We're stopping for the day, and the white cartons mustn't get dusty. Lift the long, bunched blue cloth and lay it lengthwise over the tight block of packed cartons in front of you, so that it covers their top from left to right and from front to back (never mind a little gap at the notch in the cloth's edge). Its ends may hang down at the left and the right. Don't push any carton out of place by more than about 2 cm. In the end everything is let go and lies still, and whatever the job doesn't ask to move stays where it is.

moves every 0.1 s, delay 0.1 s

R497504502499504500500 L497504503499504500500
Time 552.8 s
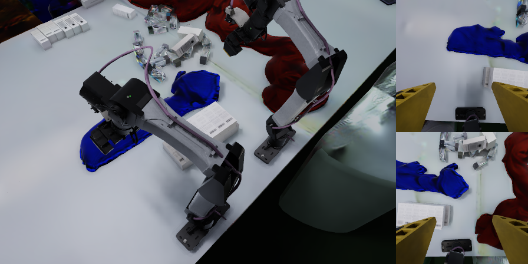C556 R534658448468589534571498571094 L443657355468589532569499572094

R493508503497509500500 L494509506497509500500
R489514506495515500500 L490516511495515501495
R485519507493520501500 L487521515494520501495
R484521509492524501494 L486522517494523501494
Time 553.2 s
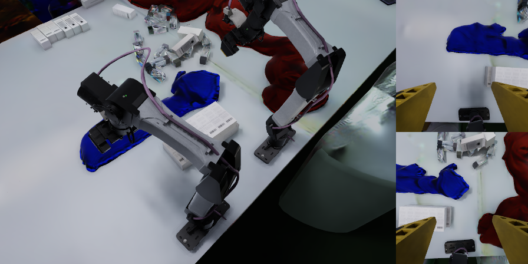C556 R531661449471590533577501564094 L441661357471590531576502565090

R484521510493526501494 L485521518494525502500
R484520511493527501494 L486521519494526502495
R485520510493528501500 L487521519494527502500
R485520510493528501495 L488522519494528501495
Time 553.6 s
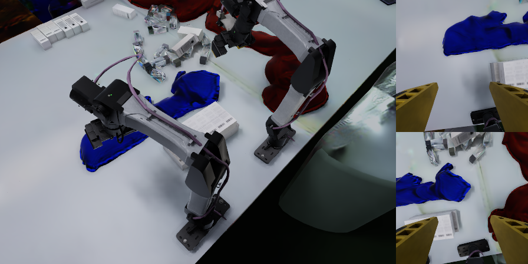C556 R525667451479592532589505545087 L435668361477593530588507547085

R485520510493528501500 L488521520494528501500
R485518510494528501500 L488520520494528501494
R485517510494528501500 L487517520495528502500
R484514510495528502495 L486515520496527503495
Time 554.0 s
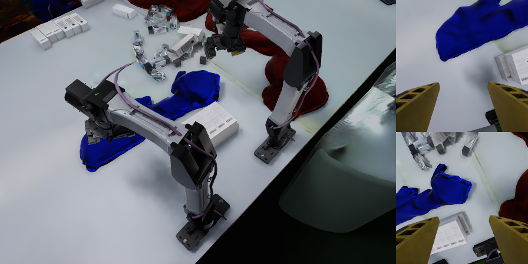C556 R520676453487595527597507521084 L431677366485595526597509522078

R484512510495528502495 L486514520496527503500
R484513510495528502494 L487515520495527502495
R484514509495528501500 L487516520495528502500
R485516508494528500500 L487517519494527502494
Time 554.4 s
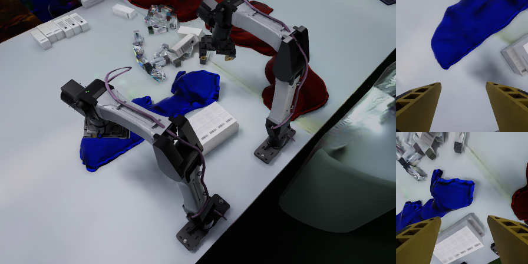C556 R514681456492597524599509496076 L426683371490597524599511497073

R485516507494527500500 L487518517494527502500
R486516507493527500495 L487518517494527502494
R486516505493527500495 L487519515493527501500
R486517504492527499494 L487519515492527501495
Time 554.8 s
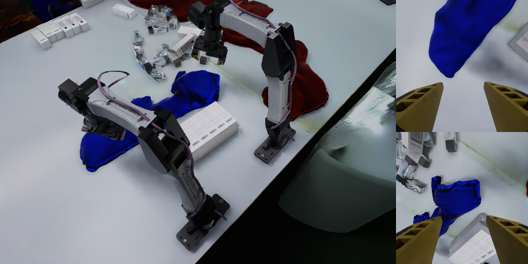C556 R508687460496598520595510471072 L421690377494598521595512472066

R486518502491526499500 L488519514492526501500
R486519501490526499500 L490520513491526500495
R487519500490526499500 L492521511491526500500
R487519499490526499495 L492522511490526499494
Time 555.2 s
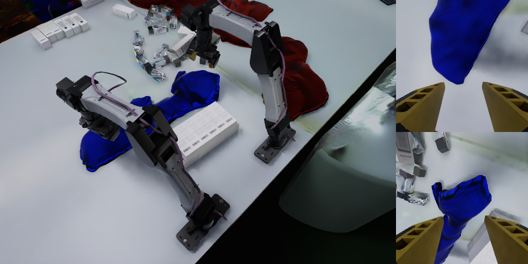C556 R502693464498599514585509448069 L414696383494598516585513449061

R489517498490525498495 L494521509490525498500
R493513496492519498500 L497515505492520498500
R495511494492516498500 L501513502492517497500
R497509493492514497500 L503511500493515497500
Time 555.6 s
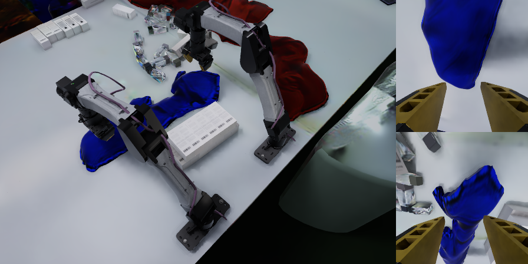C556 R498698465499600508573506432064 L410702387495599511573511432057

R496509494493513497500 L501510502494513497500
R497510494493511497500 L503512501494512496500
R501509492493509496500 L504510499494509496500
R501507493494508496495 L505509499494508496495
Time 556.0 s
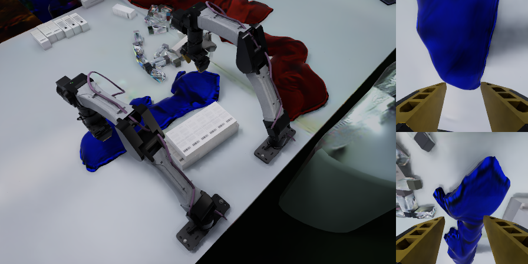C556 R495700466499600505565505424064 L408704389495599509565510425057

R501507494494508497495 L506509499494508496495
R501508494494508496500 L505510500494509496500
R501508493494507496500 L506510499494508496500
R503506493495505496500 L507508497495506495500
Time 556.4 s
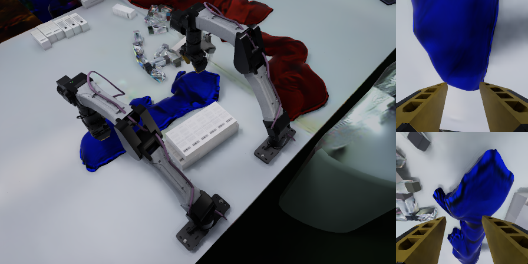C556 R494701467498600503559504420060 L407706391495600507560508420053

R505504492495503496500 L508506496496504495500
R506503492496502496500 L508504495497502495500
R506503492496502496500 L508504495497502496500
R506503493496501496500 L508504495497501496500
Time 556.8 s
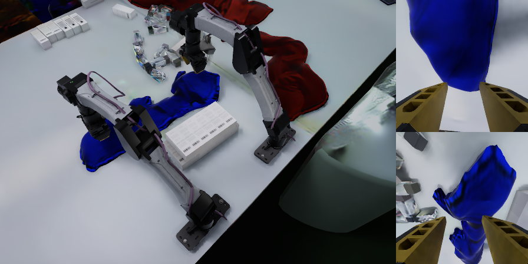C556 R494702467499600502558503418060 L407706391495600506558508419053

R505503494497501496500 L509504495497501496500
R503502495497500497500 L508504496497501496500
R502501497 L507504497498501496500
L505503498498501497500
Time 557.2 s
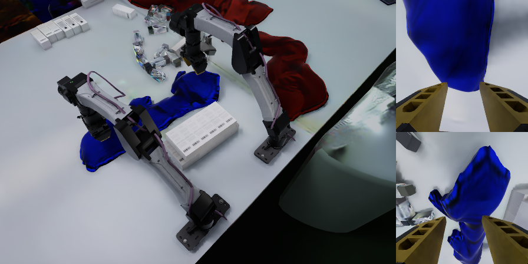C556 R495702465502600499557498418060 L408707390497600504558505418053

L502502500
hold
L499497502
L499497502
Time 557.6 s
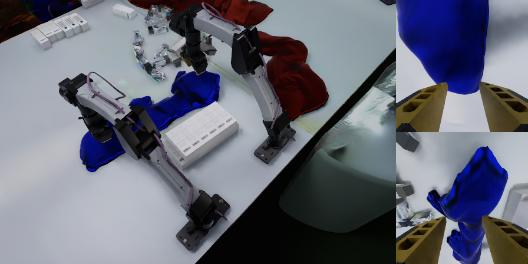C556 R495702465502600498557497418060 L409707389499600502557502418053

L499499501
hold
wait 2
R502510496 L503509498499500499500
R505520492501501500500 L505518496497500498500
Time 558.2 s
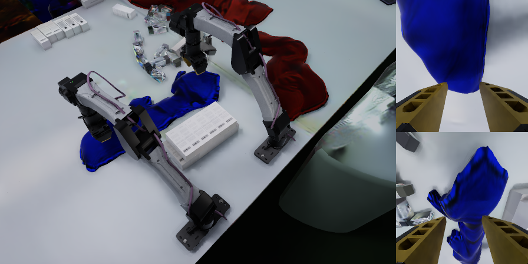C556 R495703465502600498557497418060 L409707389499600502557503418053

R506527491 L506525495496500497500
R502518495504501503500 L503520498
R496503502506501506500 L499513500
R496507503504501504500 L497511500
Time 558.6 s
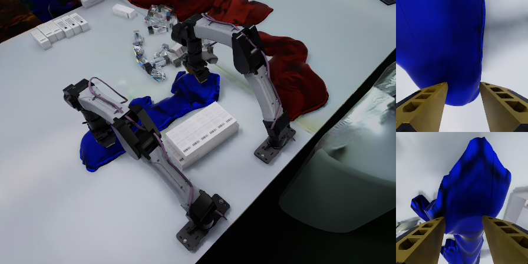C556 R498711461504600496557495418060 L412716388504600498557496418053

R496511502503501503500 L497508500
R498513501502500502500 L497511500
R498513501 L497512500
R498516501 L497514499
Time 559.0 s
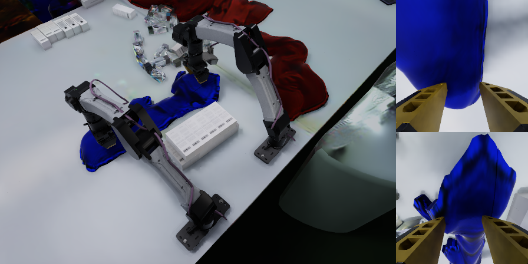C556 R497712462502600499556498417060 L412716388503600500557498418053

R498518500 L498516499
R499520500 L498518499
R499522499 L498520498
R500522499 L499520498
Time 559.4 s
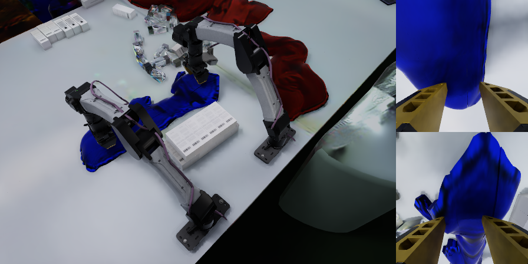C556 R497713462501600500556499417060 L411717389501600501557500418053

R500520499 L500519497
R501518498 L501517496
R501517498 L501516496
R501516498 L501515496497500499500
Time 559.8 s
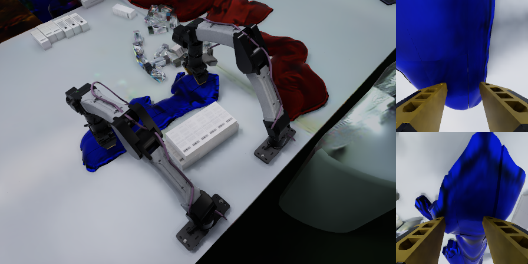C556 R496714463501600500556500417060 L411718389500600501557501418053

R501516498 L501515495497500499500
R501516498 L501515495497500499500
R501516498 L501515495497500499500
R501516498 L501515495497500498500
R501516498499500499460 L502515495497500498460
R501516498499500499460 L502515495497500498460
R502517497499500498460 L504515492496499497466
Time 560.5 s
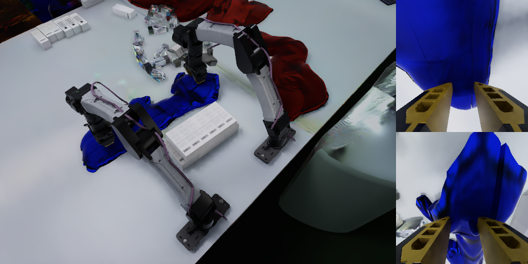C556 R497714462501600499557498418033 L409718391498600504555504417016

R499515502500501499469 L507515490495499496484
R500514501500501499469 L507514491495497496486
R500514500500501499469 L508514491495496495486
R500514501 L508514491496495495486
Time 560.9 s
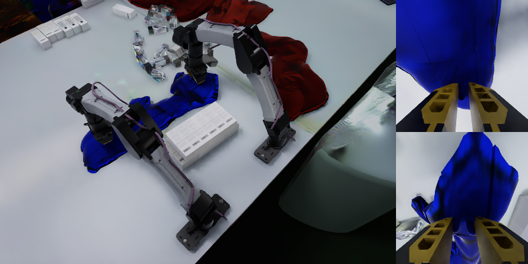C556 R497715462501600499557498418033 L409718391498600503553504415015

R501515501 L507514491496495495490
R501514501 L508514491496495495490
R501514500 L508514492496495495490
R500514501 L508514492496495495490
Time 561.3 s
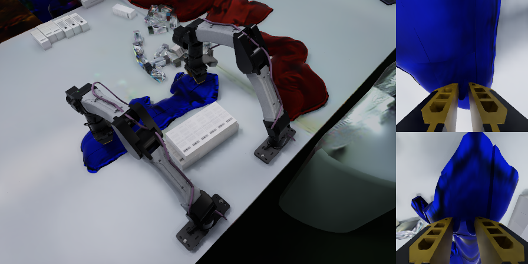C556 R497715461501600499557498418033 L409718391498600503552504415014

R500514501 L508514492496495495490
R501514501 L508514492496495495490
R501514501 L508514492496495495490
R501514501 L508514492496495495490
R500514500500501499517 L508514492496495495490
R500514501500501499517 L508514492496495495490
R501514501500501499516 L508514492496495495490
R501515501 L508514492496494495490
R502515500 L508514492496494496490
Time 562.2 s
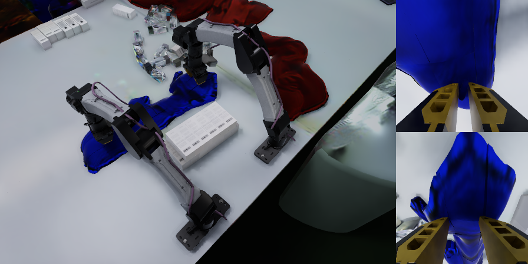C556 R496714462500600500557500418048 L409718391498600503552504414014

R502515500 L508514492496494496490
R502505500 L508514492496494496490
R502495500 L507513492496494495490
R502480500499501498508 L507513492496494495490
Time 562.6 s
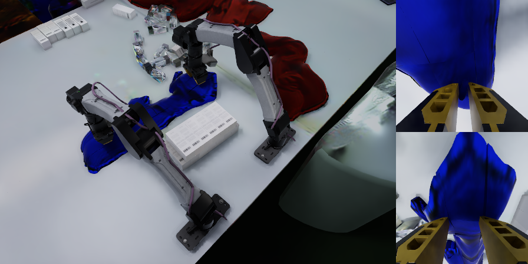C556 R496714462500600500557500418048 L410719391498600503552504414014

R502466500499501498508 L507513492496494495490
R504460499499501499508 L507513492496494496490
R507460496 L507513493496494496490
R510476493497501497500 L506513493496494496490
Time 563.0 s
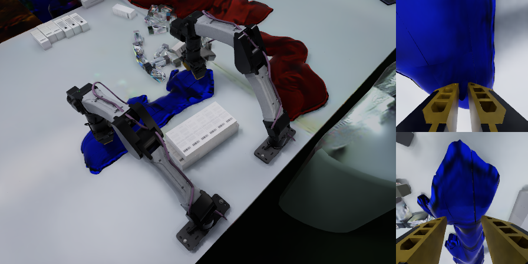C556 R494705464498600502557502418059 L410719390498600502551503414012

R511487492497501496500 L505513493497494496490
R509496493497501496500 L505513493497494496490
R507498495498501497500 L505513493497494496490
R505497497 L505513493497494496490
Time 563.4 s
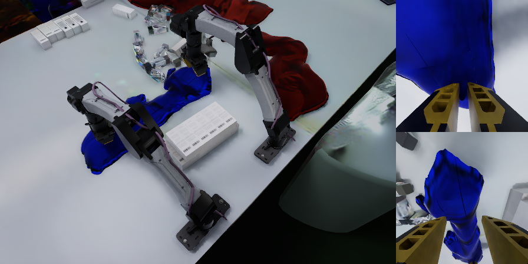C556 R495703463501600500557499418059 L410719390498600502551502414011

R504495498 L505513493497494496490
R504495499 L505513493497494496490
R502495500 L505513493497494496490
R502496501 L504513493497494496490
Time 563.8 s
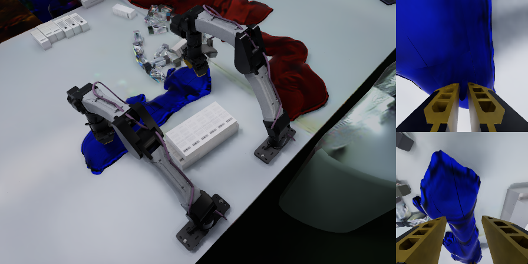C556 R496703462502600498556497417059 L410719390499600502551502414011

R501496501 L505513493497494496490
R501497501 L505513493497494496490
R501498501 L505513493497494496490
R500497501 L504513493497494496490
R500497501 L505513493497494496490
R500498501 L505513493497493496490
R500498501 L505513493497493496490
R500498501 L505513493497493496490
R500498501 L504513493497493496490
R500498501 L504513493497493496490
R500498500 L504513493497493496490
R500498500 L504513493497493496490
R500498500 L504513493497493496490
R500498500 L504513493497493496490
L504513494497493497490
L504513493497493497490
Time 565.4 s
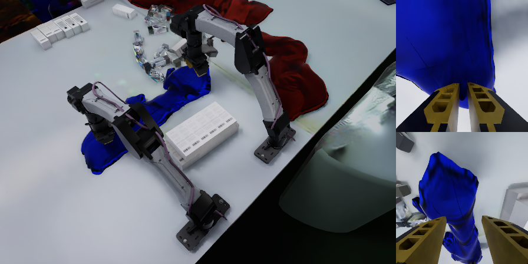C556 R496702462502600499556498417059 L410719390499600502551502414011

L504513493497493496490
L504513493497493496490
L504513493497493497490
L504513494497493497490
L504513493497493497490
L504513493497493497490
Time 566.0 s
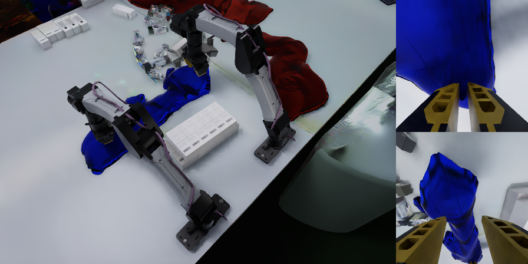C556 R496702462502600499556498417059 L410719390499600501551502414011

L504513494497493496490
L504512493497493497490
L504512494497496497490
L504512494497499497490
L504513493497502497490
L504512494497505497490
L504512493497506497491
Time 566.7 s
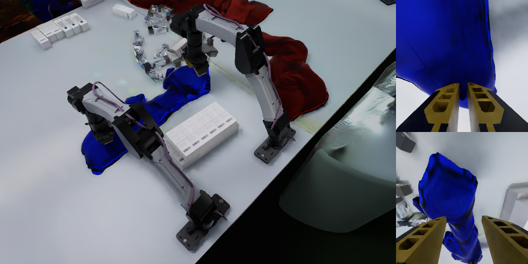C556 R496702462502600499556498417059 L411719390499600501547502412010

L504512494497507497491
L504513493497507497492
L504512494497507497492
L504513494497506497492
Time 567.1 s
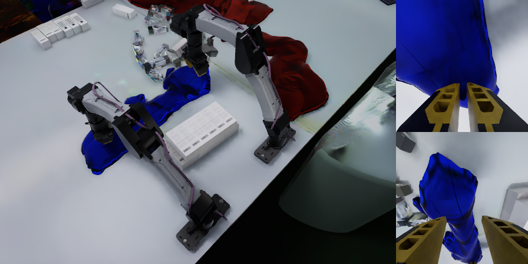C556 R496702462502600499556498417059 L411719390499600501542502409009

L504512494497506497492
L504513494497505497492
L504512494497504497492
L504512494497504497492
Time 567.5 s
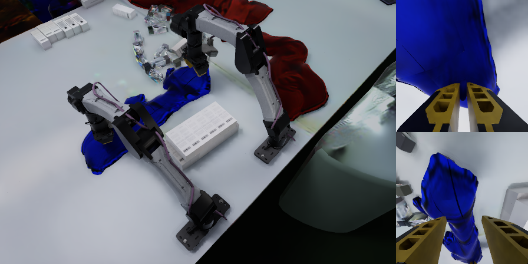C556 R496702462502600499556498417059 L411719390499600501541502409009

L504512494497504497492
L504512494497504497492
L504512494497504497492
R493501506501497501500 L504512494497504497492
R487502512502495501500 L504512494497504497492
R481502517502493502500 L504512494497504497492
R480508517501492501500 L504512494497504497492
R485514512500492499500 L504512494497504497492
R490515508499493497500 L504512494497504497492
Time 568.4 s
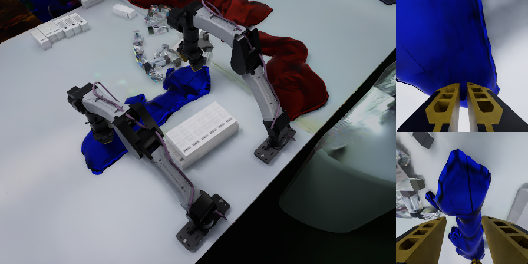C556 R490700468496600505560506420059 L411719390499600501541502409009

R493512506498494497500 L504512494497504497492
R493510506499495498500 L504512494497504497492
R494511504499495498500 L504512494497504497492
R495512503498495497500 L504512494497504497492
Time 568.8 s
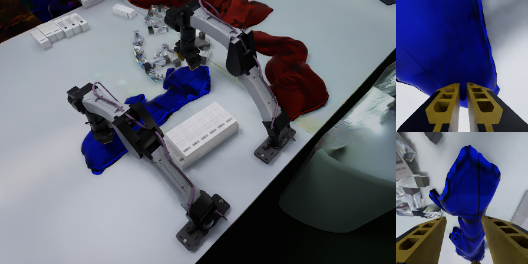C556 R488700470496600505563507422059 L411719390499600501541502409009

R493512505499495498500 L504513494497504497492
R493513505499495498500 L504512494497503497492
R497513501498496497500 L504512494497503497492
R498512500498497497500 L504512494497504497492
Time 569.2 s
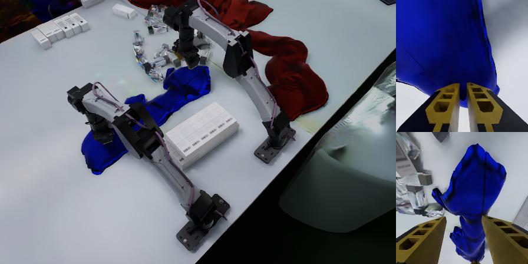C556 R486700472495600506565508424059 L411719390499600501541502409009

R499512499498497497500 L504512494497504497492
R500512499498497497500 L504512494497503497492
R499513499498497497500 L504512494497503497492
R499513500498498497500 L504512494497503497492
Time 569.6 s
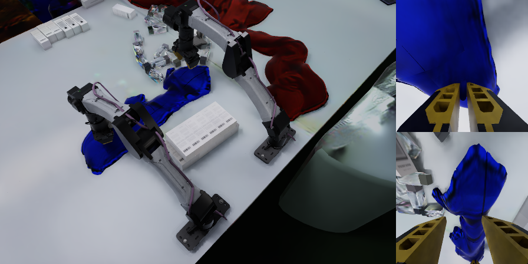C556 R486700472495600506565508425059 L411719390499600501541502409009

R499511500498498497500 L504512494497503497492
R500507499 L504513494497503497492
R503502496 L504513494497503497492
R506499493498500498500 L504512494497503497492
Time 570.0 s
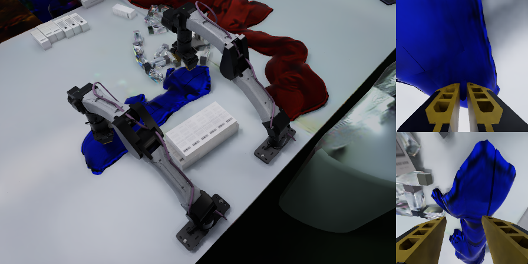C556 R484704474495600506567508426059 L411719390499600501541502409009

R506498493498500498500 L504512494497503497492
R505496495 L504512494497503497492
R501488499 L504512494497503497492
R501487499 L504513494497503497492
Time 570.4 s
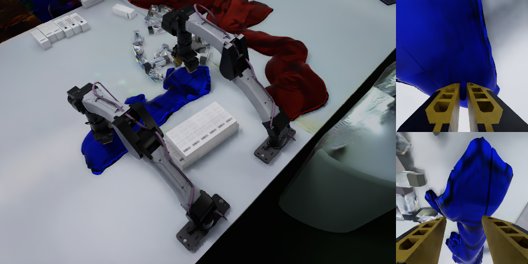C556 R485706472498600503567503426059 L411719390499600501541502409009

R501489499 L504512494497503497492
R502491498 L504512494497503497492
R502494498 L504512494497503497492
R502498498 L504512494497503497492
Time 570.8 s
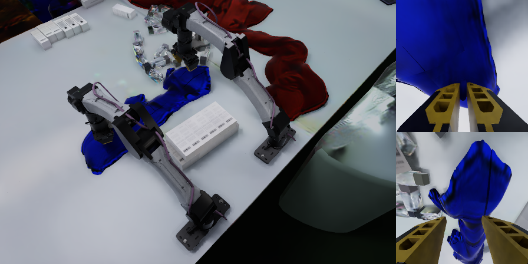C556 R485702472496600505567507426059 L411719390499600501541502409009

R502503498 L504512494497503497492
R502506498 L504512494497503497492
R502506498 L504513494497503497492
R502506498 L504512494497503497492
R502506498 L504512494497503497492
R502506498 L504512494497503497492
R502505499 L504512494497503497492
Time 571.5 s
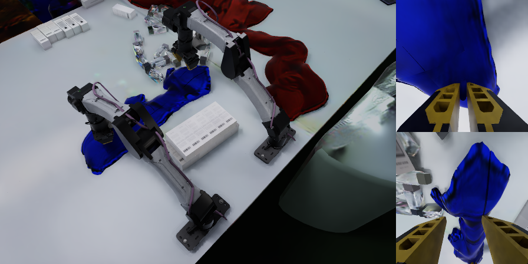C556 R485702472496600505567506426059 L411719390499600501541502409009

R501503499 L504512494497503497492
R501503499 L504512494497503497492
R505513499497497497500 L504512494497503497492
R509523499496494496500 L504512494497503497492
R508522499497495497500 L504513494497503497492
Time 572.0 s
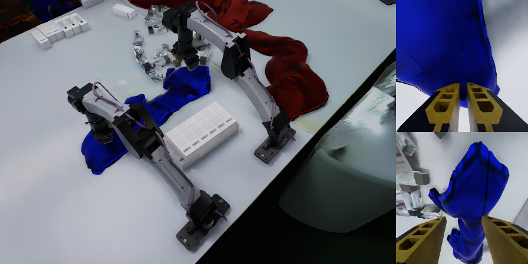C556 R487706471501600501568501427059 L411719390499600501541502409009

R502518504500495500500 L504512494497503497492
R491505513505496507500 L504512494497503497492
R485498518508497510500 L504512494497503497492
R484500520509498511500 L504512494497503497492
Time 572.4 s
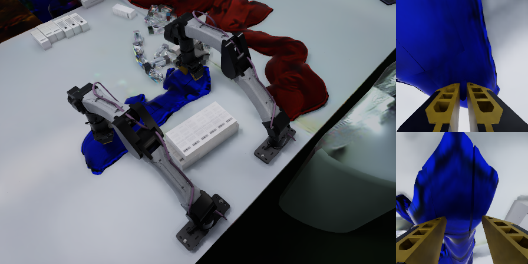C556 R492714466510599493571488431059 L411719390499600501540502409009

R483504520508499510500 L504512494497503497492
R483507520508500510500 L504512494497503497492
R483508519507500509500 L504512494497503497492
R483510519507500509500 L504512494497503497492
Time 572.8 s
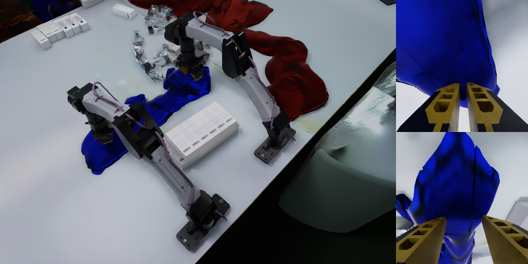C556 R492714466509599494571489431059 L411719390499600501540502409009

R483513519507500509500 L504512494497503497492
R483516519507500508500 L504512494497503497492
R483518519506500508500 L504512494497503497492
R483519519506500507500 L504512494497503497492
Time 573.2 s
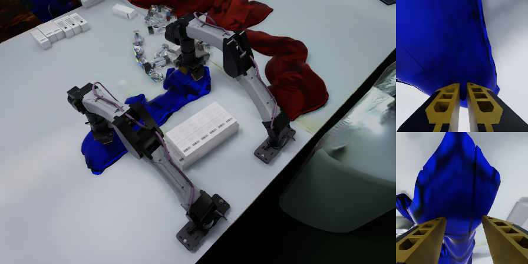C556 R492714466508600494572490431059 L411719390499600501540502409009

R483519519506500507500 L504512494497503497492
R483519519506500507500 L504512494497503497492
R483519519506500507500 L504512494497503497492
R484519519505500507500 L504512494497503497492
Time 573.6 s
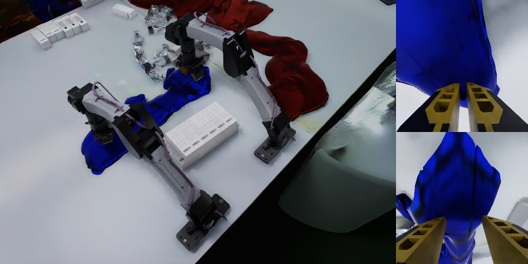C556 R492714466508600494572490431059 L411719390499600501540502409009

R483519519505500507500 L504512494497503497492
R483519519505500507500 L504512494497503497492
R483519519505500507500 L504512494497503497492
R483519519505500507500 L504512494497503497492
R483519519505500507460 L504512494497503497492
R484519519505500507460 L504512494497503497492
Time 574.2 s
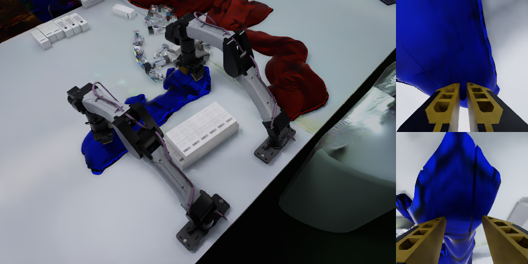C556 R491714467507600495572492431042 L411719390499600501540502408009

R486518517504500506460 L504512494497503497492
R489518515503500505480 L504512494497502497492
R489519515504501504484 L504512494497502497492
R489519515504502504485 L504512494497502497492
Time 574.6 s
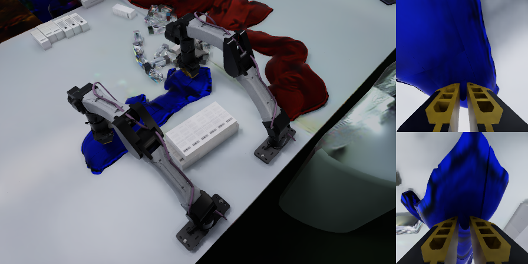C556 R491714467505600496573494432017 L411719390499600501539502408009

R489519515504502504485 L504512494497502497492
R489519515504502504490 L504512494497502497492
R488519515504502504490 L504512494497502497492
R489519515504502504490 L504512494497502497492
R489519515504502504490 L504512494497502497492
R488519515504502504490 L504512494497502497492
R488519515504502504490 L504512494497502497492
R488519515504502504490 L504512494497502497492
R489519515504502504490 L504512494497502497492
R493511509504502504490 L503507495497502497492
R497504504504502504490 L503501496497502497492
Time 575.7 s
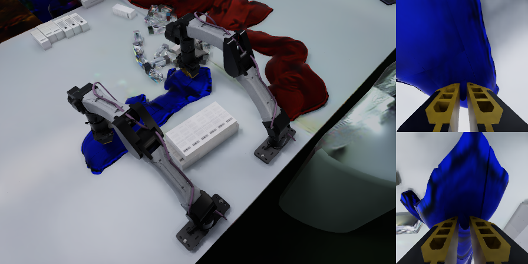C556 R491714467505600496573494432016 L411719390499600501539502408009

R499490499505501505490 L505489497498501497492
R500477495505500505490 L506477498499501498492
R498461494507498507490 L510461497501499500492
R495445496510497510490 L512447497503497502492
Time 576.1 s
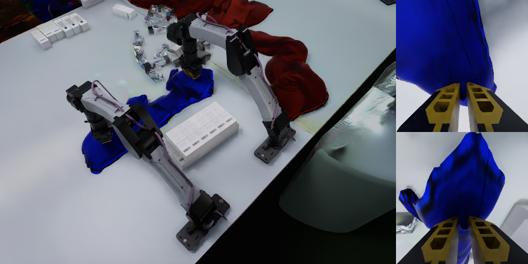C556 R494712464507600495575491434015 L411716390500600500536500407009

R496435497512498512490 L517438496505496504492
R499431497513499514490 L520425496508496506492
R506435498513501514490 L524417496510496508492
R512440500514503514490 L526418494511496509492
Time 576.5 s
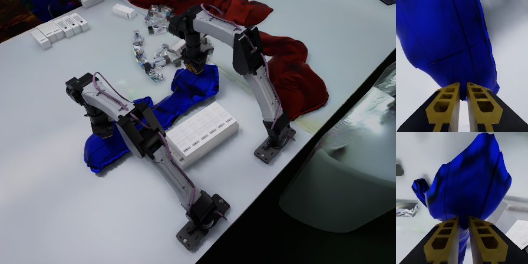C556 R497697458504600498578496438012 L416703391498600503535504406009

R514448504514505513490 L526428491510496508492
R513455509514505512500 L523437489509496507493
R503469512512504511500 L514456494508497505493
R496480513510503509500 L507472498506497503493
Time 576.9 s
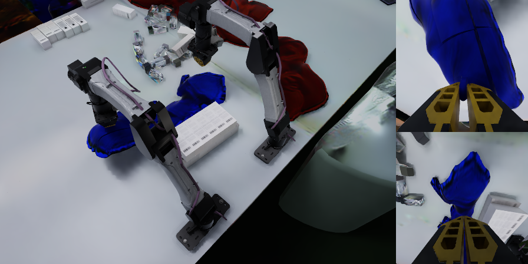C556 R505685455499600503577503436000 L422686388492599509535512407008

R500500500500500500500 L500500500500500500493
R500500500 L500500500
hold
R498499503 L499497501
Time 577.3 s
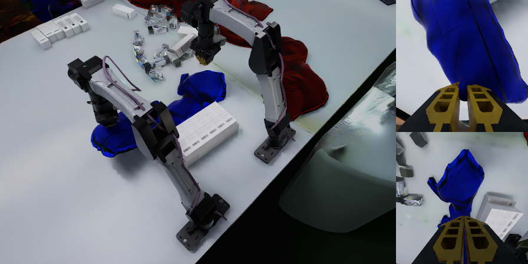C556 R506685454500600502577501436000 L422686387493599508535510407008

R497499503 L499496501
R496499504 L499496501
R496499504 L499496501
R494509511501502502516 L499496501
R491519517501503501516 L499496501
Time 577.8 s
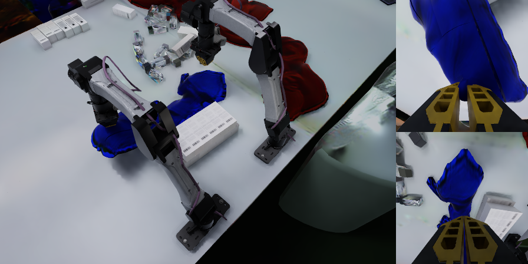C556 R506685454500600502577501436004 L422686387493599508535510407008

R488529524501504501538 L499496501
R485532527501504502526 L499496501
R483527528503504504514 L499495501
R483520527505504506500 L499495501
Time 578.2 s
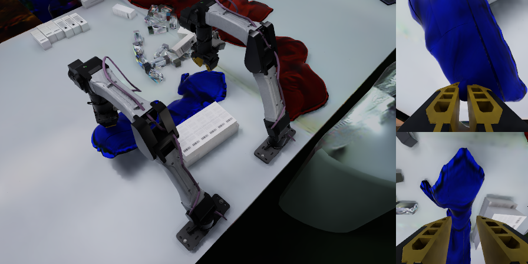C556 R506695458506600497575493434041 L422687387493599508535510407008

R484513523506503507500 L499494501
R484511521505503507514 L499495501
R485511520505503506514 L499494501
R485511519504503505508 L499494501
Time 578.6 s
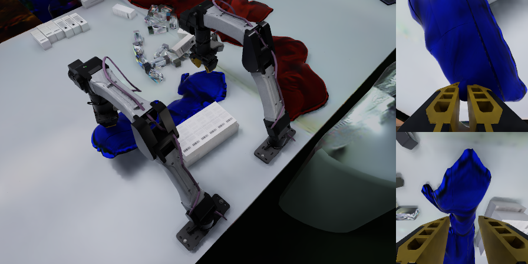C556 R505698461505600497574494432055 L422687387493599508535510407008

R485509519505503506500 L499495501
R485507519505503506500 L499495501
R485506519505503507500 L499496501
R485505519505503506500 L499497501
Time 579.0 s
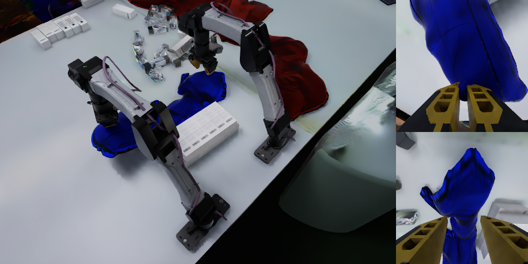C556 R505701462506600496573493432055 L422686387493599509535511407008

R485503517505502506500 L499498500
R485500516506502507500
R486498515506502507500
R486497515506502507500
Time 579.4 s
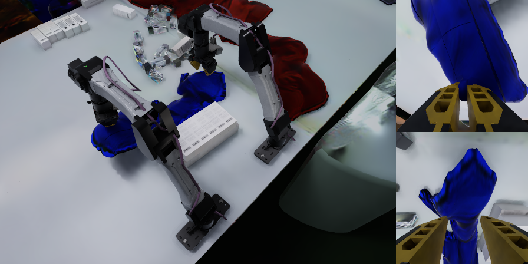C556 R504703463506600496572492431055 L422686387493599509534511407008

R487497514506502507500
R487497514506502507500
R488497512505501506500
R491497509504501505500
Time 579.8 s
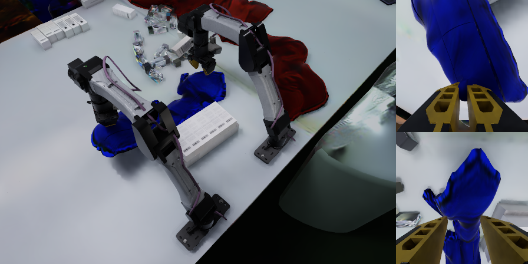C556 R503703465503600498572497430055 L422686387493599509534511407008

R494497506503500503500
R497499503
hold
hold
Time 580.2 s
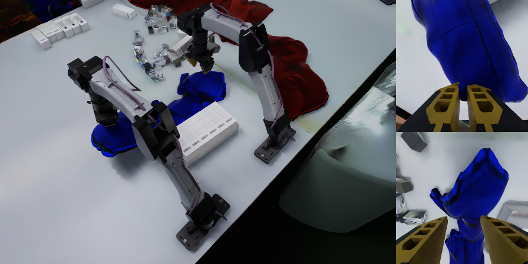C556 R501703466500600501571501430055 L422686387493599509534511407008

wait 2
R502510499499501499500
R503521498498503498500
R504520498498503498500
R504524497498503498500
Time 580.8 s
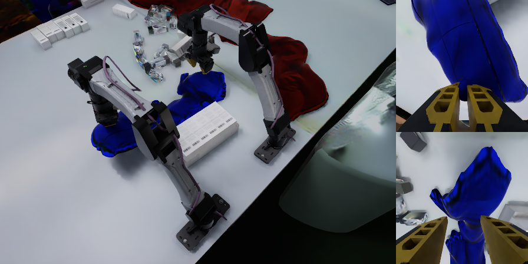C556 R501706466501600500570499429055 L422686387493599509534511407008

R503523499
R502521498
R502518499
R501515500
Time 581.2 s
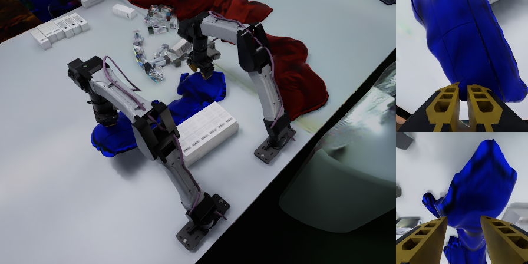C556 R502711466501600499569499428055 L422686387492599509534511407008

R502517499
R502513498
R502512498
R502512498
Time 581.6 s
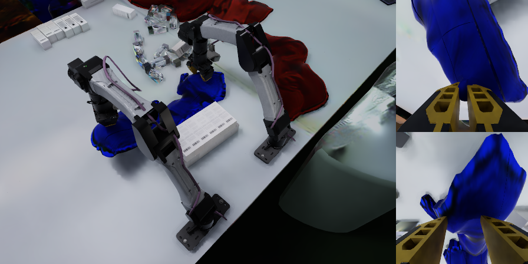C556 R501714466501600500569500428055 L422686387492599509534511407008

R503514497
R504515497
R504515496
R504515496
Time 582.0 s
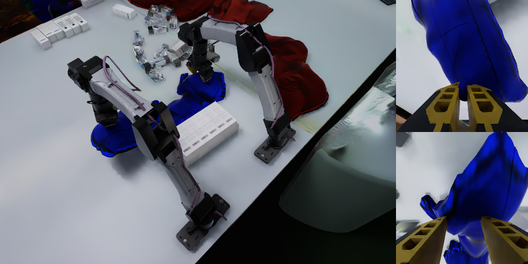C556 R501715467500600501569500428055 L422686387492599509534511407008

R504514497498500498500
R504514497498500497500
R504514497498500497500
R504514497498500497500
R504514497498500497500
R504514497498500497500
R504514497498500497500
R504514497498500497460
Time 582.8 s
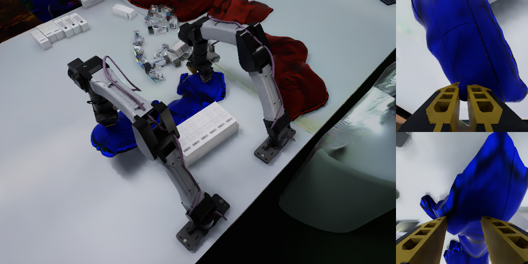C556 R501715467500600501569501428055 L422686387492599509535511407008

R504514497498500497460
R504516497498500497462
R506518495497499496484
R507518494497498496487
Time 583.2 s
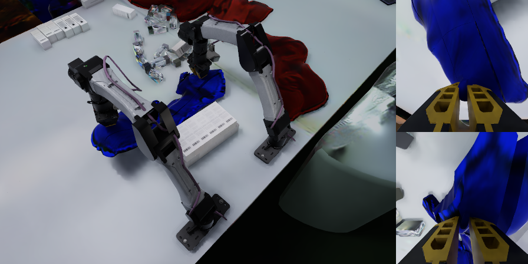C556 R500714467498600502567503426014 L423686387493599509535511407008

R507518493496497495488
R508518493496497495488 L499501502
R507517493496497495490 L499501502
R508517493496497495490
R508517493496497495490
R508518493496497495490
R508518493496497495490
R508518493496496495490
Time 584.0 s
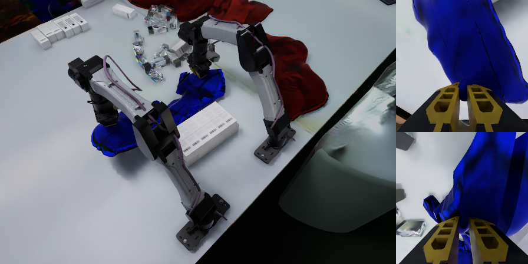C556 R500714468498600503566504425013 L423685387492599509535511407008

R508517493496496495490
R508518493496496495490
R508518493496496495490
R508517493496496495490
R508517493496496495490
R508518493496496495490
R508518493496496495490
R508518493496496495490
R508517493496496495490
R508518493496496495490
R508518493496496495490
R508517493496496495490
R508518493496496495490
R507513494496499495490
R506509494496501495490
R504504495496504495490
R503500496496506495490
R502493495496506495490
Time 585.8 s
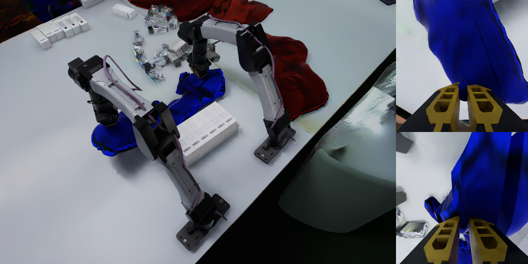C556 R499714468498600502562503421012 L423685387492599509535511407008

R502487494496506496490
R502480491497505496490
R502476490497505496491 L501502499
R502475490497505496492 L502501498
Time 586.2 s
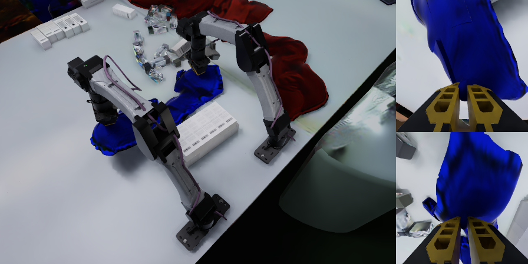C556 R498709469499600501555502417009 L422686388491599510535513407008

R501476489497505496492 L503499497
R503484490498504496492 L504499496
R504491491498503496492 L504499496
R505496492498502497492 L504500496
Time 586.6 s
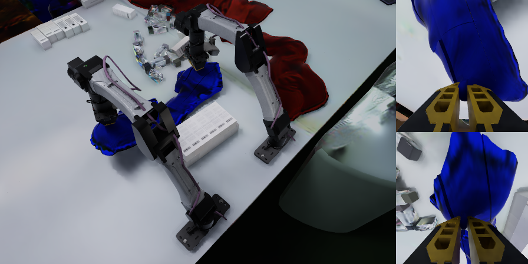C556 R498704467500600500553500415009 L421686389491599511535513407008

R504496495 L504499496
R502496496 L504499497
R502496497 L503499497
R501496497 L502499498
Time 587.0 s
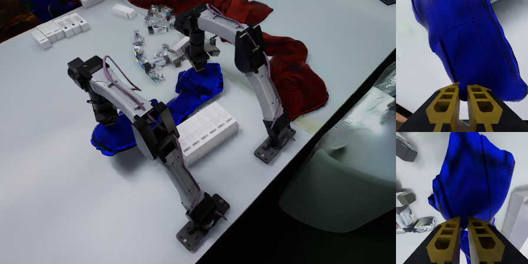C556 R499704466502600498552498415009 L422686388492599510535512407008

R500496499 L502499498
R500497500 L502499499
R500497501
hold
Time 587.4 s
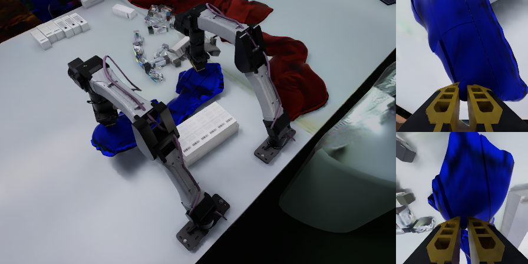C556 R499703466502600498552497414009 L422686388492599509535511407008

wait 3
R499488500503500502492 L502496500
R499477499505501504492 L503493500502499500493
R500466499508501506492 L504489500503499501493
R501455498510502508492 L505486501504499502493
R504447498511502510492 L508481501504499502493
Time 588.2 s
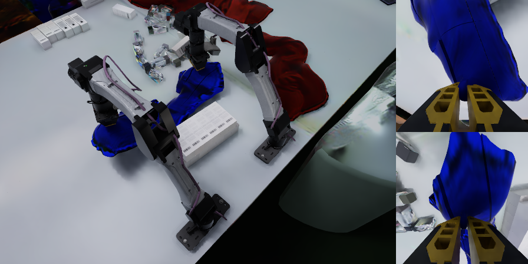C556 R498699466500600502552501414009 L423685387492599509535512407008

R507448498511502510492 L509480501505499502493
R507462499508502507492 L507484502504498502493
R508469499506502506492 L507484503505498502493
R509475499505502505492 L506485504504498502493
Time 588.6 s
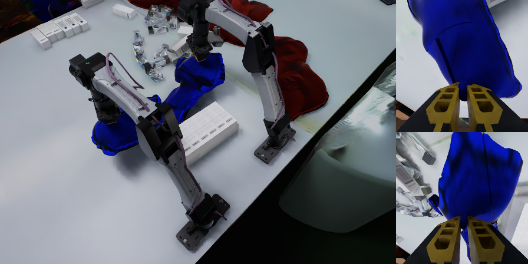C556 R499687465494599511550512414009 L425681387491599511535514407008

R510475500505501505492 L506486504504498502493
R509475499505501505492 L504487503504498502493
R510477499505501505492 L502486504505498503493
R510481500504501504492 L501486503505498503493
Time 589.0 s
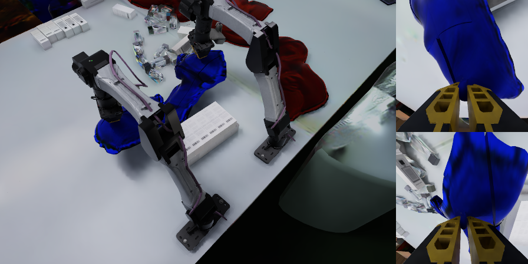C556 R500682464490599514550517415009 L428679387491599511534514407008

R510484501504501504492 L501487504505498503493
R509485502504500503492 L500488504505498503493
R509485502504500503492 L500488504504498503493
R508484502504500504492 L500488504504498503493
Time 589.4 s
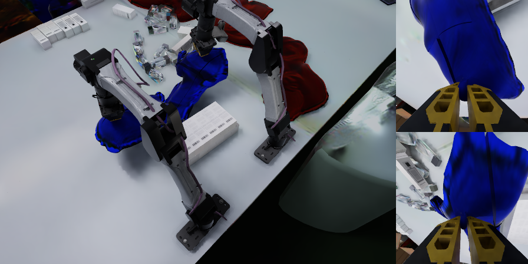C556 R502680464489598515549519415009 L429678387491599513534515407008

R508485502504500503492 L499489504504498503493
R507487502504500503492 L498489504505498504493
R506489502503500502492 L497489504505498504493
R506491502503500502492 L496490504505498504493
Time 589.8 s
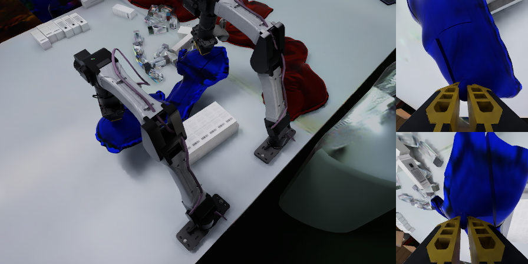C556 R502678464488598516548520415009 L429677387491599513534515407008

R505492502503500502492 L496492504504498503493
R505491503503500502492 L495494505504498503493
R504492503503500502492 L495495505504498503493
R502495503 L496495504503498503493
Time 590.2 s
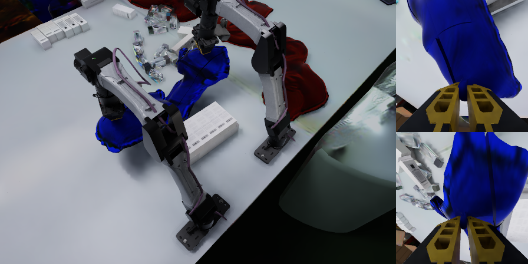C556 R503676464487598518547522415009 L429676387490599514535516408008

R500498502 L497496503502499502493
L498499502
R499502501
R500502500
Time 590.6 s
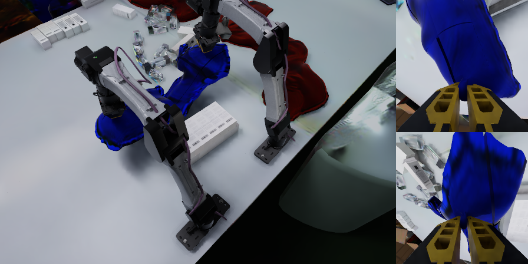C556 R504675464486597519548523415009 L429675388488598516535519408008

R500502500
hold
hold
hold
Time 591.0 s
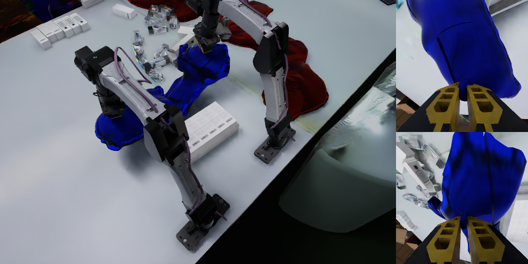C556 R504676464486597519548523415009 L429674388488598516535519408008

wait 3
L499502500
L499502500
L499502500
L499502499
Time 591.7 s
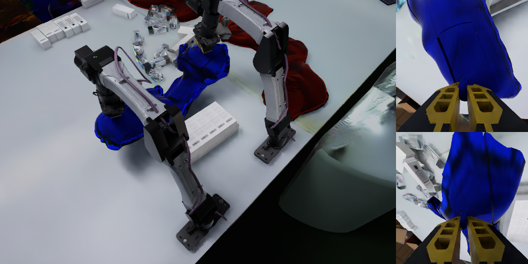C556 R504676464487597519548523415009 L429674388488598517535520408008

L500503499
L500504499
L500504499
L500503499
L500502499
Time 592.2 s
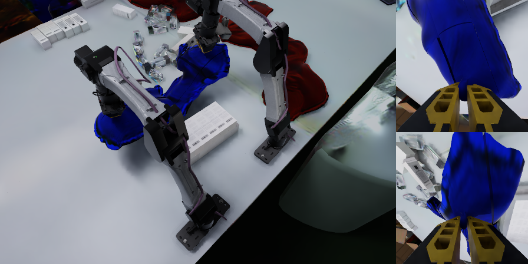C556 R504676464487597519548523415009 L429674388488598516535520408008

L500502499
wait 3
R506491504501500502492 L506491503502500502493
R512481507503500503492 L511482506505500504493
R519472510505499505492 L517472510507500506493
R523465508506499505492 L521462511510499508493
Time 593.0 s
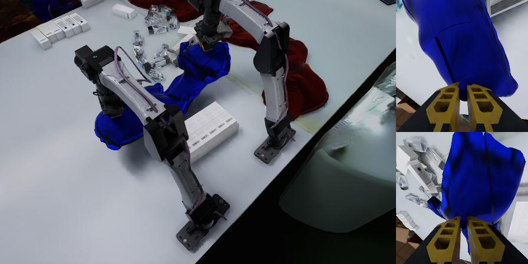C556 R506673467485597522547526415009 L430674389488598517535520409008

R531466500505498505492 L530458507510499509493
R537466493504498505492 L535458502510499509493
R542475484502497504492 L540468494507498506493
R544486478499497502492 L541478489504498504493
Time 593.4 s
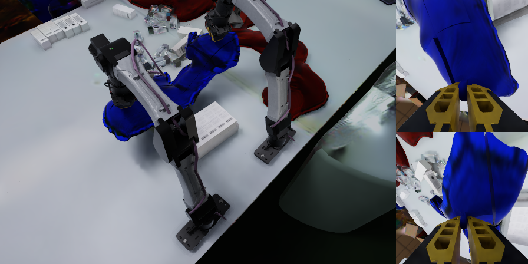C556 R518663469482594528544533417009 L441665392483596524532528409008

R531497479497496500492 L529487490502498503493
R528500481497496500492 L528490489502497502493
R530502482497496501492 L530491488502497502493
R526502484497497501492 L526491489502497503493
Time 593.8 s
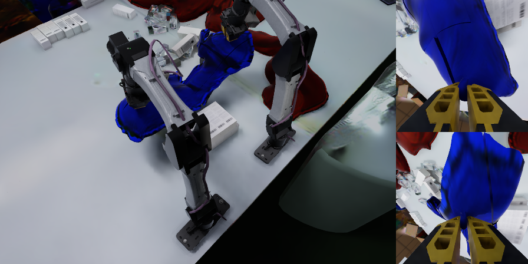C556 R529663464484595525545530416009 L452665388485596522533526409008

R529499483499497502492 L529489489503497503493
R530499482500496502492 L532490489503497503493
R524502484499497502492 L525493490502497502493
R527502485500497502492 L527493489502497502493
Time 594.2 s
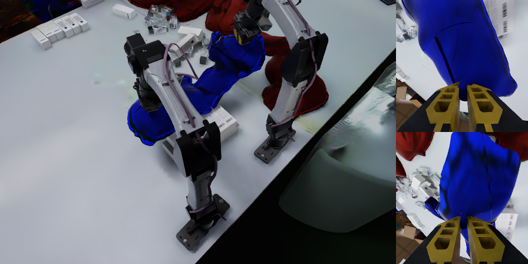C556 R541663459484596525544529415009 L462664386485596522531526409008

R526503485500496503492 L528494489502497502493
R522504487499496502492 L523496489502497503493
R520502488500496503492 L522495489502497503493
R515503489500495503492 L520495490503497503493
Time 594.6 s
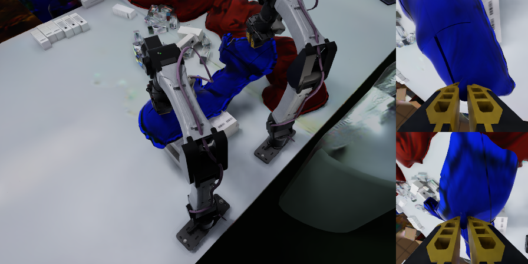C556 R550663456484595525544530415009 L471664384485597521531525408008

R516505488500495503492 L517496490502496503493
R513504490500496503492 L516496491502496502493
R505502492500495503492 L509494493503497502493
R502502493500495503492 L508495494503497502493
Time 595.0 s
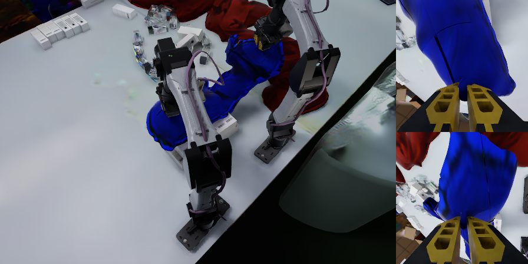C556 R556664454484595526544530416009 L476665382484597521531525408008

R502503493499496503492 L507496494502497502493
R504504492499497503492 L509495494503498502493
R504503492500497503492 L508495494503498502493
R503503492500497503492 L508496494503498502493
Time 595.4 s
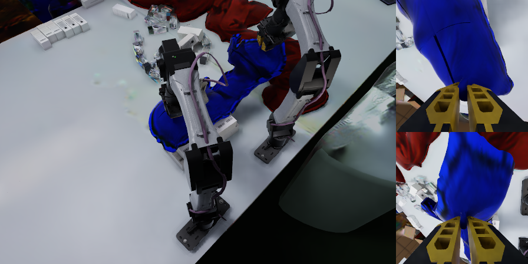C556 R559664453483595526545530416009 L478665381484597520533524409008

R503503492499497503492 L509496494503498502493
R500502494499497503492 L507496495502498502493
R497503494499497503492 L504495496503498502493
R495503494499497503492 L501494497503498502493
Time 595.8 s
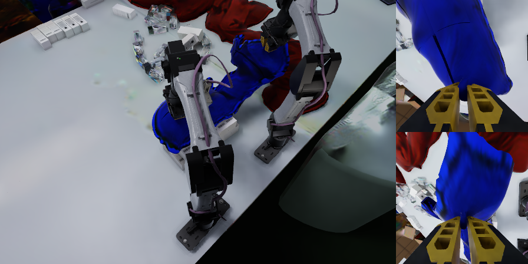C556 R561664453483595526545531416009 L480666380484597520532524409008

R494503494499497503492 L501495497503499502493
R494502495499497503492 L501495497503499502493
R494502495499498504492 L501494497503499502493
R495501496499498503492 L500494498503499502493
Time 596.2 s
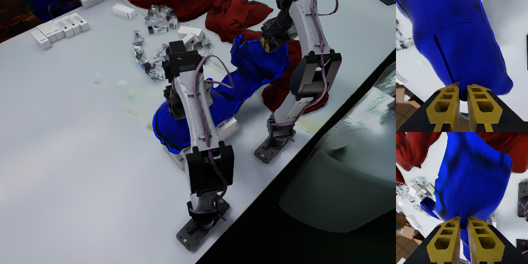C556 R561665452483595526546531417009 L480665379483596521533525409008

R496501497499499503492 L499496500
R497500498
R498501499
hold
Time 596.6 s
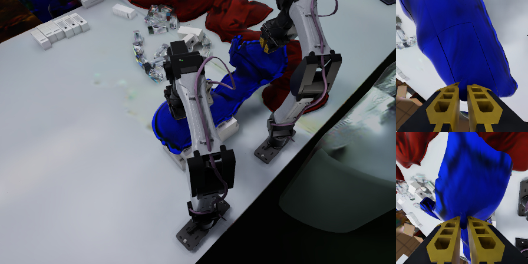C556 R560665452481595525547532417009 L480664379482596522533527410008

L500500502
hold
hold
L500500502
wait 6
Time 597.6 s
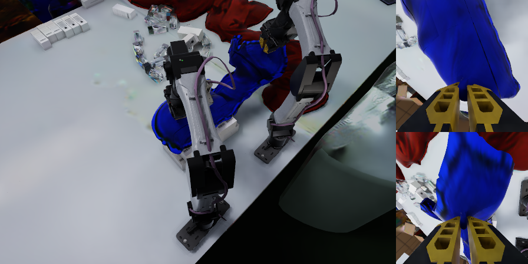C556 R560665452480595526546532417009 L480664379481596522533528410008

hold
R507500492500503501492 L503501498499502500493
R513501485500506503492 L505502495498505500493
R517504479499508502492 L505505493496507499493
R515505477497508502492 L506508492494510499493
R505514486492505497492 L502514497492509496493
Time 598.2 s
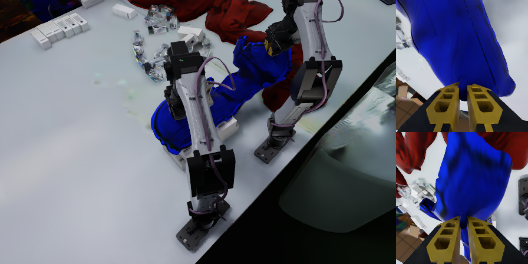C556 R565666447481594529538534414009 L480665379481596521531526408008

R498524494486503493492 L499520502490508493493
R494531500483502491492 L498526506488507490493
R493535502481502490492 L499530509487508488493
R494535500483504491492 L504529509489508487493
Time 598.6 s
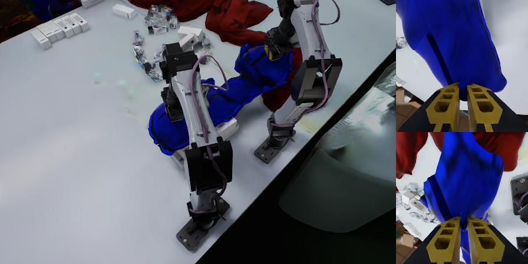C556 R565673448490598518540520411009 L476671380482598512530517406008

R494533498485504492492 L508526507492508486493
R495533496487504494492 L512525505494507485493
R495533496489503496492 L515527504494507485493
R495535495491502497492 L517529503494507485493
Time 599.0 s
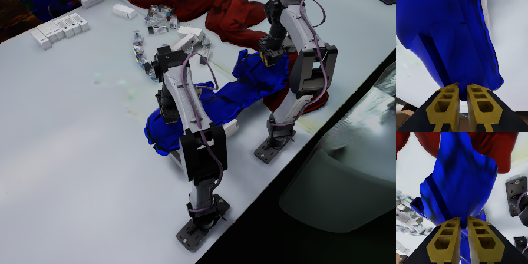C556 R565683449499600508538508408009 L473677382486599506530510405008

R495534495492501498492 L518530503494507486493
R495524494493500499492 L519524500495507487493
R495521495494499499492 L519520498495507487493
R495519496495498499492 L518516500497506487493
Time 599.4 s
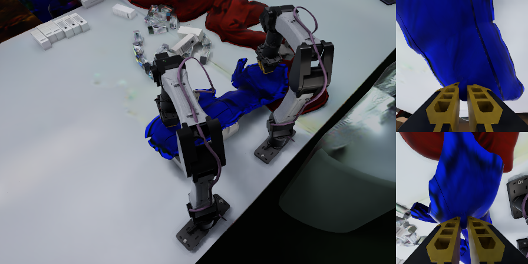C556 R565691449501600505537504407009 L473683383488599502529506405008

R495520495495499499492 L518518500497505487493
R496517496495499499492 L518518500497505487493
R496514496495499499492 L519519499496505487493
R496513496495498499492 L519519499496506487493
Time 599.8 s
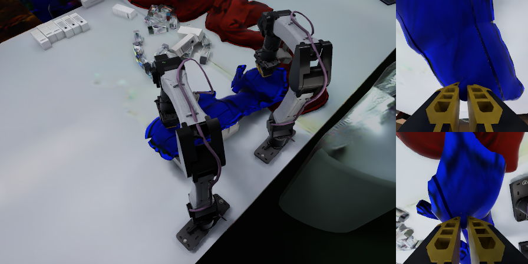C556 R564696449501600504537503407009 L472684383489599502529505405008

R496514495495499499492 L519520500496506487493
R497514495495499499492 L519521500496506487493
R497514495495499499492 L519522501496506487493
R497512495495499499492 L519522502496506487493
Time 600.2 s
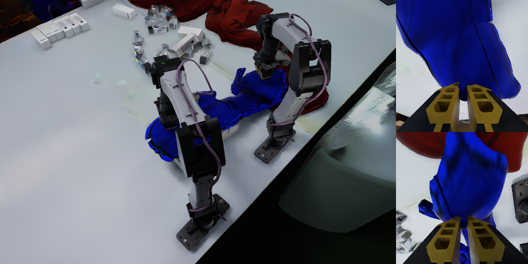C556 R564698449502600503537502407009 L473685382490599501530504405008

R497509495495499499492 L518521503496506488493
R497508494495499499492 L518520503496506488493
R497507493495499500492 L518520503496506488493
R497506493495499500492 L518520503496506488493
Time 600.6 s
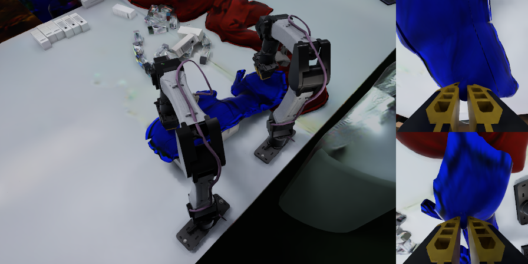C556 R564699450502600504537503407009 L473686382490600501530504405008

R497506492494499500492 L518520503496506488493
R498505492494499499492 L518520503496506488493
R498505492495499500492 L518520503496506488493
R498503492495499500492 L518520503496505488493
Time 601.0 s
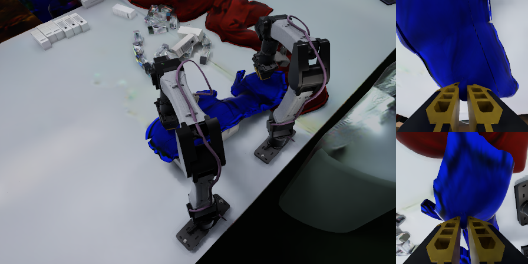C556 R564700450503600502537501407009 L473686382490600501530504405008

R498502492496500501492 L518520503496505488493
R498501493496500501492 L518520503496505488493
R498501494497500501492 L518520503496505488493
R498500495 L518520503496505488493
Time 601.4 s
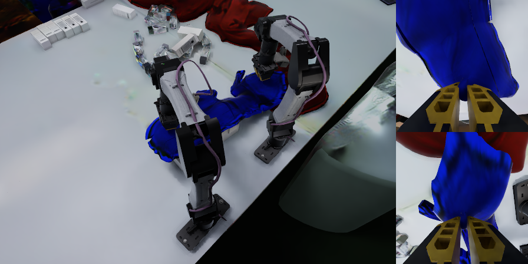C556 R564701449503600501537500407009 L473686382490599501529504405008

R498500495 L518520503496506488493
R498500496 L518520503496506488493
R498500497 L519520503496506488493
R498500497 L519520503496505488493
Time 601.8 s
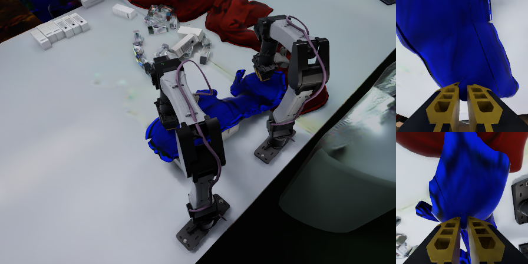C556 R564701449503600500537499407009 L473686382490599501529504405008

R498500498 L518520503496505488493
R498500498 L519520503496505488493
R498500498 L519520503496506488493
R498500498 L519520503496506488493
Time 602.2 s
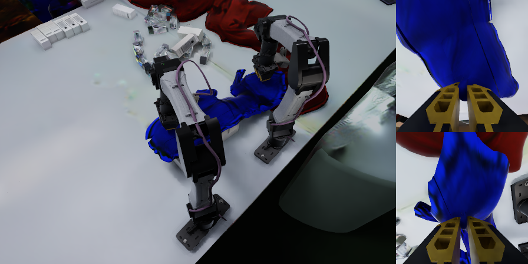C556 R564701448503600500537498407009 L472686382490599501529504405008

R498500499 L519520503496505488493
R498500499 L519520503496505488493
R498500499 L519520503496506488493
R498500499 L519520503496506488493
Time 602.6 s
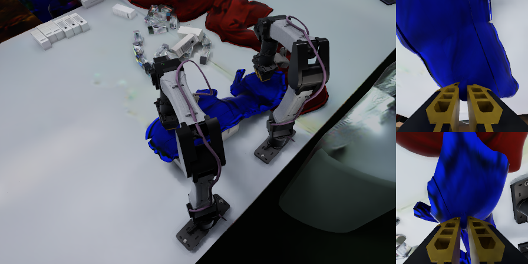C556 R564701448503600499537498407009 L472686382490599501530504405008

R498500499 L519520503496505488493
R498499499 L519519503496505488493
R498499500 L519519503496506488493
L519519503496506488493
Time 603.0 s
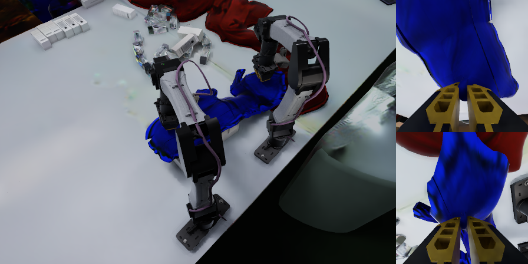C556 R564701448503600499537498407009 L472686382490599501529504405008

L519519503496506488493
L519519503496505488493
L519519503496505488493
L519519503496505488493
L519519503496505488493
L519519503496505488493
L519519503496506488493
L519519503496505488493
L519519503496505488493
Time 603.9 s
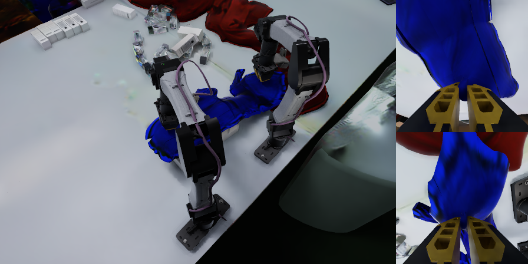C556 R563701448502600499537498407009 L472686382490599501529504405008

L519519503496505488493
L519519503496505488493
R503500503 L519519503496505488493
R504500504502500497492 L519519503496505488493
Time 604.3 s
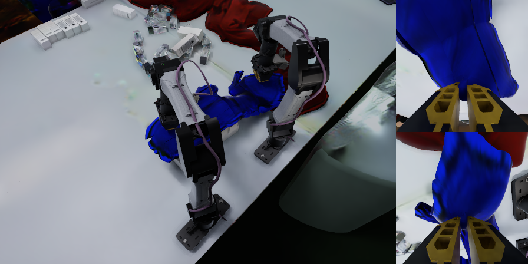C556 R562701447499600497538497407009 L472686382490599501529504404008

R506500505502500496492 L519519503496505488493
R506500505503500496492 L519519503496505488493
R506500505503500496492 L519519503496505488493
R506500505502500496492 L519519503496505488493
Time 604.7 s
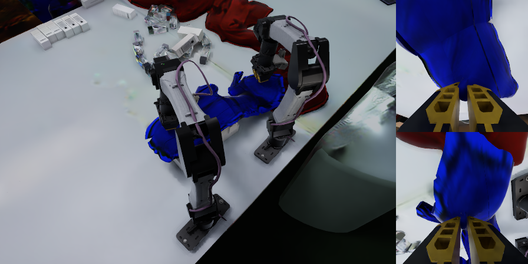C556 R562701447499600497538497407009 L472686382490599501529504404008

R506500505502500497492 L519519502496505488493
R505500505502500497492 L519519502496505488493
R504500504502500498492 L519519502496505488493
R503500504 L518519502496505488493
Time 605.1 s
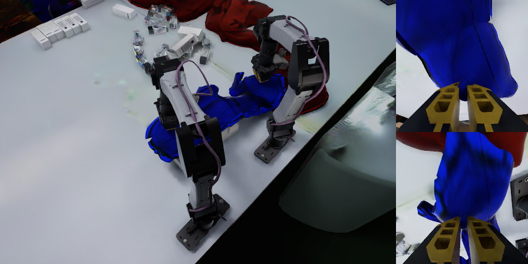C556 R563701447501600497538497407009 L473686382490600501529504404008

R502500504 L518519502496505488493
R501500503 L518519502496505488493
R501500502 L518519502496504488493
L518518502496504488493
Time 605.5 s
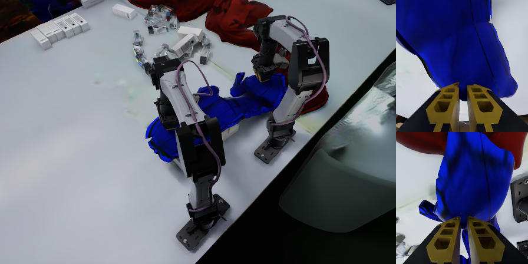C556 R563701448502600499538498407009 L473686383491600501528504404008

L518518502496504488493
L518518501496504488493
L518518502496504488493
R499489500 L517510501497504488493
R500478501 L515502499499504487493
R501468501 L513494499500504487493
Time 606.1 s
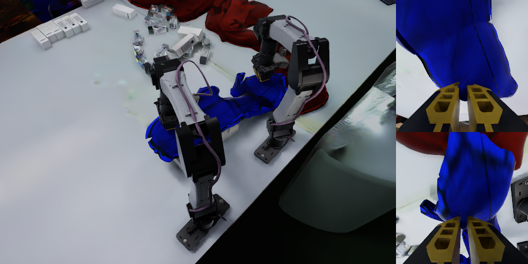C556 R563699448502600499538499407009 L473686383491600502529504404008

R501464500 L512486498501505487493
R502465495 L513481495502506486493
R502468491496500500492 L514479490501506486493
R505483488496501500492 L518487486502505485493
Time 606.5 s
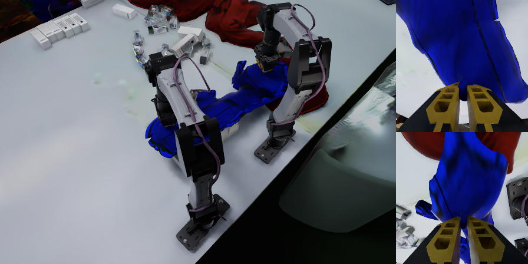C556 R564688451502600502539501408009 L472681384495600506528507404008

R508498487496501500492 L521496484502505484493
R508514489496501500492 L520506484502505484493
R506521492 L518511486503506484493
R503523497 L516513490504506485493
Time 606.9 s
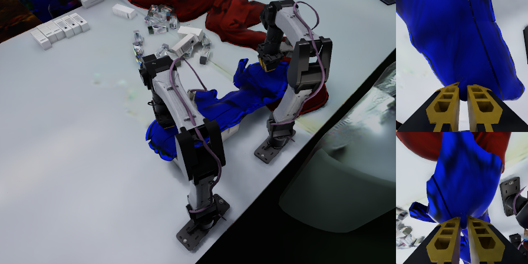C556 R566690447503600496538495408009 L472682380502600507530506405008

R502523503503500501492 L514513494505506486493
R502514504504500501492 L514507497505506488493
R502513505505500500492 L513505498506506489493
R502511506505500500492 L513504498506506489493
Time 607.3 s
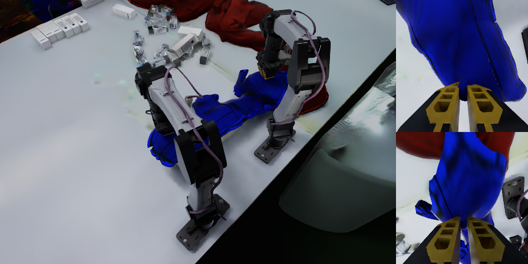C556 R567697447501600495538495408009 L472687379508599509529506405008

R502513504504500500492 L513505497505505489493
R502509505504500499492 L513504498504505490493
R503507504504500499492 L513504498504505491493
R503507504503500499492 L513504498504505491493
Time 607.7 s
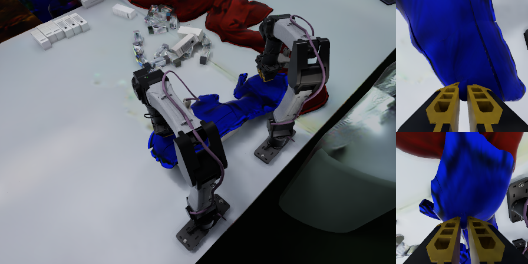C556 R566701447501600496538496408009 L471689378511599512529508405008

R503508503 L513505498504505491493
R503508503 L512505499503505490493
R503509503 L512506499503505490493
R503508503 L513505499503505491493
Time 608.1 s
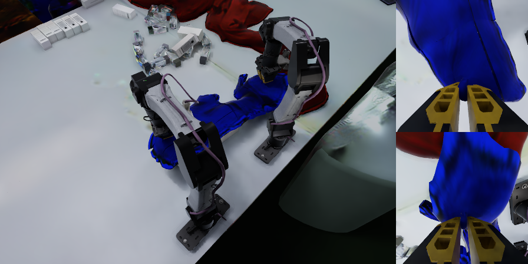C556 R567703447501600497538497408009 L471690378513598514529509405008

R503506503 L513504499502505491493
R503504502 L514503499502505492493
R503504502 L514503499501505492493
R503504502 L514503499501505492493
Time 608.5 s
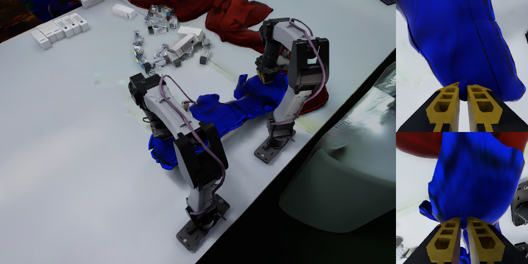C556 R567704448501600497538497408009 L471690377514598514529510405008

R503504502 L514502499501505492493
R502503501 L512502499501504493493
R502503501 L511501498500503494493
R501502500 L509501498500503495493
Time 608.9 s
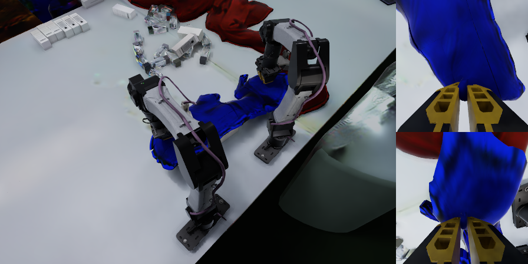C556 R568704448502600499539498408009 L472691378518597516528511405008

L508500498499503497493
R499501499 L506500497499502497493
R498500498 L505500497499502498493
R498500498 L505500497499502498493
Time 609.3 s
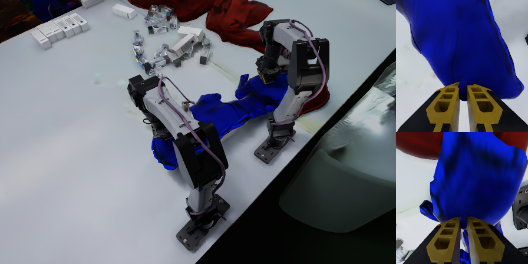C556 R568704449503600499539498408009 L473691378519597517528511405008

R498500498 L505500497499502498493
R498500498 L505500497
R498500498 L505500497
R498500498 L504500497
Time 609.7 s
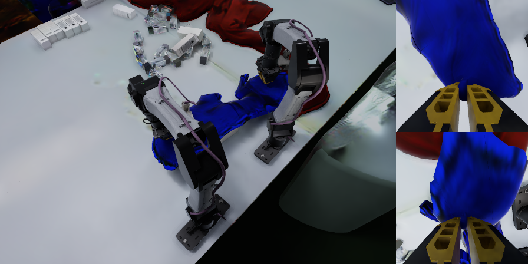C556 R568704449503600499539498408009 L473691378519597516528510404008

R498500498 L504500498
R498500498 L503500499
R498500498 L503500499
R498500498
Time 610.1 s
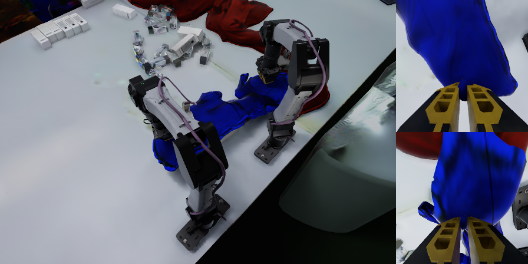C556 R568705449503600499539498408009 L473691377520597515527509404008

R498500499
R498500499
R498500499
R498500499
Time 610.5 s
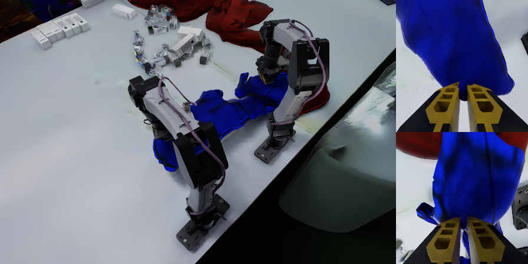C556 R568705448503600499539498408009 L474691377521597515527509404008

hold
hold
R499500499500501501517 L500499501500500500518
R499500499500500501517 L500499501500500500518
R500500500500500500514 L499499501500499501514
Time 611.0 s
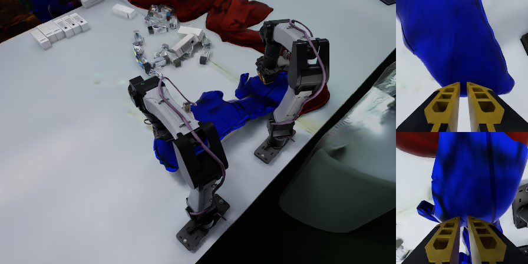C556 R566705447497600496537498407025 L477691377526595515523509403024

R507498506503498495500 L488501501499495505500
R509498509504498494500 L484502500498494507500
R510498509504498494500 L484502501498495507500
R509487509504498494506 L483491499499495507505
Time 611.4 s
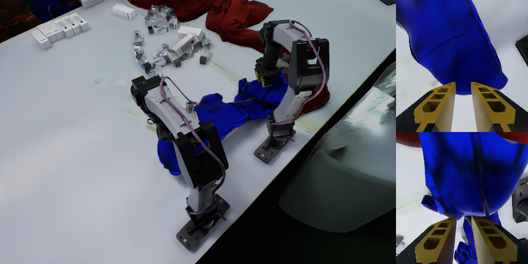C556 R566705446497600495537496407025 L478690377527595515523509403025

R506475508504498496506 L483479497499496506505
R503463508504498498511 L482466496501496506512
R502457504503497499508 L484459493502496505509
R500453501503495500517 L484456488504493506518
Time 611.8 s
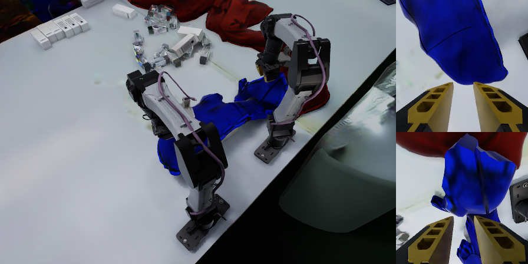C556 R566696450499600501537501407038 L472682378520596519526513404037

R498452500503493501513 L483454486507491508513
R497455499503492502517 L484456486509490509517
R497460499502492503510 L486456487510490510510
R497477496499494503506 L491468491507493508506
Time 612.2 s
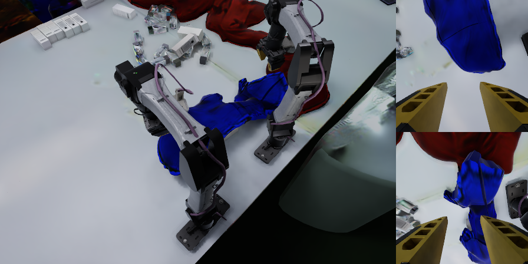C556 R566681452498600507542508409060 L467670376512595529533524409059

R497489495498495502500 L494481494504495505500
R499498495497497501500 L497492496501497503500
R499499498 L497495496501497502500
R499498500 L496495496501498502500
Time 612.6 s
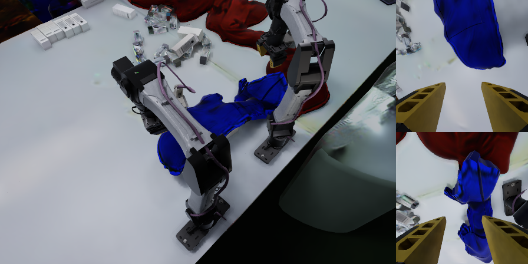C556 R566679451497600505544505410060 L467666375509594532535527410059

R499497501 L496495497501498503500
R499497501 L497495497501498502500
R499497501 L499495498
L499496499
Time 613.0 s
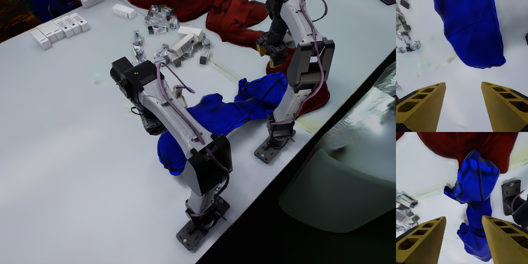C556 R565679451496600505545506411060 L466666374507594532536528411059

L499497500
hold
hold
hold
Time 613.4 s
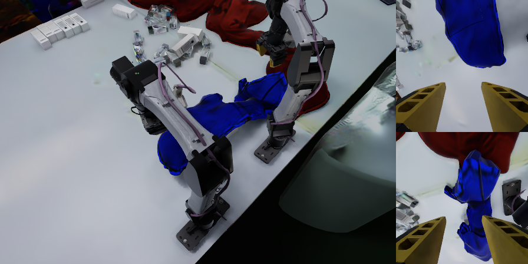C556 R565678451496600505545506411060 L466665374506594533536529411059

hold
hold
hold
hold
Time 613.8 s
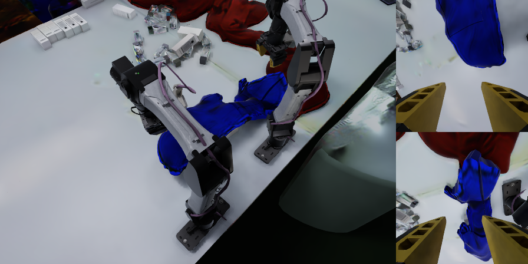C556 R565678451496600505545506411060 L466665374506594533536529411059

hold
hold
hold
hold
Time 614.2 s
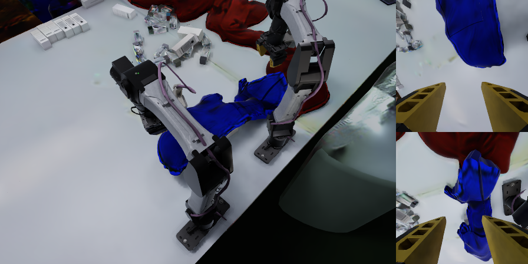C556 R565678451496600505545506411060 L466665374506594533536529411059

hold
hold
hold
hold
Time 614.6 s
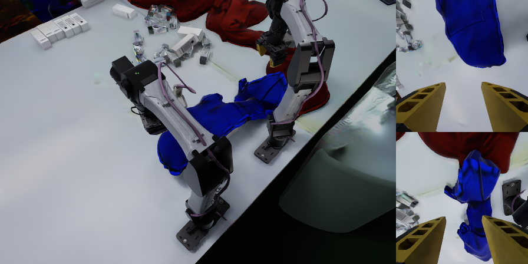C556 R565678451496600505545506411060 L466665374506594533536529411059

done
